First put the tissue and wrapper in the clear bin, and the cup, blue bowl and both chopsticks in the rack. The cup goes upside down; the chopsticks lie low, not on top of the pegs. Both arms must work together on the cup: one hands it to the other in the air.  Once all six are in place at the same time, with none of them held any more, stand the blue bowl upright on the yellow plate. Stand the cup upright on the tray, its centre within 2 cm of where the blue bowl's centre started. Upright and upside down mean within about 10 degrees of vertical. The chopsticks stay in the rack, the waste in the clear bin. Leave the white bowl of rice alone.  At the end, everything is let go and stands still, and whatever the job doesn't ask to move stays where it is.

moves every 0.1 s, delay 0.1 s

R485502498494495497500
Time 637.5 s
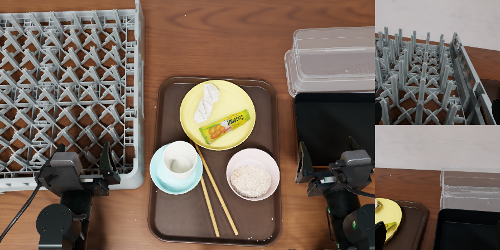C570 R565679310489509599599499511091 L446682309502514599599485501091

R470504496489490494500
R453499494483484490500
R446487493483483487500
R441487493481481485500
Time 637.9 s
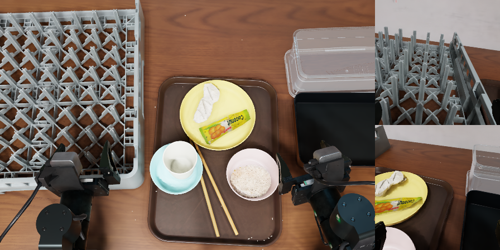C570 R551686307472531591595496531091 L446682309502514599599485501091

R439489495479481485500
R437490496479481486500
R431489496478480488500
R430489496479480490500
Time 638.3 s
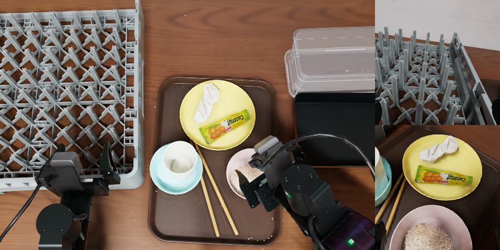C570 R530689302461564566581490558091 L446682309502514599599485501091

R429489495478479493500
R437489494481481496500
R444488495485483499500
R463488496492488502500
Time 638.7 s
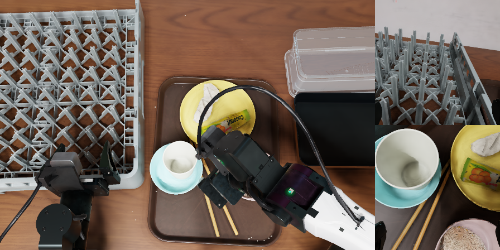C570 R511691300463585538567496574091 L446682309502514599599485501091

R477488498497492504500
R487488499500496504500
R489488500501497503500
R490488501501497503500
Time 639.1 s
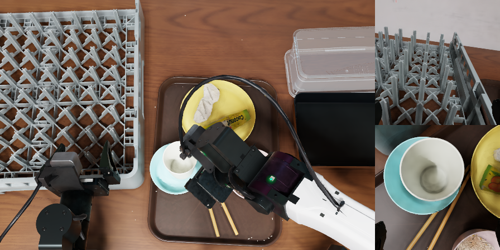C570 R505691299461587530562500578091 L446682309502514599599485501091

R491488502501498503500
R493491502501498502500
R496496500
R498499500
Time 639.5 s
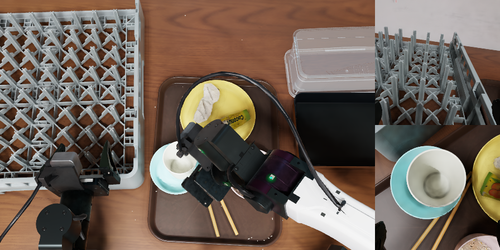C570 R503689299459586530561501579091 L446682309502514599599485501091

hold
hold
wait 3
R498512502
R495524504
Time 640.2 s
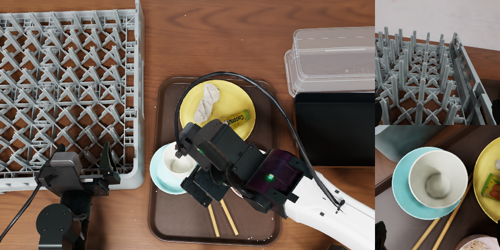C570 R503689299459586530560501580091 L446682309502514599599485501091

R492538506
R496552503498500497500
R492550505497500496500
R488541508497500496500
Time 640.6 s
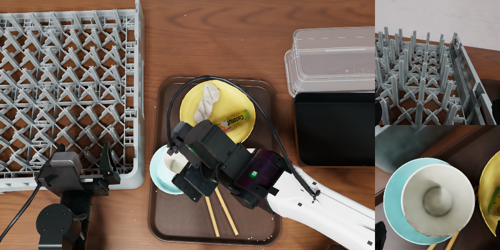C570 R498697303456584531560501580091 L446682309502514599599485501091

R487527510
R486514511
R487500510
R491496506503501503500
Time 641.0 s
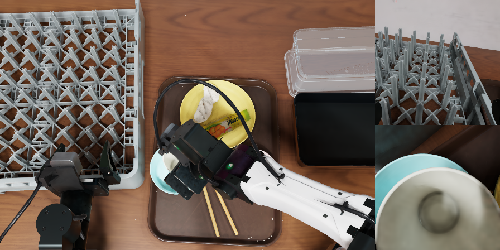C570 R494707305460587528560501580091 L446682309502514599599485501091

R497498502
hold
hold
hold
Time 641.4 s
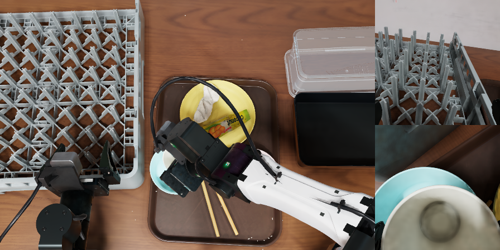C570 R492706306458586529559501580091 L446682309502514599599485501091

R502502500
R502502499
R503503499
R504503499
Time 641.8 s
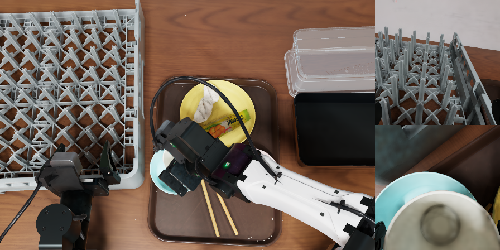C570 R491706307458585530559501580091 L446682309502514599599485501091

R503502499
R502501500
hold
hold
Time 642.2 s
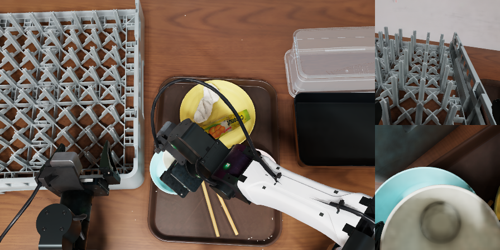C570 R492707306458586530560501580091 L446682309502514599599485501091

hold
R500499500500500500476
R500498500500500500476
R500498500500500500488
R500499500500500500494
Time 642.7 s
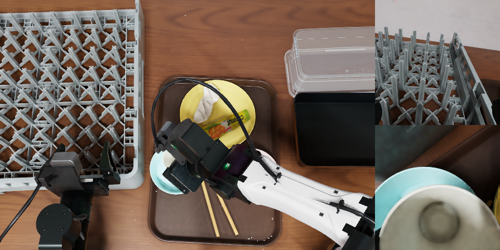C570 R492707306459586530560501580073 L446682309502514599599485501091

R500498500500500500494
R500498500500500500494
R500483500500500500504 L507485504
R500466500 L513471508500500499500
R499444507498502508500 L523459514496504490500
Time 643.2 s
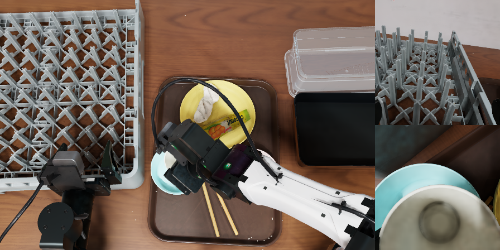C570 R494706305461588528560501580073 L448682310504516599599486498091

R495425517498505517500 L525449518494506480500
R499434525493511528500 L528460519490511469500
R504453528487514535500 L533473518488516462500
R507471526481515539500 L537483516486521458500
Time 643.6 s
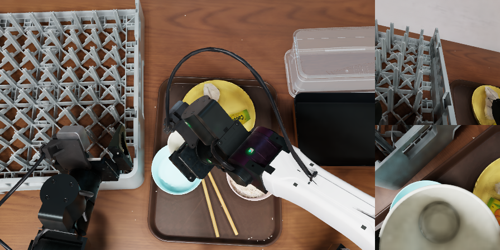C570 R496688311450581530566513574073 L456673315515526595595468494091

R509482518477514540500 L540485515485523457500
R509486513474512541500 L543483513485525456500
R509483512474511542500 L544482512485526455500
R509481512474511543500 L543482511483526456500
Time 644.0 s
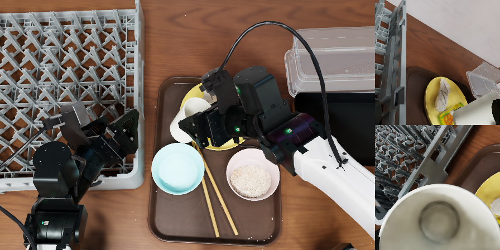C570 R500681323427560533567550555073 L466674322544528585571431485091

R510481511473511543500 L541484510481526456500
R512484511471511542500 L538484509481525458500
R514489513468510541500 L534487508479524460500
R515497514466509539500 L528488505480521466500
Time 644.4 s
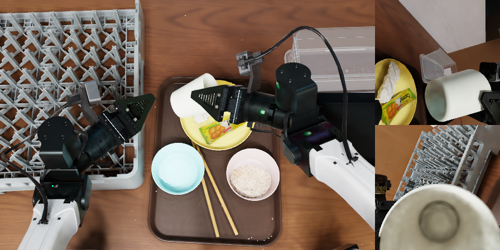C570 R504671332412526540541582538073 L478672328572513568532407484091

R515505516464509537500 L524492504480519471500
R513509514466507531500 L516493501484513481500
R512510514469506526500 L511495500488509489500
R510511510477504516500 L507491500495505495500
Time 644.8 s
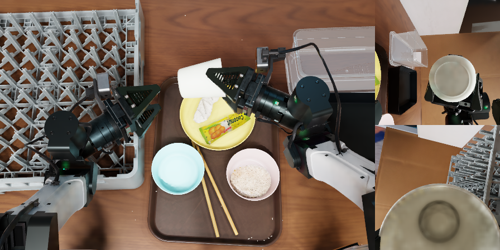C570 R507666337411501545509598516073 L484672329583501555504400497091

R507512508484503508500 L505490502499503497500
R506511506490502503500 L504490503
R505510506494502501500 L504490503
R505510506496502500500 L503493503
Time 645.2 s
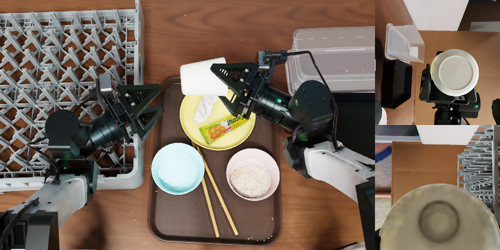C570 R508666338412498547499600501073 L485671329585501553500400501091

R505510506497502500500 L501496502
R504509505
R503505503
R502501501
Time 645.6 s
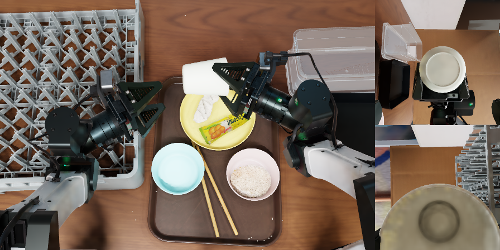C570 R509669339412500548499600498073 L485670329585500552500400500091

hold
hold
hold
hold
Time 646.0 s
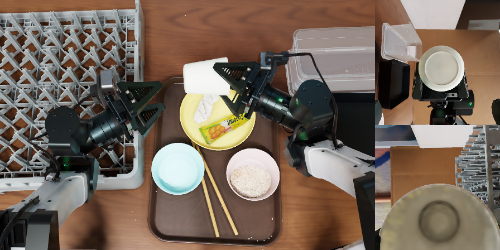C570 R509669340412500548499600498073 L485670329585499552500400500091

L509499505
L519497509
L528497515
L529497521
L526500522499496500500
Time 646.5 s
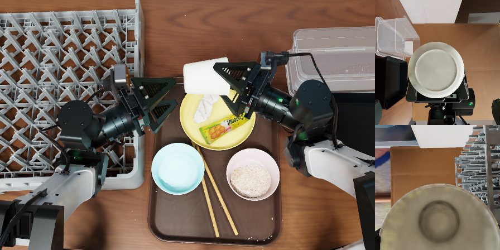C570 R509669340412500548499600498073 L493668331588499548499400498091

L522502522499495500500
L515503518499495500500
L510502515499495500500
L504501510500495500500
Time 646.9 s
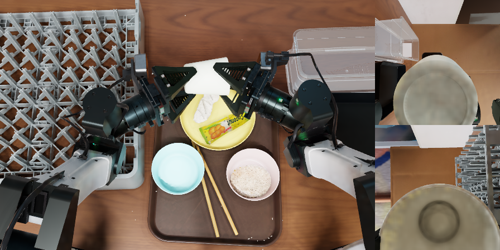C570 R509669340412500548499600498073 L502668337587499549499400499091

L500501507500496500500
L499502505499497501500
L499501504
L499501503
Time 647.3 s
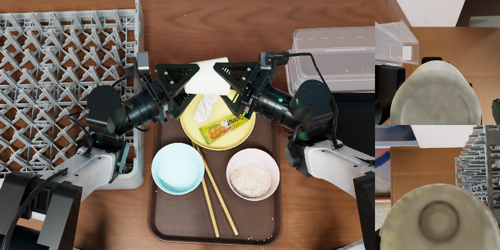C570 R509669340412500548499600498073 L502668338587499550499400499091

L499501502
L499501502
hold
hold
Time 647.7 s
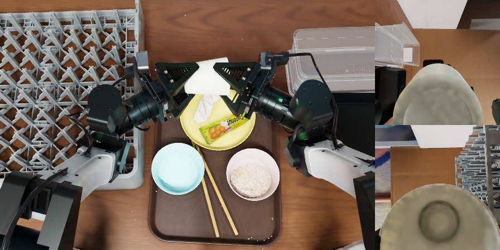C570 R509669340412500548499600498073 L502669339586500551500400500091

hold
hold
hold
hold
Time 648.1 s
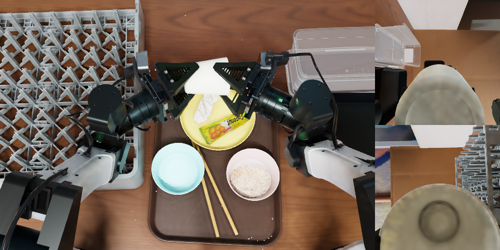C570 R509669340412500548499600498073 L502669339586500552500400500091

hold
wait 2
L500499499501500499463
L500499499501500499463
L500499499500500500483
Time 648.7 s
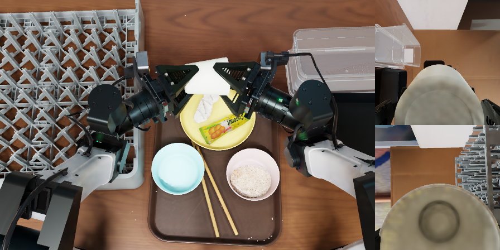C570 R510669340412500548499600498073 L502669339586500552500400499067

L500500499500500500492
L500500499500500500492
L500500499500500500492
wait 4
R500501500500500500518
R499501500500500500518
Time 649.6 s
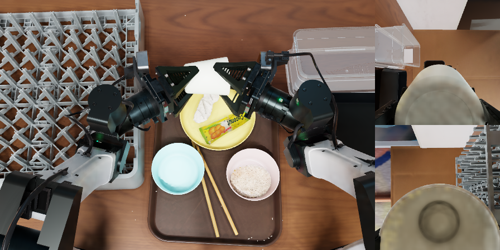C570 R510669340412499548499600499076 L502669339586500552500400499063

R499501500500500500511
hold
R512502492499500496500 L482500499500500501490
R525504484498500493500 L465501499501501503490
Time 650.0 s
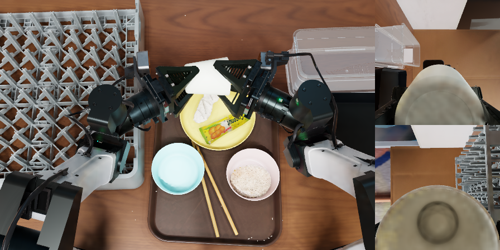C570 R510670340413501548499600497090 L502669339586500552500400499063

R522505485498502481500 L450503493505505515490
R511507491498502471500 L442497490512509525490
R497500498504500463500 L448488483523517534490
R492484511512499459500 L455477483534524538490
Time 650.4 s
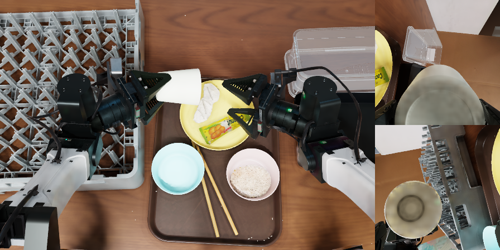C570 R517683333417533545522593472090 L486676336584522549517403515063

R490484515513499457500 L457476485541528541490
R493490518511500455500 L452482487541529544490
R496499520507502454500 L445486489541530548490
R498508520504504453500 L438493491540531552490
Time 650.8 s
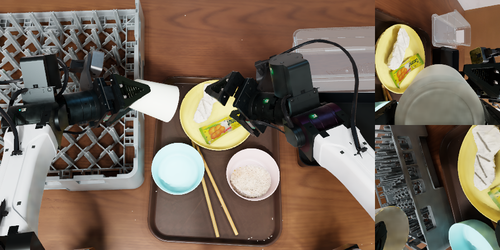C570 R513684332437568539562573473090 L474671329583543536548412495063

R500509520502505453500 L434500492538531556490
R500507520502505454500 L432504493535531557490
R501511523503505456500 L434506495531529555490
R502517524503505459500 L437509494525525552490
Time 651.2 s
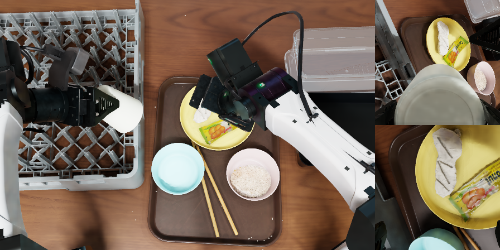C570 R511692332479593530590531470090 L457669325563570533577451458063

R504523525505505471500 L437512491519521547490
R505525526507505483500 L436513489517518543490
R505510520507504492500 L445524492510513530490
R502498515507503496500 L456536492503509518490
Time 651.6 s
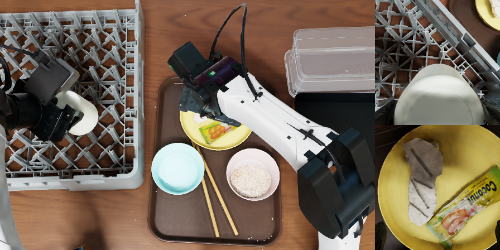C570 R512704337508596528595501469090 L438671323532585542578501437063

R499491510506502498500 L474531494498506508490
R497491509506502499500 L487520495497504503490
R497491509505502500500 L495512498498502500490
R497491508505502500500 L496511499
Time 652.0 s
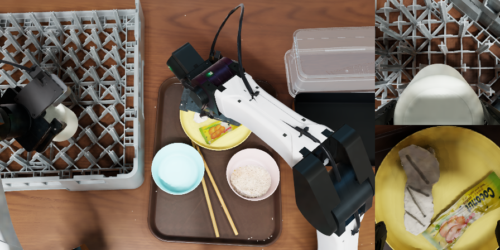C570 R513704338511595530595499469090 L431676321524587542572513432063

R496492508504502501500 L497510499497499498490
R497495505503501500500 L497509499497499498490
R498497503 L497509499498499498490
L499506499
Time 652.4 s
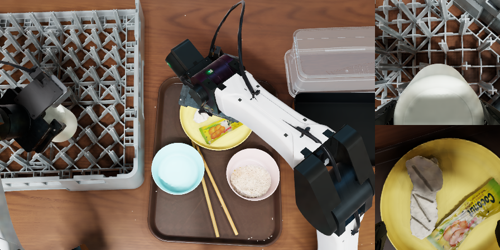C570 R513702340511594533594501467090 L430678321524588541572512432063

L500503500
R498501499
R498500499
hold
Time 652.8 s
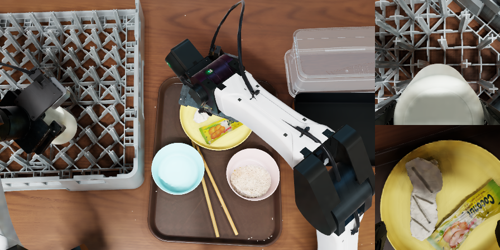C570 R513702340511593534594500467090 L430679320524588540573511432063

hold
hold
hold
R498511500500500500465 L500507501495500498490
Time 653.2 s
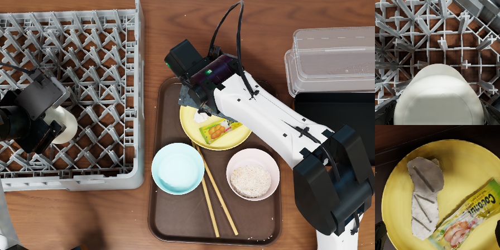C570 R513702340511593534594501467090 L430679320525588541573511432063

R495521502500500500465 L500514503491500496490
R495535502498500499483 L500522504488500495490
R499545500497500498500 L499520505490500496490
R502545499496500497500 L498518506492500497490
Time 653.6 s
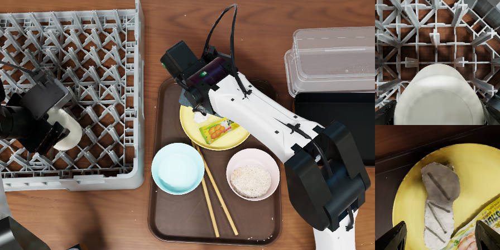C570 R509707344508593537594505467056 L430687320530591530573499432063

R504541497495500497500 L499518505493500498490
R504531497496500497500 L499519501499500501490
R505525497497500498500 L501519497506500504490
R506517495497500498500 L503523494505500504490
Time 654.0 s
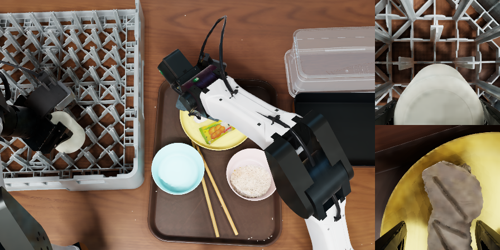C570 R507717345509593536594503467056 L429695321532591526573494432063

R507513493497500498500 L502520496504500503490
R508511492497500498500 L500514502503500503490
R508510492497500498500 L500511502
R508510492496500498500 L500505502
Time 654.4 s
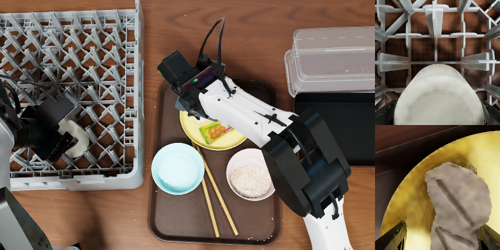C570 R507719346509593536594504467056 L430703321530590531573499432063

R508509493497500498500 L501503500
R506507494497500498500 L501503499
R505505496 L501503499
R503503498 L501503499
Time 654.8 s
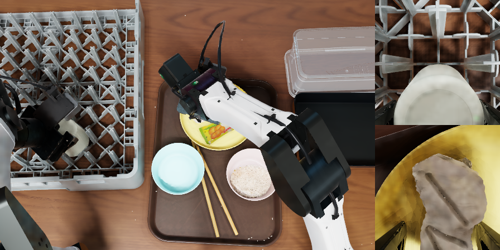C570 R508720344510593535595502467056 L429703321529590532573500432063

R502502498 L501503499
R501502498 L501503499
R501501498 L500503499
R501502498 L500503499
L500503499
L500502499
L500502499
L500502499
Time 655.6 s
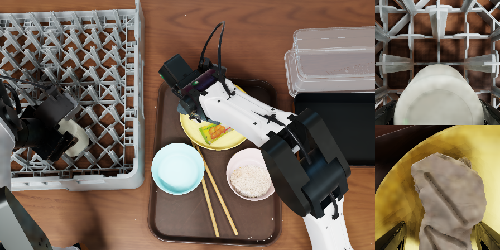C570 R508721344510593534595502467056 L429703322529590532573500432063

L500502499
L500502499
L500502499
L500502499
R500501500500500500460 L500502499500500500521
R500500500500500500460 L500501499500500500521
R500500500500500500477 L500499499500500499514
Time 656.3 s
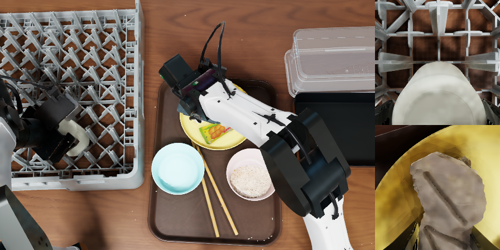C570 R508721344510593534595501467030 L429705321528591530573500432075

R500500500500500500488 L500495501
R500500500500500500488 L500480503507500501500
R500500500500500500488 L499464504512500504500
R498484502503500503490 L500446503510500503500
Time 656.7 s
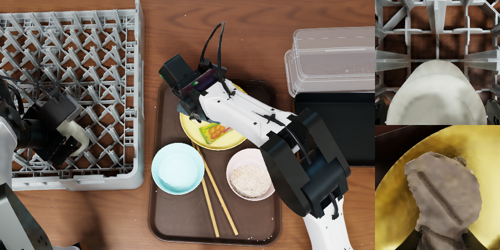C570 R508721344510593534595502467024 L429704321527591530573501432082

R496468504506500505490 L501434502505500500500
R495450506510501508490 L520440500504494500500
R494432509513502510490 L539447499507488502500
R498415512514509511490 L561466488508480503500
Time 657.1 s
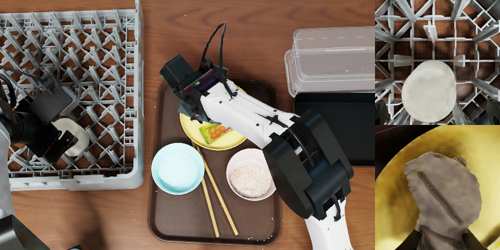C570 R509718343510593535595502467024 L433690319526591531574503432082

R504407512513515511490 L569484479508473502500
R512399516513526511490 L568498475507468501500
R522392519514535510490 L563502476506463501500
R544406528515540510490 L558504478507462502500
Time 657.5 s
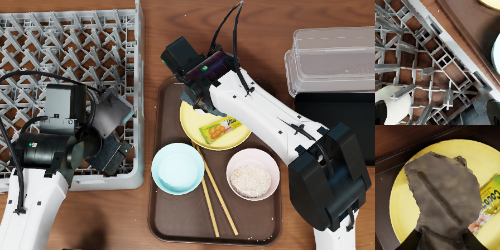C570 R512698341513594532589503455024 L461686312517590541579512441082

R560427535516543509490 L554505480509461502500
R576459536513540507490 L551509481510465501500
R579476536512536505490 L551511481510469499500
R580488534510531504490 L551510481510475497500
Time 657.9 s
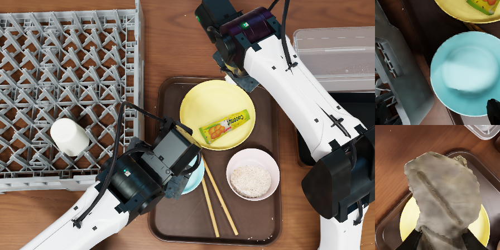C570 R532683350522593530563510423024 L485693301500590544588521458082

R580493533509529503490 L555506482510481493500
R580498531507528502490 L549501487509485492500
R578503531505527501490 L542499490507488491500
R574502533506526501490 L527493498506491492500
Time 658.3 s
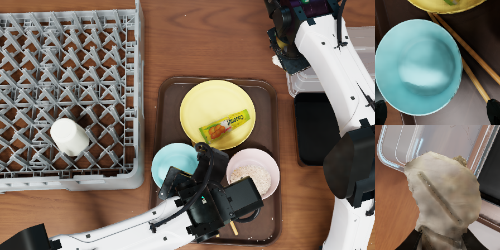C570 R559686359529593524535513407024 L501701292492588548592525469082

R571498532507525501490 L516489503505493493500
R560493527507521501490 L510486507505495494500
R550491523507518501490 L509486507504497495500
R529488517507511500490 L508487506504498495500
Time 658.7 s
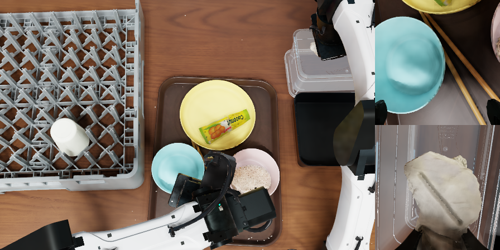C570 R581691367533593515511513401024 L504702291491587549594524475082

R513486512507506500490 L509487505503499495500
R504484508507503499490 L506489504503499497500
R502483508507502499490 L504492503502500498500
R502484507506502499490 L502495501
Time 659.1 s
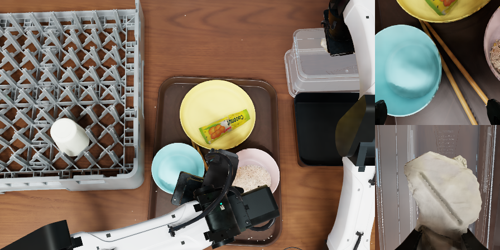C570 R586692369534593514505513401024 L506700292493586551595522477082

R502484507506502499490 L500498500
R502487506505502499490 L500498500
R502492503503501499490
R502494501
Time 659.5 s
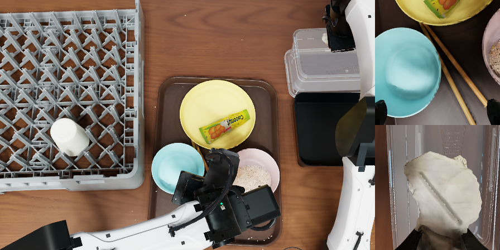C570 R586689371534593517503517402024 L506699292493585552595522477082

R501496500
R501496500
R501496500
R501496500
R501497500
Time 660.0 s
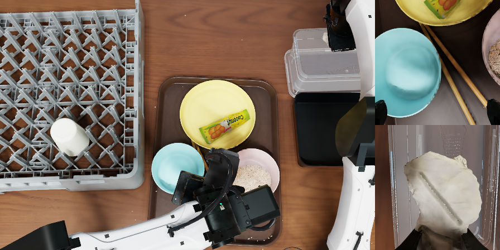C570 R587689371534592518503518402024 L506699292493585552595521477082

R501497500
R500497499
R500497500
R500497499
R500497500
R500497500
R500497500
R500497500
R500498500
R500497500
R500511499496501502490 L500509506500500500460
R500525498492502503490 L500518512500500500460
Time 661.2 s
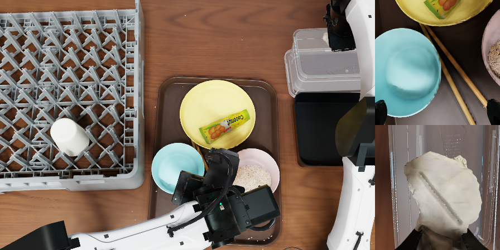C570 R587688371535592517503518402024 L506699293494585552595521477072

R499549500489502504490 L498530518500500500470
R499576500486502506490 L489543521498499505488
R499584498485502506490 L484549518496499508494
R499581495486502506490 L484547514496500508500
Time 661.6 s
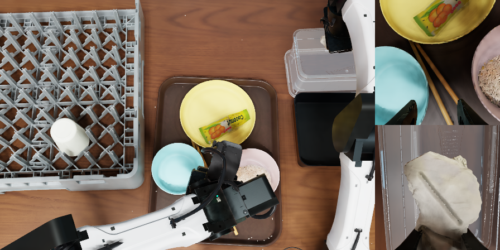C570 R587695371534593512502512401024 L510703299499583555596515478033

R499568494489501506490 L486538509496501507500
R499559494490501505490 L486533506496501507500
R500546493492501504490 L487526502496500506500
R500538493493501504490 L487522500496499505500
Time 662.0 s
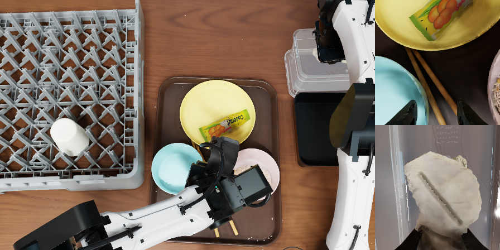C570 R586708372532595507501507400024 L509710303498583555596518477033

R500533492493501504490 L487519498496499505500
R500530493493501503490 L487519498496499504500
R500530493493501503490 L487519498496499504500
R500529493493501503490 L487519498496499504500
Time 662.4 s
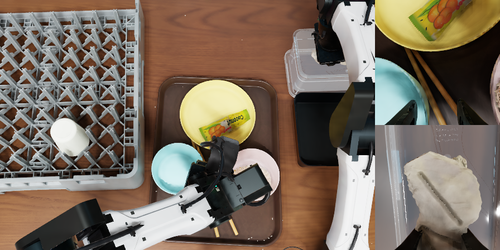C570 R586710371531595506501506400024 L509711303498584555595518476033

R500525494494501503490 L490514498497499504500
R500515496497500502490 L495508498
R499506497 L499503499
L499502500
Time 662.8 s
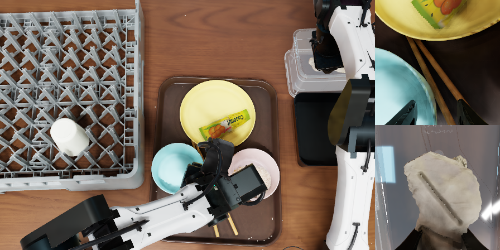C570 R587717370529596500500500400024 L506715303494585552595521476033

R499497501
R500496501
R500496502
R500497501
R500496501
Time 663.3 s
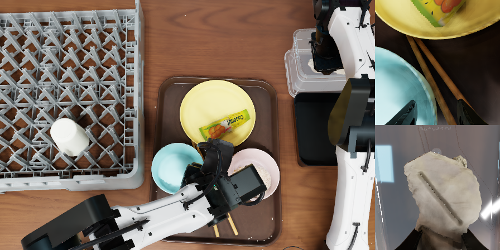C570 R586718369528596500500500400024 L506715303494585552595521476033

R500496501
R500496501
R500496501
R500496501
R500496501501500500517 L500499500500500500467
R500496501501500500517 L500499500500500500467
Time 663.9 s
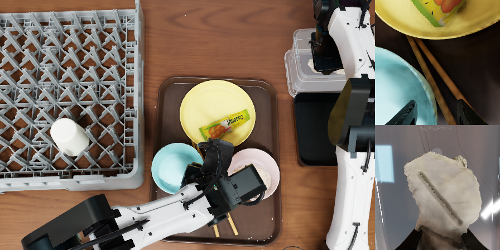C570 R586718369528596500500500400026 L506715303494585552595521476021

R500496501501500500512 L500499500500500500490
R500496501 L500499500500500500496
R500482503504500500500 L500499500500500500496
R500467505507500499500 L500499500500500500495
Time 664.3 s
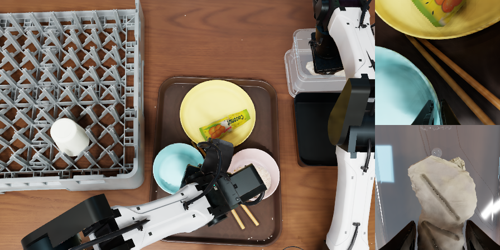C570 R586718369528596500500500400040 L506715303494585552595521476005

R500445504511500499500 L501484500
R500430502513500500500 L502468500
R498420498513500500500 L508445502
R496417496513499500500 L517424506504500493496
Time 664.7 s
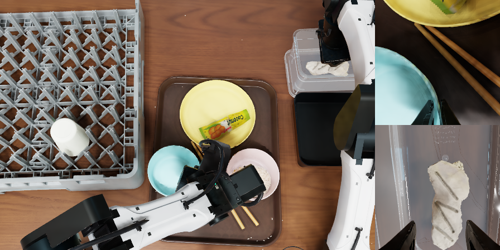C570 R586702370529595510500510401040 L502713301488587549593527476005

R474437487508493499500 L520414507505500490496
R452459475503487498500 L518414506505500491496
R433482463496482496500 L497430513504498492496
R425497459492480494500 L477444521504497492496
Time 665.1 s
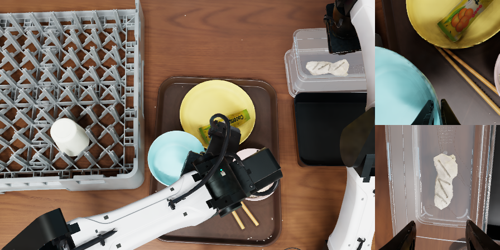C570 R579682364528594519507518402040 L505690303489586549594525476005

R429504460491481493500 L452465529503495495496
R435505460491483493500 L441479532503497497496
R437508459493486493500 L435492531502498499496
R438512459495488494500 L432501528500500502496
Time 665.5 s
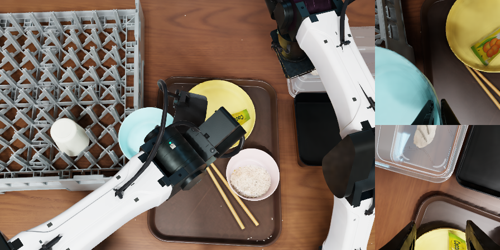C570 R553682350528595517532508406040 L488681313489585551597520488005

R440522459496493495500 L433502528500501502496
R442531461498496495500 L435501528500502502496
R448537465499501496500 L436501528500503501496
R451540469501503498500 L438501528499503501496
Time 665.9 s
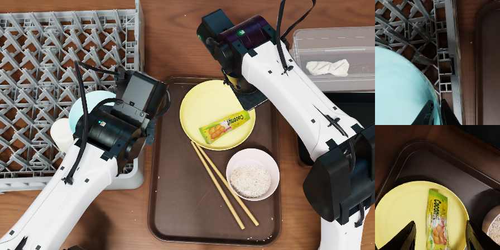C570 R531690336529594515545500411040 L462683324483585550598520498005

R462537476501505498500 L438501528499504501496
R469537479500505497500 L440503530499504501496
R483529487499505497500 L444503532500504501496
R494524492498504496500 L447498535501504500496
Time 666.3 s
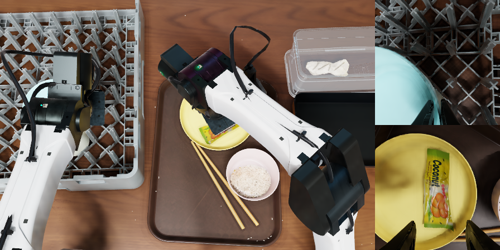C570 R517697328528594518545503411040 L437686333479586546598521504005

R500518497498504496500 L458491534504504500496
R501516498498503496500 L466488531505504500496
R501516498498502496500 L485487521504505500496
R501516498498501496500 L496486516504505500496
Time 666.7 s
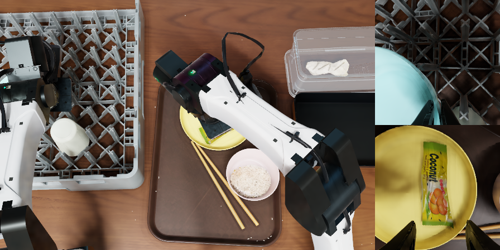C570 R517699327529594517543503410040 L421689340478587544598521506005

R501513499498501497500 L502485512505505500496
R500508499 L502485511505503499496
R500503500 L502486510505503499496
L502486510505502500496
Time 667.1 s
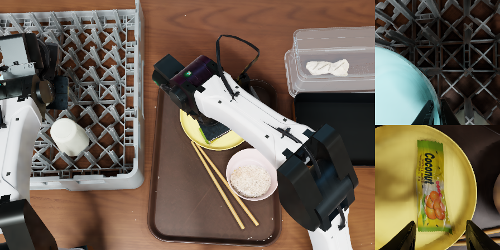C570 R517702326531594515541500409040 L420689341480587545598521503005

L501489508504502500496
L501492505
L501495503
L501497501
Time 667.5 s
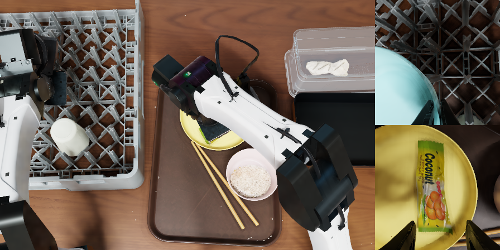C570 R517702327532594515542500409040 L420686343480586548598521503005

L500498501
hold
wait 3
R503510503500499500519 L500508500
R506520506500499500519 L501517500
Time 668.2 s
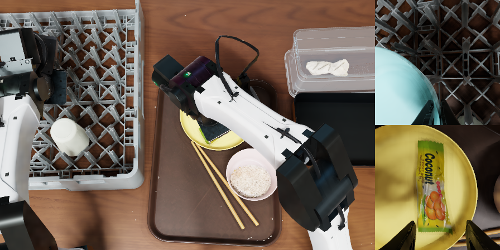C570 R517703327531594515542501409045 L420685344480585549598521503005

R511530508499500499509 L502523497
R513535509 L503531490495500499496
R516534510 L503527490494500498496
R516530509 L504523490494500498496
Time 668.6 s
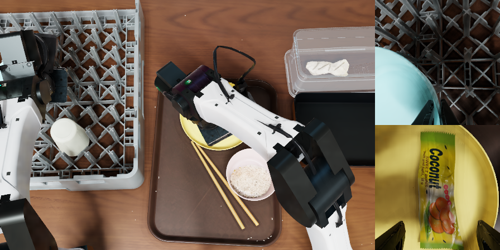C570 R517713329530594517542502409059 L420687346480582553598522504005

R513521507 L503520491494500499496
R511516506 L503519491494499499496
R508508504 L503519491494499499496
R507504504 L504519491495500498496
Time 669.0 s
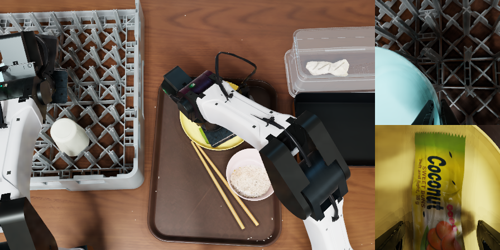C570 R520720330531594516542501409059 L420687346480583553598522504005

R506501503 L503516492495500499496
R506500503 L503510495497500499496
R506501503 L502504498
R506500503 L501502498
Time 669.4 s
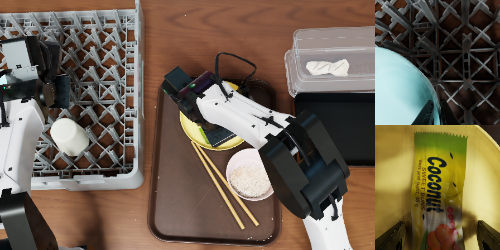C570 R520721330531594516542501409059 L420692344480585549598521503005

R505500503
R504501502
hold
hold
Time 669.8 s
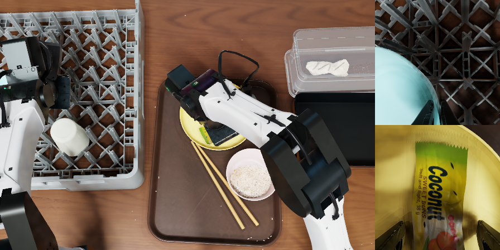C570 R521721331532594515542501409059 L420692344480585549598521503005

hold
R500500500500500500460 L500499500500500500540
R500500500500500500460 L500499500500500500540
R500500499500500500476 L500500500500500500532
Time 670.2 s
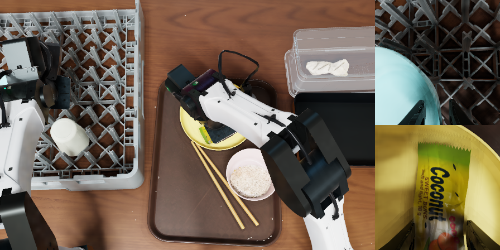C570 R521721332532594516542501409040 L421692344480585549598521503031

R500501499500500500478 L500500500500500500509
R500500499500500500479 L503487493500500500505
R500500499500500500479 L506475485
R498485501503500503490 L508458482
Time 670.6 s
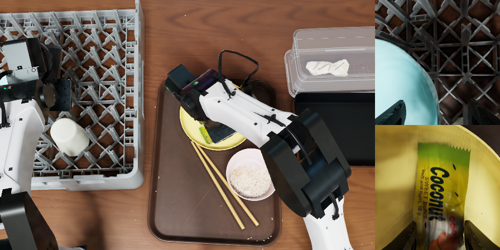C570 R521721332532593516542501409038 L421693341481587545598520502051

R496471504507500506490 L509442485507500501500
R494453506511500509490 L515440486508499501500
R491436511514500512490 L520445485508498501500
R494424513515502511490 L535466482506494499500
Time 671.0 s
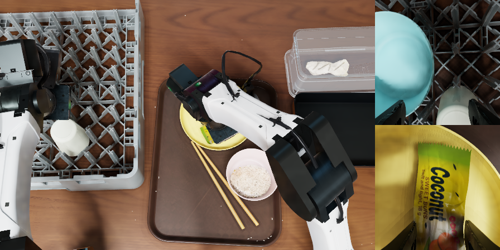C570 R521717331529594519542505409038 L426682332483589543598518502051

R501421511513504509490 L546483480505490498500
R510415510510508507490 L557499476503486496500
R518408510510511506490 L558511470501481495500
R534415517511513506490 L558516468500478494500
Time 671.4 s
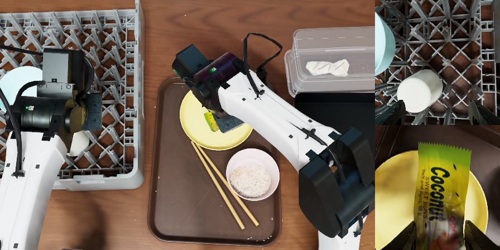C570 R524697332527594522539510408038 L445678324484589542599516503051

R547426522512514505490 L557515470501476494500
R562452527510512503490 L557514470502475494500
R568472529508509502490 L557517471502475494500
R570484528506506501490 L557518469502476494500
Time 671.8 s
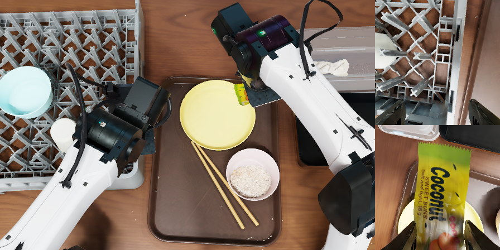C570 R541682340529593522522516404038 L468685311484592535598511515051

R570490526505504500490 L558515469503477494500
R569492524504502500490 L559512467503479494500
R568495525503502500490 L563508468504480493500
R567498525502501500490 L565507467505481492500
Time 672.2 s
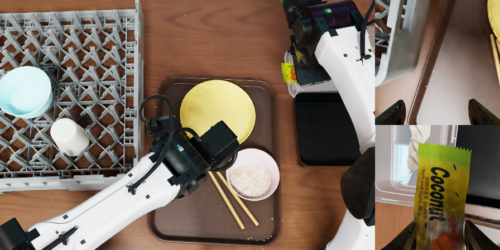C570 R567682350532592522511520403038 L488693298481594529595511529052

R566502529502501500490 L566508465504482492500
R564502533502501500490 L566510462503483492500
R564499535503501500490 L567510461502484491500
R562498535504501501490 L564511462501485492500
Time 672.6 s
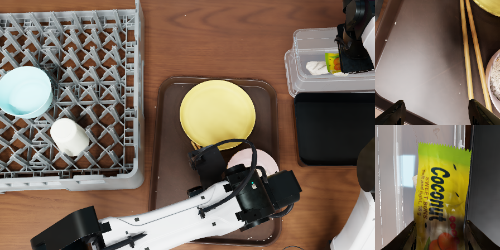C570 R593687358535592518504518402038 L510698285481594528592507539052

R560497532504501501490 L561510463500486492500
R548496527504501501490 L551509469500488493500
R537495522504500501490 L543507474500490494500
R517492516504498501490 L526502485500493496500
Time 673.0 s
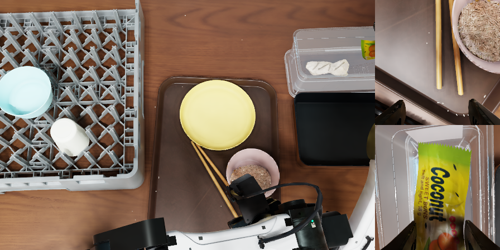C570 R614690367536592517498519402038 L528702273483595526587502549052

R504489511504497501490 L515499493501495497500
R496487507503497501490 L507497498501497498500
R495487506503498501490 L507497500
R495489506503498501490 L507498500
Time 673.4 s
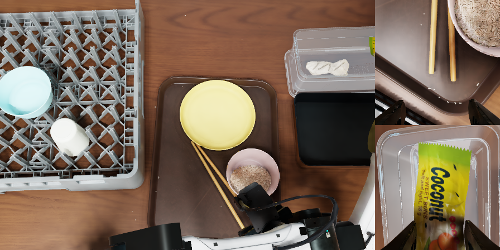C570 R618690369536592517499519402038 L532703270484595525584501554052

R495491506503498501490 L506498500
R495492505503499501490 L505499500
R496495503 L503500500
R498496502 L501500500
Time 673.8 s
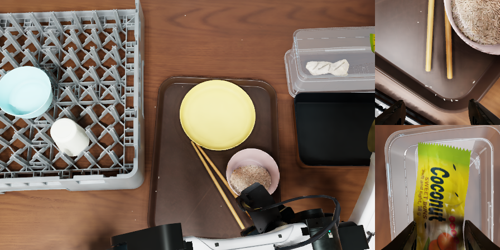C570 R618688370535592519500521402038 L533703270485596525584499554052

R499497501
R500498501
hold
hold
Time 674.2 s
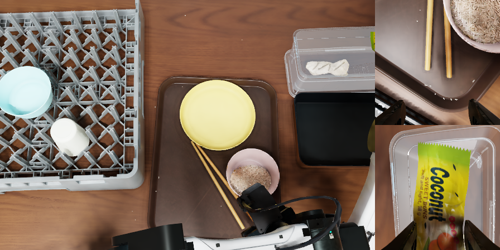C570 R617687371535591520500522402038 L533703270485596525584499554052

hold
R500515500497498501490 L497509505
R500529501493497503490 L494519508
R499549501489496504490 L488532512
R499562502487496504490 L483539514500501503500
R499559500487496504490 L483537516500501503500
R500550501490497503490 L484534516500501504500
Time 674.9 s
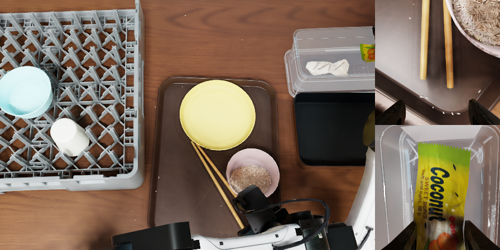C570 R617703371531595510502510401038 L533712271487596526584497553052

R500535501493498501490 L486528513499501504500
R500526501495499501490 L487523510499501504500
R501513501 L489515508499501503500
R502505501 L490510506
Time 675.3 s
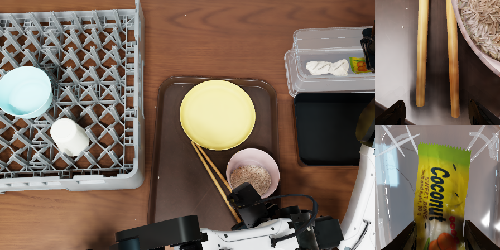C570 R617716371528596503503502400038 L531719274486596526585498553052

L491507506
L491506506
L492506506
L492506506
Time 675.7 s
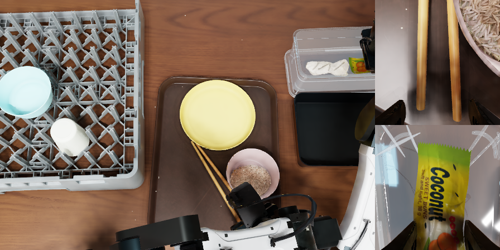C570 R617717371528596503503502400038 L530720274486596526585498553052

L494505504
L496503502
L498502501
hold
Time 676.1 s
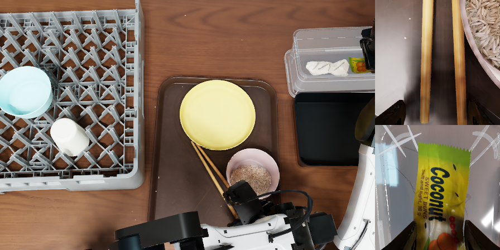C570 R617716371528596503503502400038 L529721275484595526585500553052

hold
hold
hold
R500499500500500499517 L500500500500500500460
R500499500500500499517 L500500500500500500460
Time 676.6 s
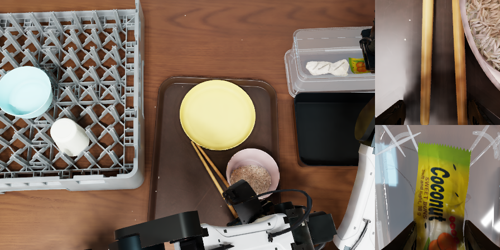C570 R617717371528596503503502400039 L528721275484595526585500552042

R500500500500500499513 L500500500500500500469
L500500500500500500485
R501486500502500499500 L500500500500500500487
R502472502505500498500 L500500500500500500488
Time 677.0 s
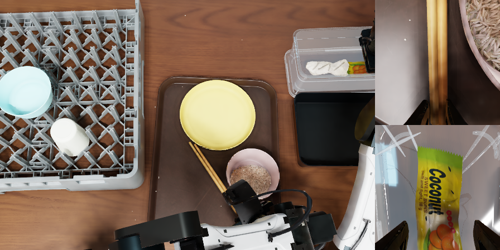C570 R617717371528596502503502400053 L528721275484595526585500552013

R502451502510500499500 L500500500500500500488
R501430503516500499500
R498407501521499500500 L495490496
R498396501525499500500 L490480492
R489413491523487497500 L490466493
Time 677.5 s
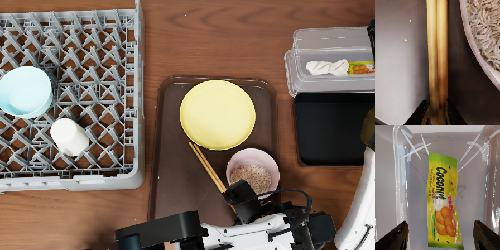C570 R616701372529595513504513401053 L528721275483595526585501552013

R480435482519477494500 L492451494
R468459470512466490500 L497433498501500494490
R462472469509461486500 L501421500501500492490
R458479468508457484500 L494418511502502491490
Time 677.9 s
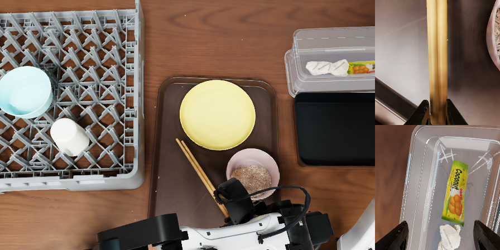C570 R613682367532586540525533409053 L521709274477594524585507552013

R455481470508455483500 L483422520502504491490
R455480470508455482500 L464444534501508493490
R456479471509455481500 L454464542502513494490
R455480472509454481500 L442482545502517497490
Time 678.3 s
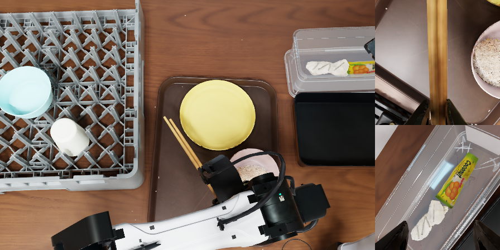C570 R602677357526576560564533431053 L512690282483595525586502552013

R454481472509454481500 L438491544501520500490
R453482472510453481500 L438494543501522502490
R451482472511453481500 L439495542501523502490
R452483473511454482500 L440495540501524502490
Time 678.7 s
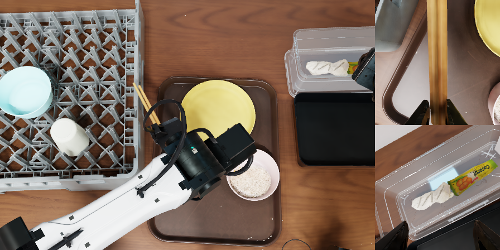C570 R592673348512567573592522466053 L491689298487595527590500543013

R454483474511455483500 L441496539500525501490
R460485479511461486500 L443496539500526501490
R464488481510466488500 L445497538500527501490
R475492487507477493500 L450497536500527501490
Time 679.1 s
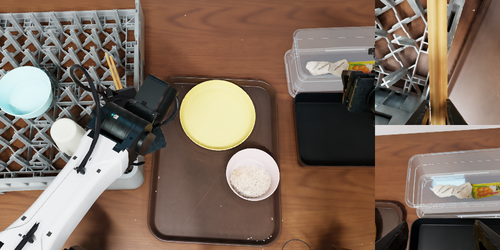C570 R580669340491560579600507506053 L467689314490595529595500531013

R483495491505485497500 L454497535500527500490
R489497493503491499500 L466498530499524500490
R492498494502495501500 L476494529501522498490
R493498494502496501500 L493487523504517497490
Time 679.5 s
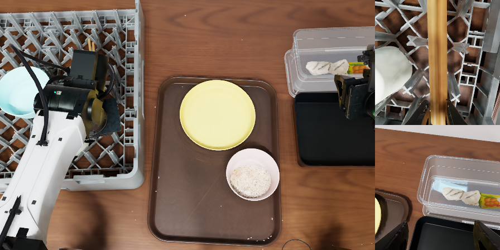C570 R577667339484558580598500519053 L449693324493596526599503515012

R493498494502497502500 L502485516505512497490
R494497495502497502500 L508485511505508497490
R497498497 L507485510505505497490
L506485510506503497490
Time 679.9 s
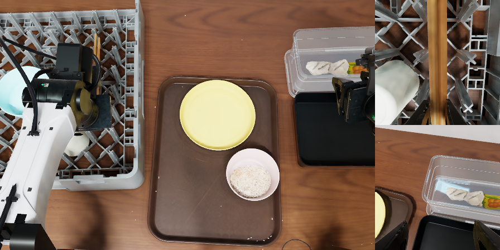C570 R575667338481557580598501522053 L447692326497596526600502505012

L505489507504501498490
L503493504503500498490
L502494502
L501496500
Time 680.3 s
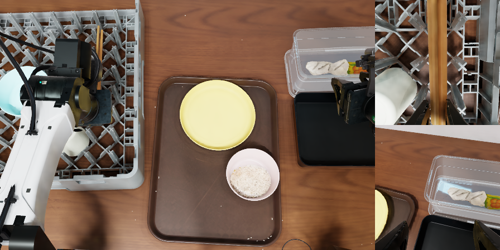C570 R575667337480557580597502523053 L448690328499596529600500503012

L500496500
L500496500
L500496500
L500497500
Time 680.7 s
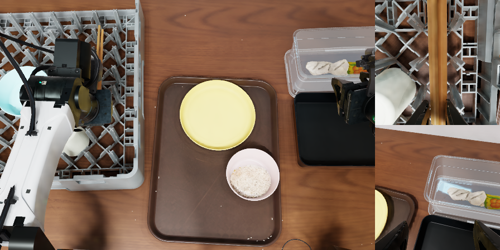C570 R575667337480557580597502523053 L448690328500596529600500503012

hold
hold
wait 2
L500511501
L500521500
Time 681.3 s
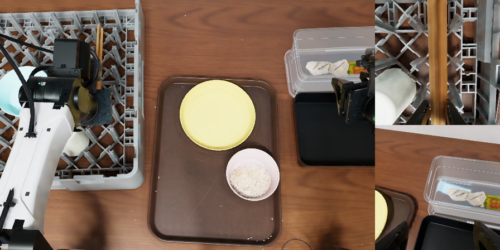C570 R575667338480556580597502523053 L448689329500595531600500503012

L500537496493500500490
L499550489486500500490
L499552491483500500490
L499552489481500500490
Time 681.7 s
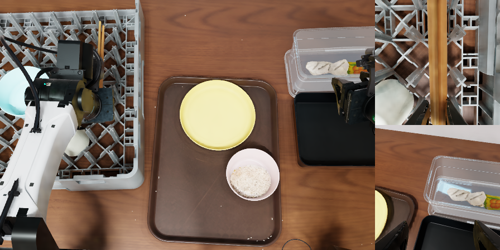C570 R575667338480556580597502523053 L448695332500595531600499503012

L499543489484500500490
L499533491487500500490
L499522492491500500490
L499516493493500500490
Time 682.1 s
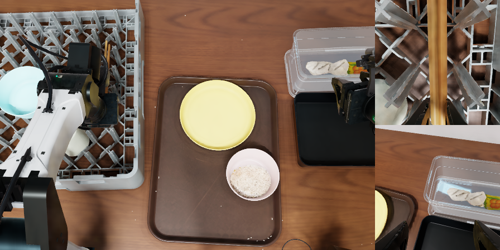C570 R575667338480556580597502523053 L448705331500598520600500503012

L499512494494500500490
L499511494495500500490
L499511494495500500490
L499511494495500500490
L499510494495500500490
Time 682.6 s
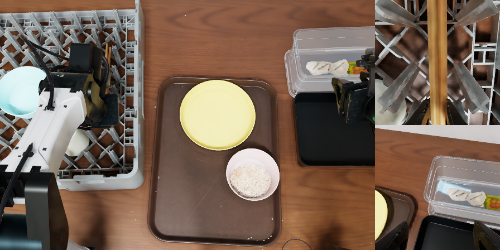C570 R575667338480556580597502523053 L448706330500598518600500503012

L499507495497500500490
L499503497
L499503497
L499503497
L500503497
L500502497
L500502497
L500502497
L500502497
L500502497
L500502498
L500502498499500500514
L500502498499500500509
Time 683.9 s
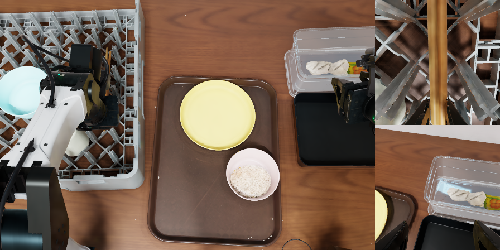C570 R575667338480556580597502523053 L448708330500599515600500503013

L500502498499500500506
L501502498
L501489496
L501476494
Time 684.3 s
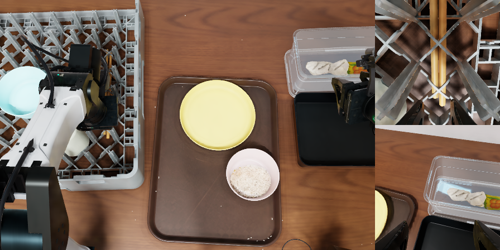C570 R575667338480556580597502523053 L447708330500599515600500504022

L501460494
L502447499504500500500
L500438506509500500500
L498434514514501501500
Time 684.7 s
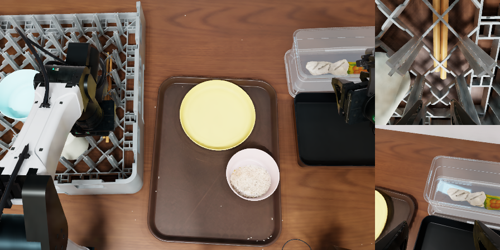C570 R575667338480556580597502523053 L447701322499600504600501503021

L484437519520503504500
L469441522525504508500
L453449524529507512500
L444454527533509516500
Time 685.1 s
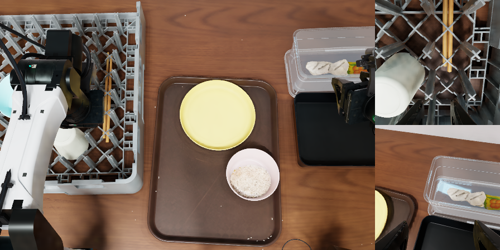C570 R575667338480556580597502523053 L442687325497598519600502502021

L448464518527509517500
L457474510520509516500
L474480507512507511500
L487483503507505508500
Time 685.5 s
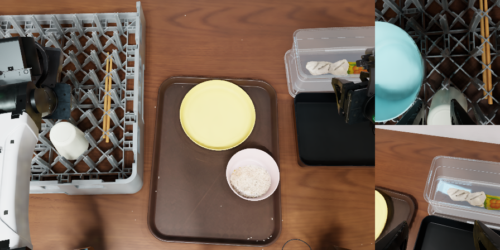C570 R575667338480556580597502523053 L427680332487589544599515499021

L495483504506503505500
L496483504507502504500
L496482504507501503500
L496482504507500503500
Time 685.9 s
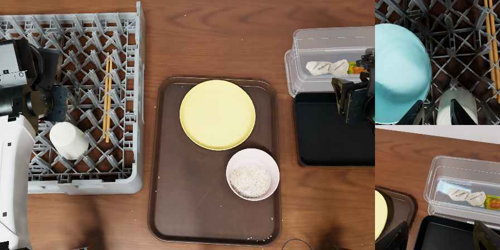C570 R575667338480556580597502523053 L425680332486588545598518495021

L497484504506500502500
L497489503504499502500
L497493503
L498495502
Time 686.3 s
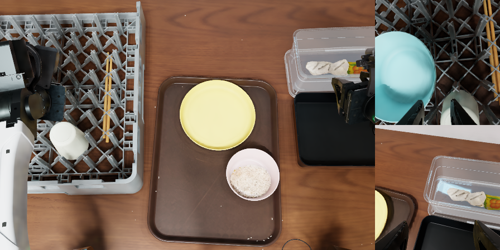C570 R575667338480556580597502523053 L425677332485586549598520495021

L499495502
L499496502
L500496502
L500496502
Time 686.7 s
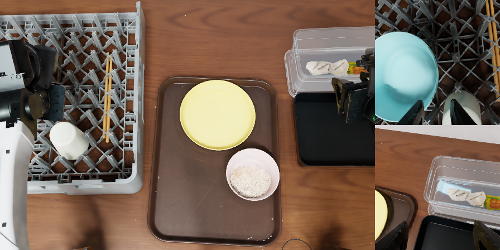C570 R575667338480556580597502523053 L425677332484586549598521496021

L500496502
L500497501
hold
hold
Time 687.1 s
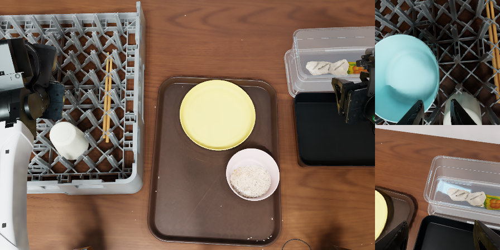C570 R575667338480556580597502523053 L424676333484585550598521496021

hold
L498510504500500499511
L496520507500500499511
L495534510498500499506
L496551508494501498500
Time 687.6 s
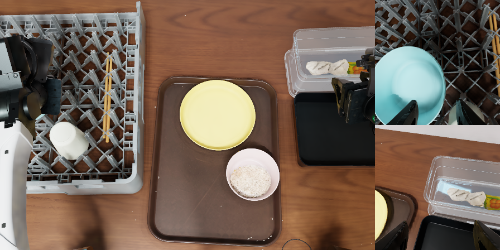C570 R575667338480556580597502523053 L423674336482581556597523498031

L497557507491501498500
L498553505491501497500
L500543502492502498500
L501537499493502498500
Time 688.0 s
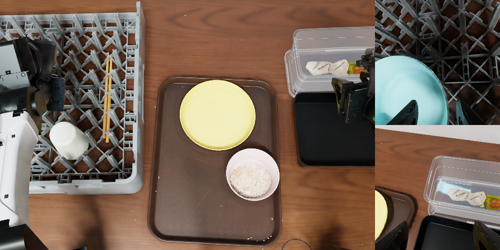C570 R575667338480556580597502523053 L421684342482581555597523499031

L502531496493502498500
L502528493493501498500
L503525492493501498500
L503524492493501498500
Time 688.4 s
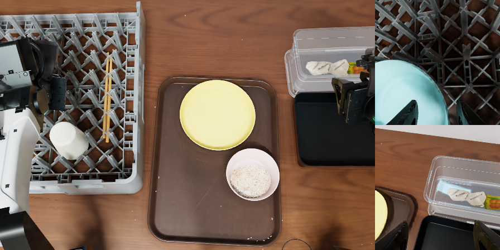C570 R575667338480556580597502523053 L420686343482582555597523499031

L503524492493501498500
L503524492493501498500
L503520493494501498500
L502511496497501499500
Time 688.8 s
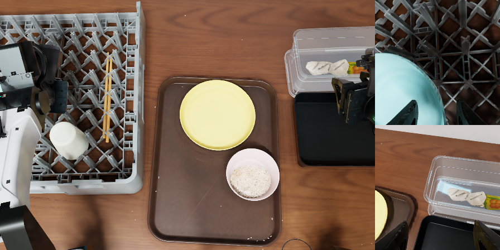C570 R575667338480556580597502523053 L420690342482584551598522498031

L501504498
L501502499
hold
hold
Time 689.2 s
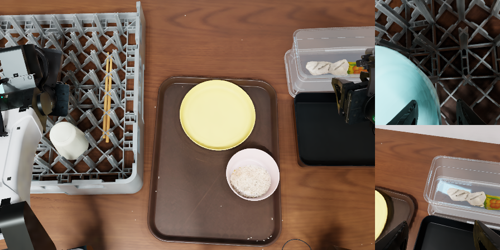C570 R575667338480556580597502523053 L421693341483585550598521497031

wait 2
L500499500500500500468
L500499500500500500468
L500499500500500500490
hold
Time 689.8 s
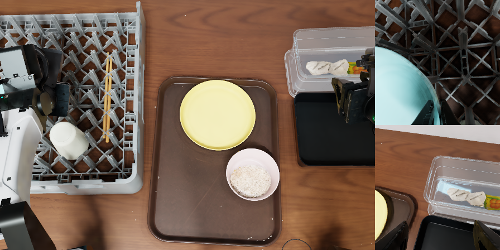C570 R575667338480556580597502523053 L421693341483585550598521496005

L500499500500500500496
hold
L500485500
L500472500
L509460502
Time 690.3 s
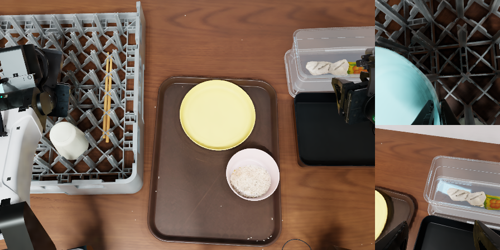C570 R575667338480556580597502523053 L421692339484587547598520496005

L517451508505501501496
L538459508507503501496
L557470507508504501496
L570480503507504501496
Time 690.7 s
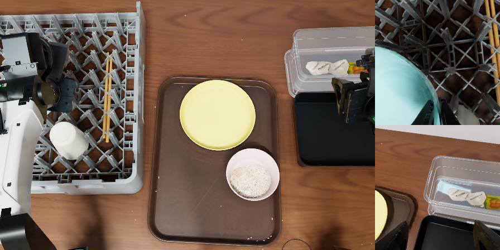C570 R575667338480556580597502523053 L429685339487588546598519491005

L572486500505501500496
L573491497504500500496
L572492497504499500496
L571493499504498500496
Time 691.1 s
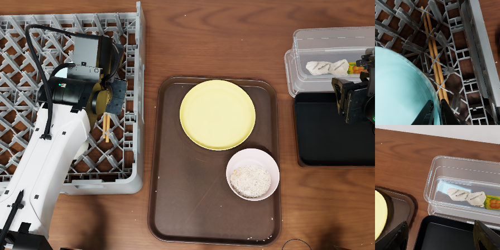C570 R575667338480556580597502523053 L456684339492587549596519481005

L572494502504498500496
L573494504505498500496
L573493504505498500496
L568497504505497499496
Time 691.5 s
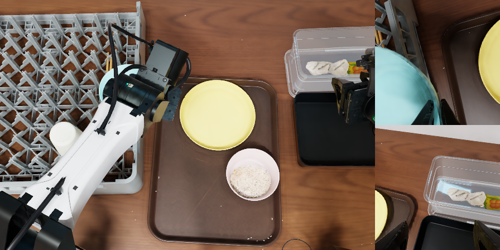C570 R575667338480556580597502523053 L482686338495588548595520474005

L563501505506496499496
L557508504505495499496
L555512504505495499496
L554515504505495499496
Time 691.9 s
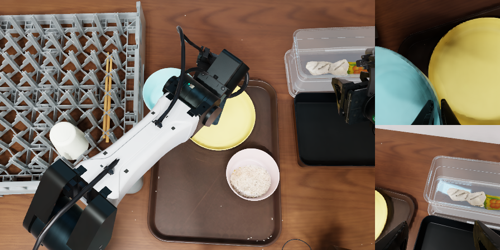C570 R575667338480556580597502523053 L503692338496588548594520472005

L554516504506495499496
L553516504506496498496
L551516504506496498496
L540515505506496498496
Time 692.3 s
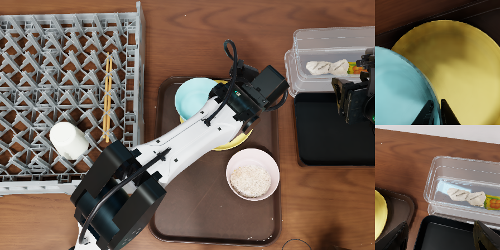C570 R575667338480556580597502523053 L520702337495588547594520473005

L530515505506496498496
L519516505506496499496
L513517505506497499496
L510515504505498499496
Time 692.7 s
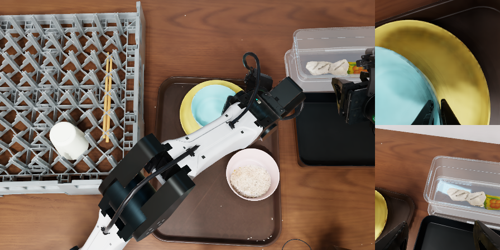C570 R575667338480556580597502523053 L528710338495587548595519475005

L505515501504498501496
L501512498503498503496
L500508497502499503496
L501503497503499502496
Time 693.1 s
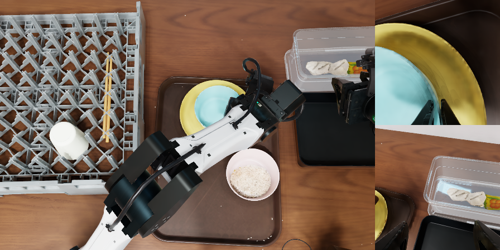C570 R575667338480556580597502523053 L529714339496587550595518476005

L502501497503499502496
L502501497503499502496
L502501497502499502496
L501502497
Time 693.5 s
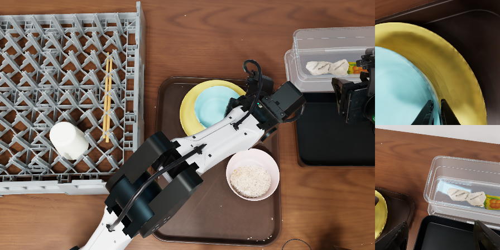C570 R575667338480556580597502523053 L529714339496586551595519476005

L500502499
hold
hold
hold
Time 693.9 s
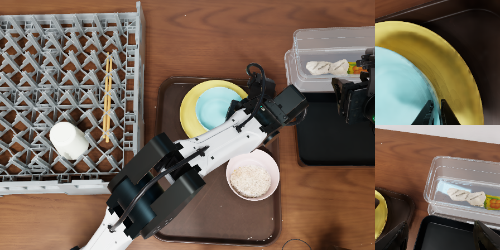C570 R575667338480556580597502523053 L529714339494585552595520477005

hold
hold
L500501500500500500540
L500500500500500500540
L500500500500500500539
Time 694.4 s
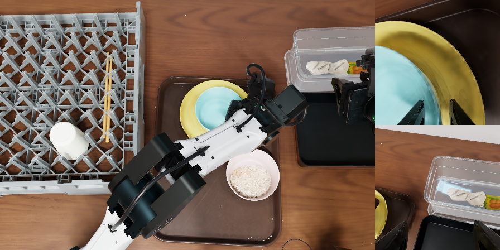C570 R575667338480556580597502523053 L529715339494585552595521477031

L501499500500500499517
L501483497500500499508
L501469494
L504449494
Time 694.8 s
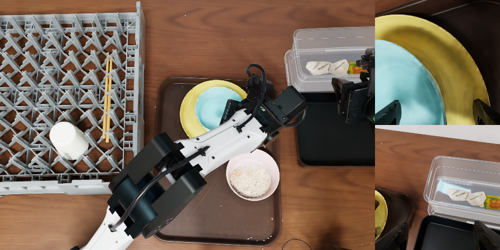C570 R575667338480556580597502523053 L527716337490586550594524477059

L511430497504501494500
L503421498507502491500
L492420497508503490500
L465435494507507492500
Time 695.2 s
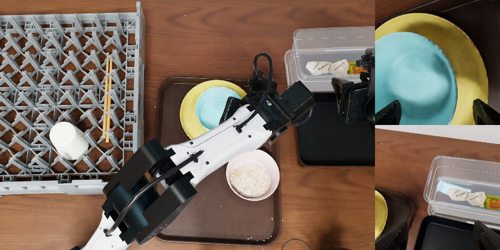C570 R575667338480556580597502523053 L526703334489587549594525476059

L442456490505510496500
L426472490503513499500
L421478492502514500500
L423480490502516500500
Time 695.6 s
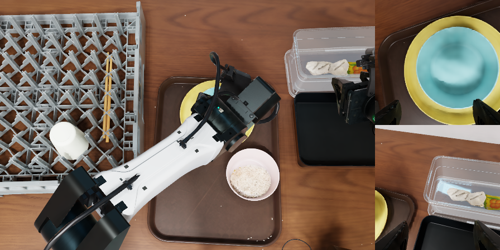C570 R575667338480556580597502523053 L508690330497584554593522472059

L426481489503518500500
L428484488503520500500
L430487488503521501500
L432491488503522501500
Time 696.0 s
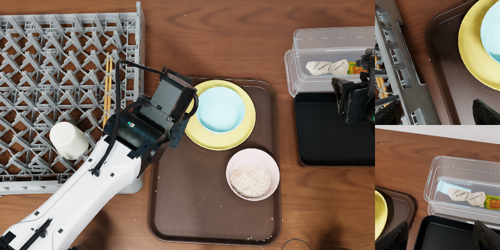C570 R575667338480556580597502523053 L480686327501584555590522464059

L434494489504524501500
L436496489504525500500
L439496489505527500500
L445497489506528500500
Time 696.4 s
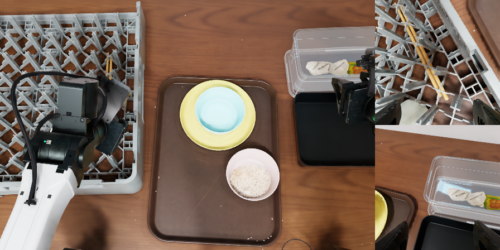C570 R575667338480556580597502523053 L451686324505584554587523456059

L450497489507529500500
L463496492508527499500
L472493497508525499500
L488485505511520500500
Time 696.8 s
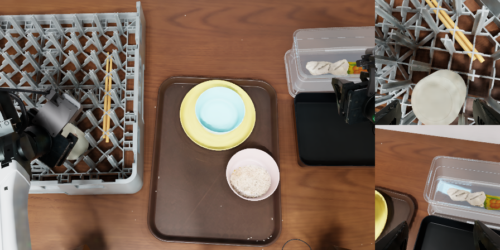C570 R575667338480556580597502523053 L431690318515585550580520443059

L498480509512515501500
L504481508511511501500
L502482508509507500500
L501483507508505500500
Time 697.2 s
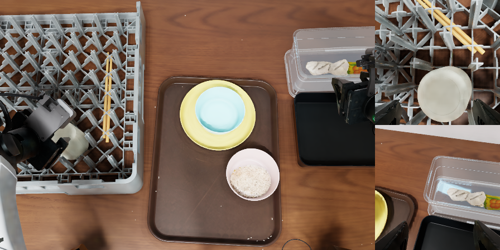C570 R575667338480556580597502523053 L429690318521584551573522435059

L500483507507503499500
L500487505506502499500
L501491503504501499500
L501494501
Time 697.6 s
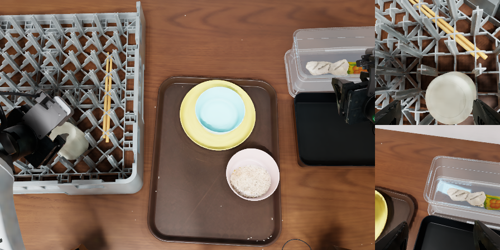C570 R575667338480556580597502523053 L429687320523581554571524434059

L500495501
L499496500
hold
hold
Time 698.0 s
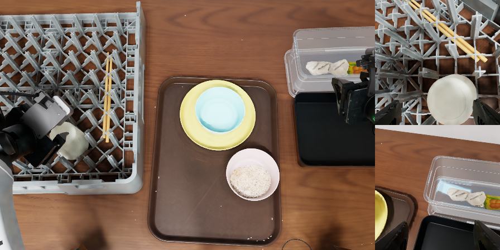C570 R575667338480556580597502523053 L429686320523580555571525434059

hold
hold
L500515500494500498531
L501529500489500494531
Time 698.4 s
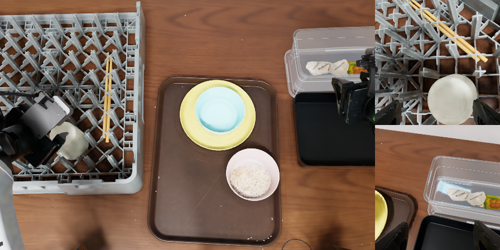C570 R575667338480556580597502523053 L429685320523580556571525434067

L501543499483500491515
L502549497481500490500
L503540497484500492500
L502531498488500494500
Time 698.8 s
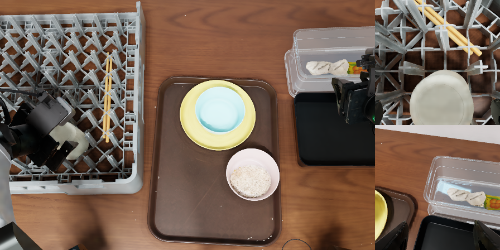C570 R575667338480556580597502523053 L429697320531585543572509431089

L502518499493500497500
L502511499495500498500
L502507499497500499500
L502507499497500499500
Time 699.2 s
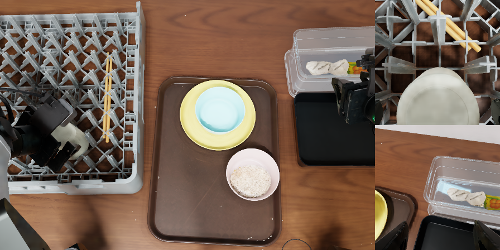C570 R575667338480556580597502523053 L429702320533586538572503431089

L502508498497500499500
L502508498497500499500
L502506498497500499500
L502505498
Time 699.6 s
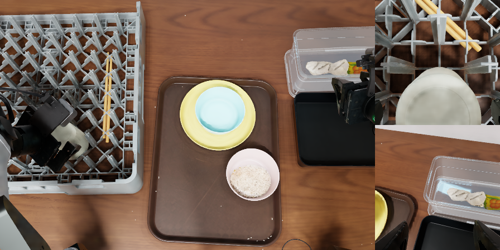C570 R575667338480556580597502523053 L429702319534586537572501431089

L501503498
L501502498
L501502499
L501501499
L501501499
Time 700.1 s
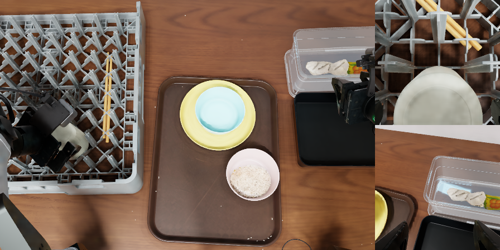C570 R575667338480556580597502523053 L429703319534587536573501431089

hold
hold
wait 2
R499500500500500500537 L501500499500501500465
R499499500500500500537 L501500499500501500465
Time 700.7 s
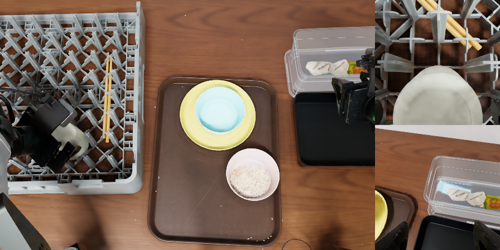C570 R575667338480556580597502522063 L429703319534587536573500432080

R500500500500500500518 L501500500500501500482
L500501500500501500492
L500500500500501500492
R499499500 L500500500500501500492
L499489503
R499500500 L498478505
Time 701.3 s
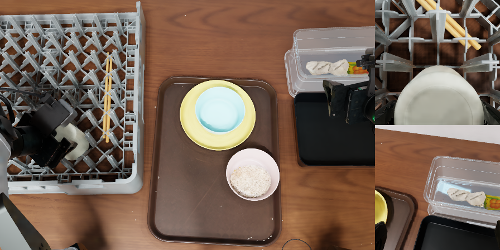C570 R575667338480556580597502522090 L429703319534587535573499432063

R499499500 L496466508
L495460511505500502490
L496458508505500503490
L497455506505500503490
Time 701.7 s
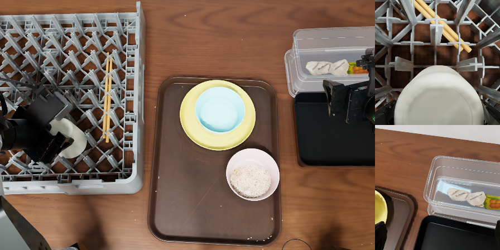C570 R575667338480556580597502522090 L429695319536588532573495432063

R492500499498499507500 L498451506506500503490
R484501497495498514500 L498448506506500503490
R473502495492497524500 L508444508504498497490
R463499495490495532500 L519441509502496491490
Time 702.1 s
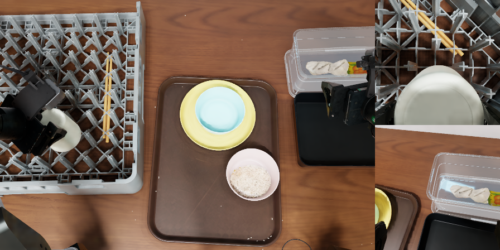C570 R574668336478558578597508521090 L429682319536588531573494432062

R454498496488494539500 L539458515497490479490
R449498495487493543500 L553478519493486469490
R447497494486492546500 L564492519487482460490
R447498492485492547500 L567493518485480457490
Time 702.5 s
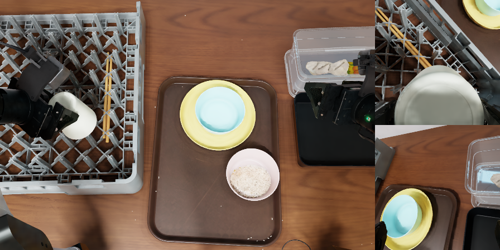C570 R562668335456554572588542522090 L441671323549581530574478437062

R446506488482491548500 L570493515482480454490
R446510485479490548500 L571492512479480452490
R446510483477490548500 L571490509477480451490
R448511481475489548500 L571487505475481450490
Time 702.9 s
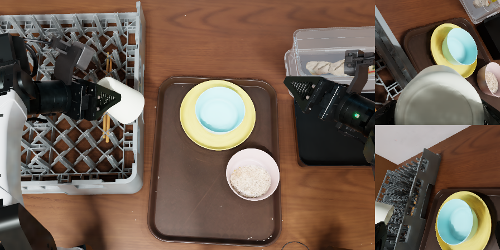C570 R548666334432534565561576524090 L462673333572560535568445452062

R451513480472489547500 L570483499471482449490
R456517480468489544500 L569485496466483448490
R464520482466490537500 L567490497463485448490
R472521486467491531500 L568495498461485447490
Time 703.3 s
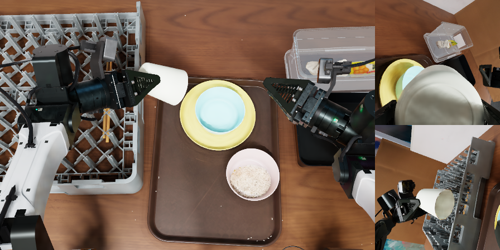C570 R533664331416505555521595523090 L482670339586529543546420461062

R483518491474494520500 L560499500461486451490
R491517495479496512500 L550508503459487456490
R496513496486498506500 L528514505462488468490
R497510497492498503500 L506513509470489481490
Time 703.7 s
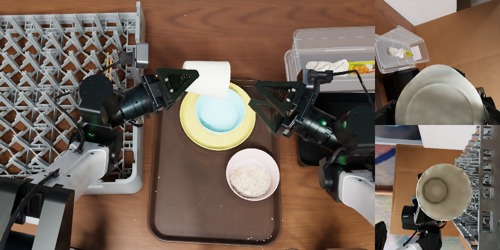C570 R528666329413498550500600504090 L503667337590501543511403478062

R497510497494498501500 L493503510483491490490
R497510497495498500500 L492498507493493494490
R498509497497498500500 L493498504497495497490
R498507498 L494499503498496498490
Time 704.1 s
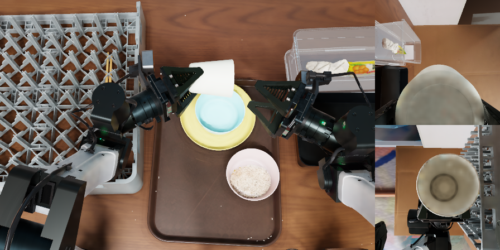C570 R528667328413499550499600500090 L504669339587500549501400498062

R499504498 L495500502
L497498501
L498497500
L499498499
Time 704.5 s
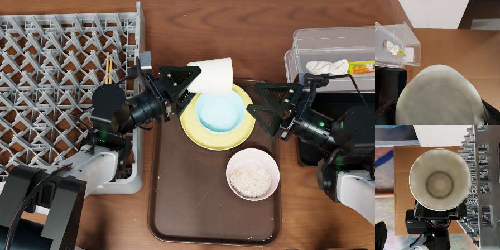C570 R527669328413500549499600498090 L503670339586500551500400501062

L499497499
L499497500
L499497500
L499497500
L499497500
L499497500
L499497500
L500497500
L500498500
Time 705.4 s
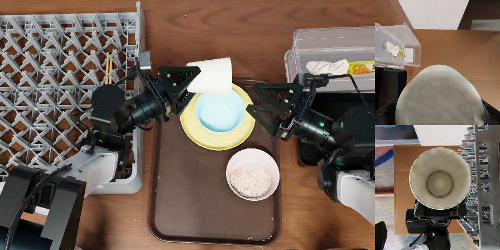C570 R527669328412500548499600498090 L503670339586500552500400500062

hold
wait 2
R489500504500499499500
R479500507500498499500
R468499513500497498500
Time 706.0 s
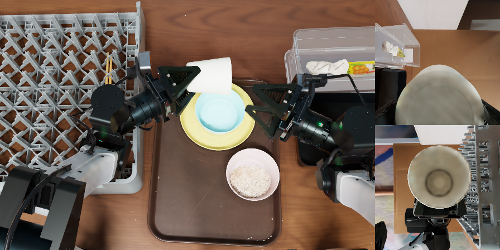C570 R525669327411500547499600498090 L503670339586500552500400500062

R466498523501498498500
R471496531
R478497536501502499500
R487497535
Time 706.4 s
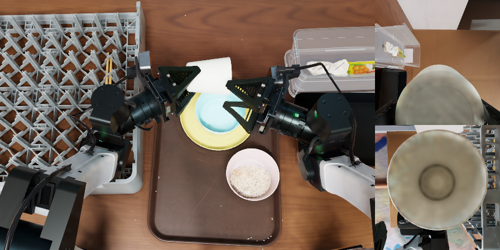C570 R514670331409501540501600498090 L503670339586500552500400500062

R492497531
R496497521
R497498514
R498499510
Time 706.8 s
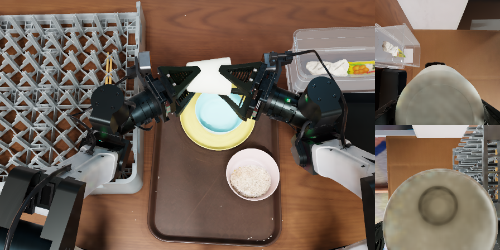C570 R512669337409502541501600498090 L503670339586500552500400500062

R498499510
R498499510
R498499507
R499499504
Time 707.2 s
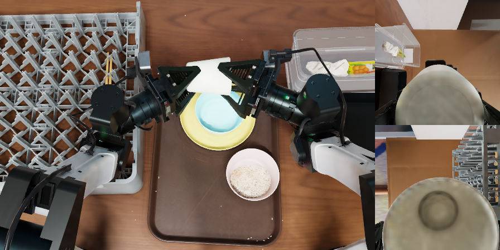C570 R512669339409502542501600498090 L503670339586500552500400500062

R499500502
hold
hold
hold
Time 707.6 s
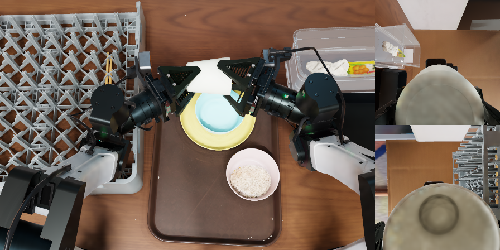C570 R511669340410502543501600498090 L503670339586500552500400500062

R500500500500499500477
R500500500500499500477
R500500500500499500488
R500499499501499500494
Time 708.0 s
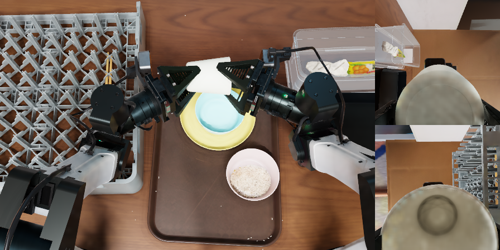C570 R511669340410502543501600498074 L503669339586499552500400500062

R500499499501499500494
R500499499501500500494
R501499500501500500504
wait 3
L500500500500500500529
L500500500500500500529
L500500500500500500518
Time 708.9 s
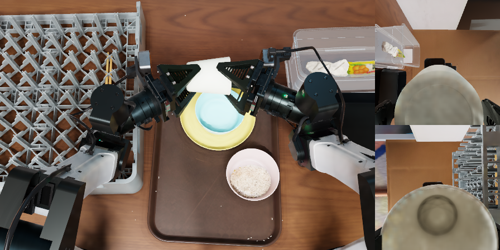C570 R511669340410502543502600498074 L503669340586499552500400499081

L500501499
L487502493
L474502488
R496502493503497494500 L456503478499498501500
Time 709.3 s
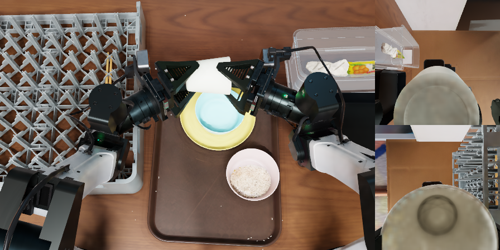C570 R511669340410502543502600499074 L501668340585499553499400498089

R492505488506494488500 L448507470498497501500
R488504480513490480500 L442507466497494501500
R482492473523485476500 L439509465496492501500
R479486469531481471500 L442509466496492501500
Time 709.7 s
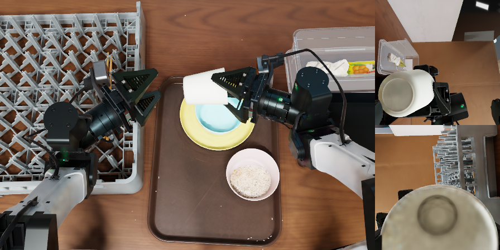C570 R510678336409519537517598493074 L480665333579498561500400496089

R478488468536479469500 L447509467497492500500
R479492471539478467500 L459511471497495500500
R481496474539479466500 L468513475495497499500
R483499477538480465500 L485513483495501498500
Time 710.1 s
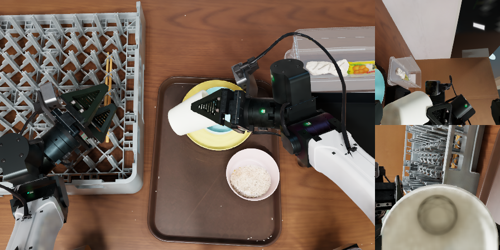C570 R502679323412543520546587519074 L460664325569497572502400495089

R484500479537480465500 L498513488495503498500
R486501480535481464500 L505514492495503498500
R487502481534482464500 L504514494495502498500
R489504483532483465500 L503514495495501498500
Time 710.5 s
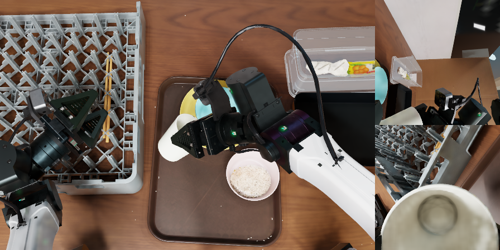C570 R494682311427567514562556555074 L457663323569498572502400495089

R492506485530485465500 L503514495495501498500
R495518491525489469500 L502511496496501498500
R498531495521492473500 L501506498
R505542501514497481500 L500503499
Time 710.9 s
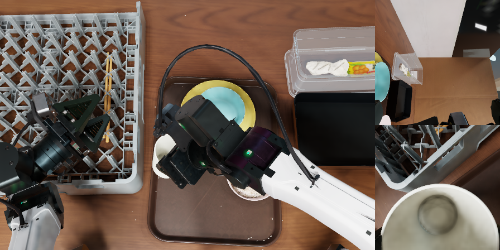C570 R488686302447582521559518579074 L458666322570499571501400498089

R508546504509500488500
R513548503504502491500
R514547498501502492500
R512538496500502493500
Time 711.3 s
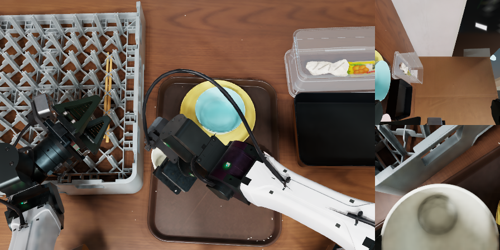C570 R487697304453584528558505581074 L458667321570499571500400499089

R510531495500501494500
R509522495500501495500
R510516495499501496500
R509512495499501496500
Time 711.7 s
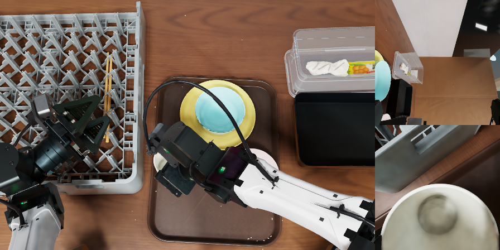C570 R488704304455584529558503581074 L458667321570500571500400499089

R509511496500501496500
R509511496500501496500
R509511496499501496500
R507508497499501497500
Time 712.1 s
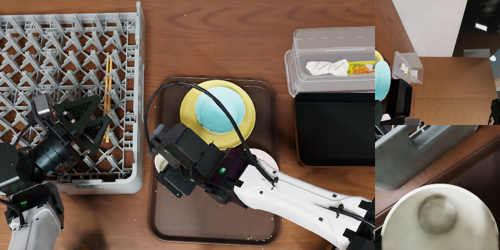C570 R489705304456585529558503581074 L458667322570500571500400499089

R504504498
R503503498
R502502498
R501501499
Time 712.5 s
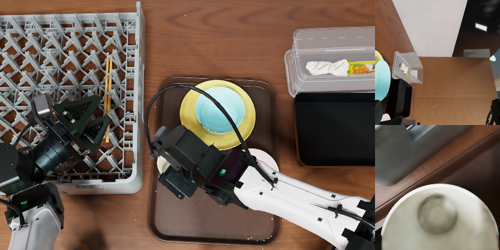C570 R490706303457586529559502581074 L458667322570499571500400499089

hold
hold
hold
R500500500500500500517
R500499500500500500517
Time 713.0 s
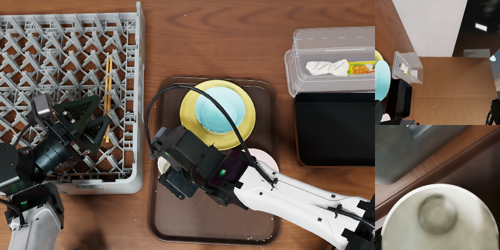C570 R490706303458586529559501581077 L458667322570499571500400499089

R500500500500500500511
hold
R506488496
R511475491
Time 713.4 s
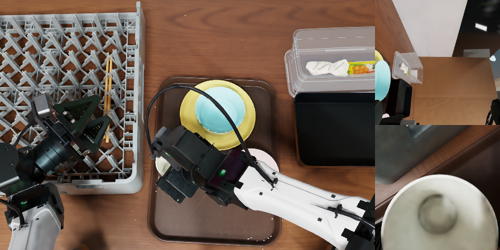C570 R490707303459587528559501581090 L458667322570499571500400499089

R517454487
R519435486504500506500
R523427483507501510500
R526425481510501513500
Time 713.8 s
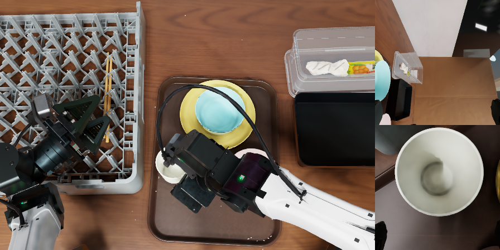C570 R500698296463590525559501581090 L458667322570499571500400499089

R530433478511501515500
R534444476510500514500
R531462478507500511500
R526473481505500508500
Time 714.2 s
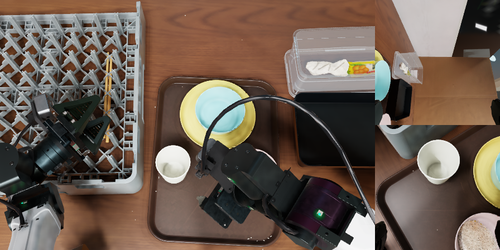C570 R511676288451580534559501581090 L458667322570499571500400499089

R515486489503500505500
R507494495502500503500
R502499498
hold
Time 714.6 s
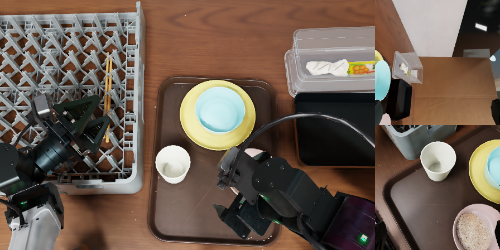C570 R516671285447576537559501581090 L458667322570499571500400499089

R501498499
R501498499
R501499499
R501499500
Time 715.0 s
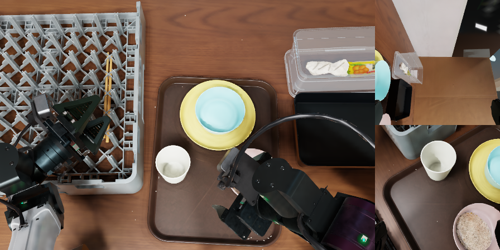C570 R516672285447576537558501581090 L458667322570499571500400499089

hold
hold
hold
hold
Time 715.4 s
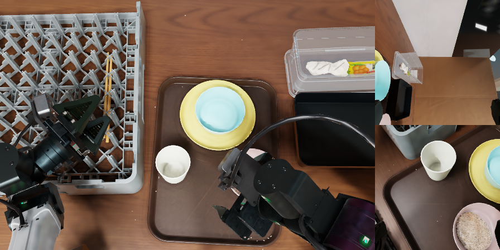C570 R516671284447576537558501581090 L458667322570499571500400499089

hold
hold
hold
hold
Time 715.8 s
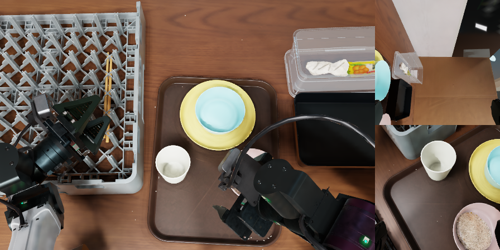C570 R516671284447576537558501581090 L458667322570499571500400499089

hold
hold
hold
hold
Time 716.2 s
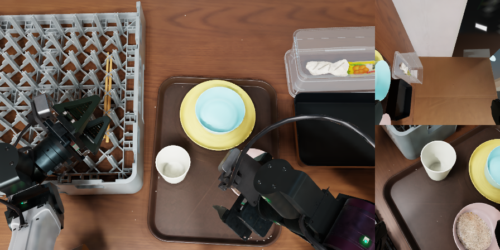C570 R516671284447576537558501581090 L458667322570499571500400499089

hold
hold
hold
hold
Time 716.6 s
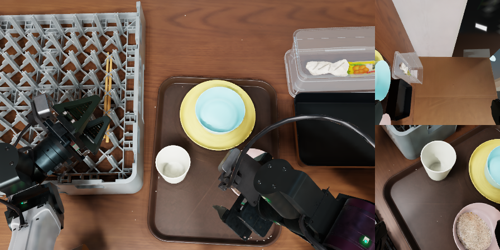C570 R516671284447576537558501581090 L458667322570499571500400499089

done
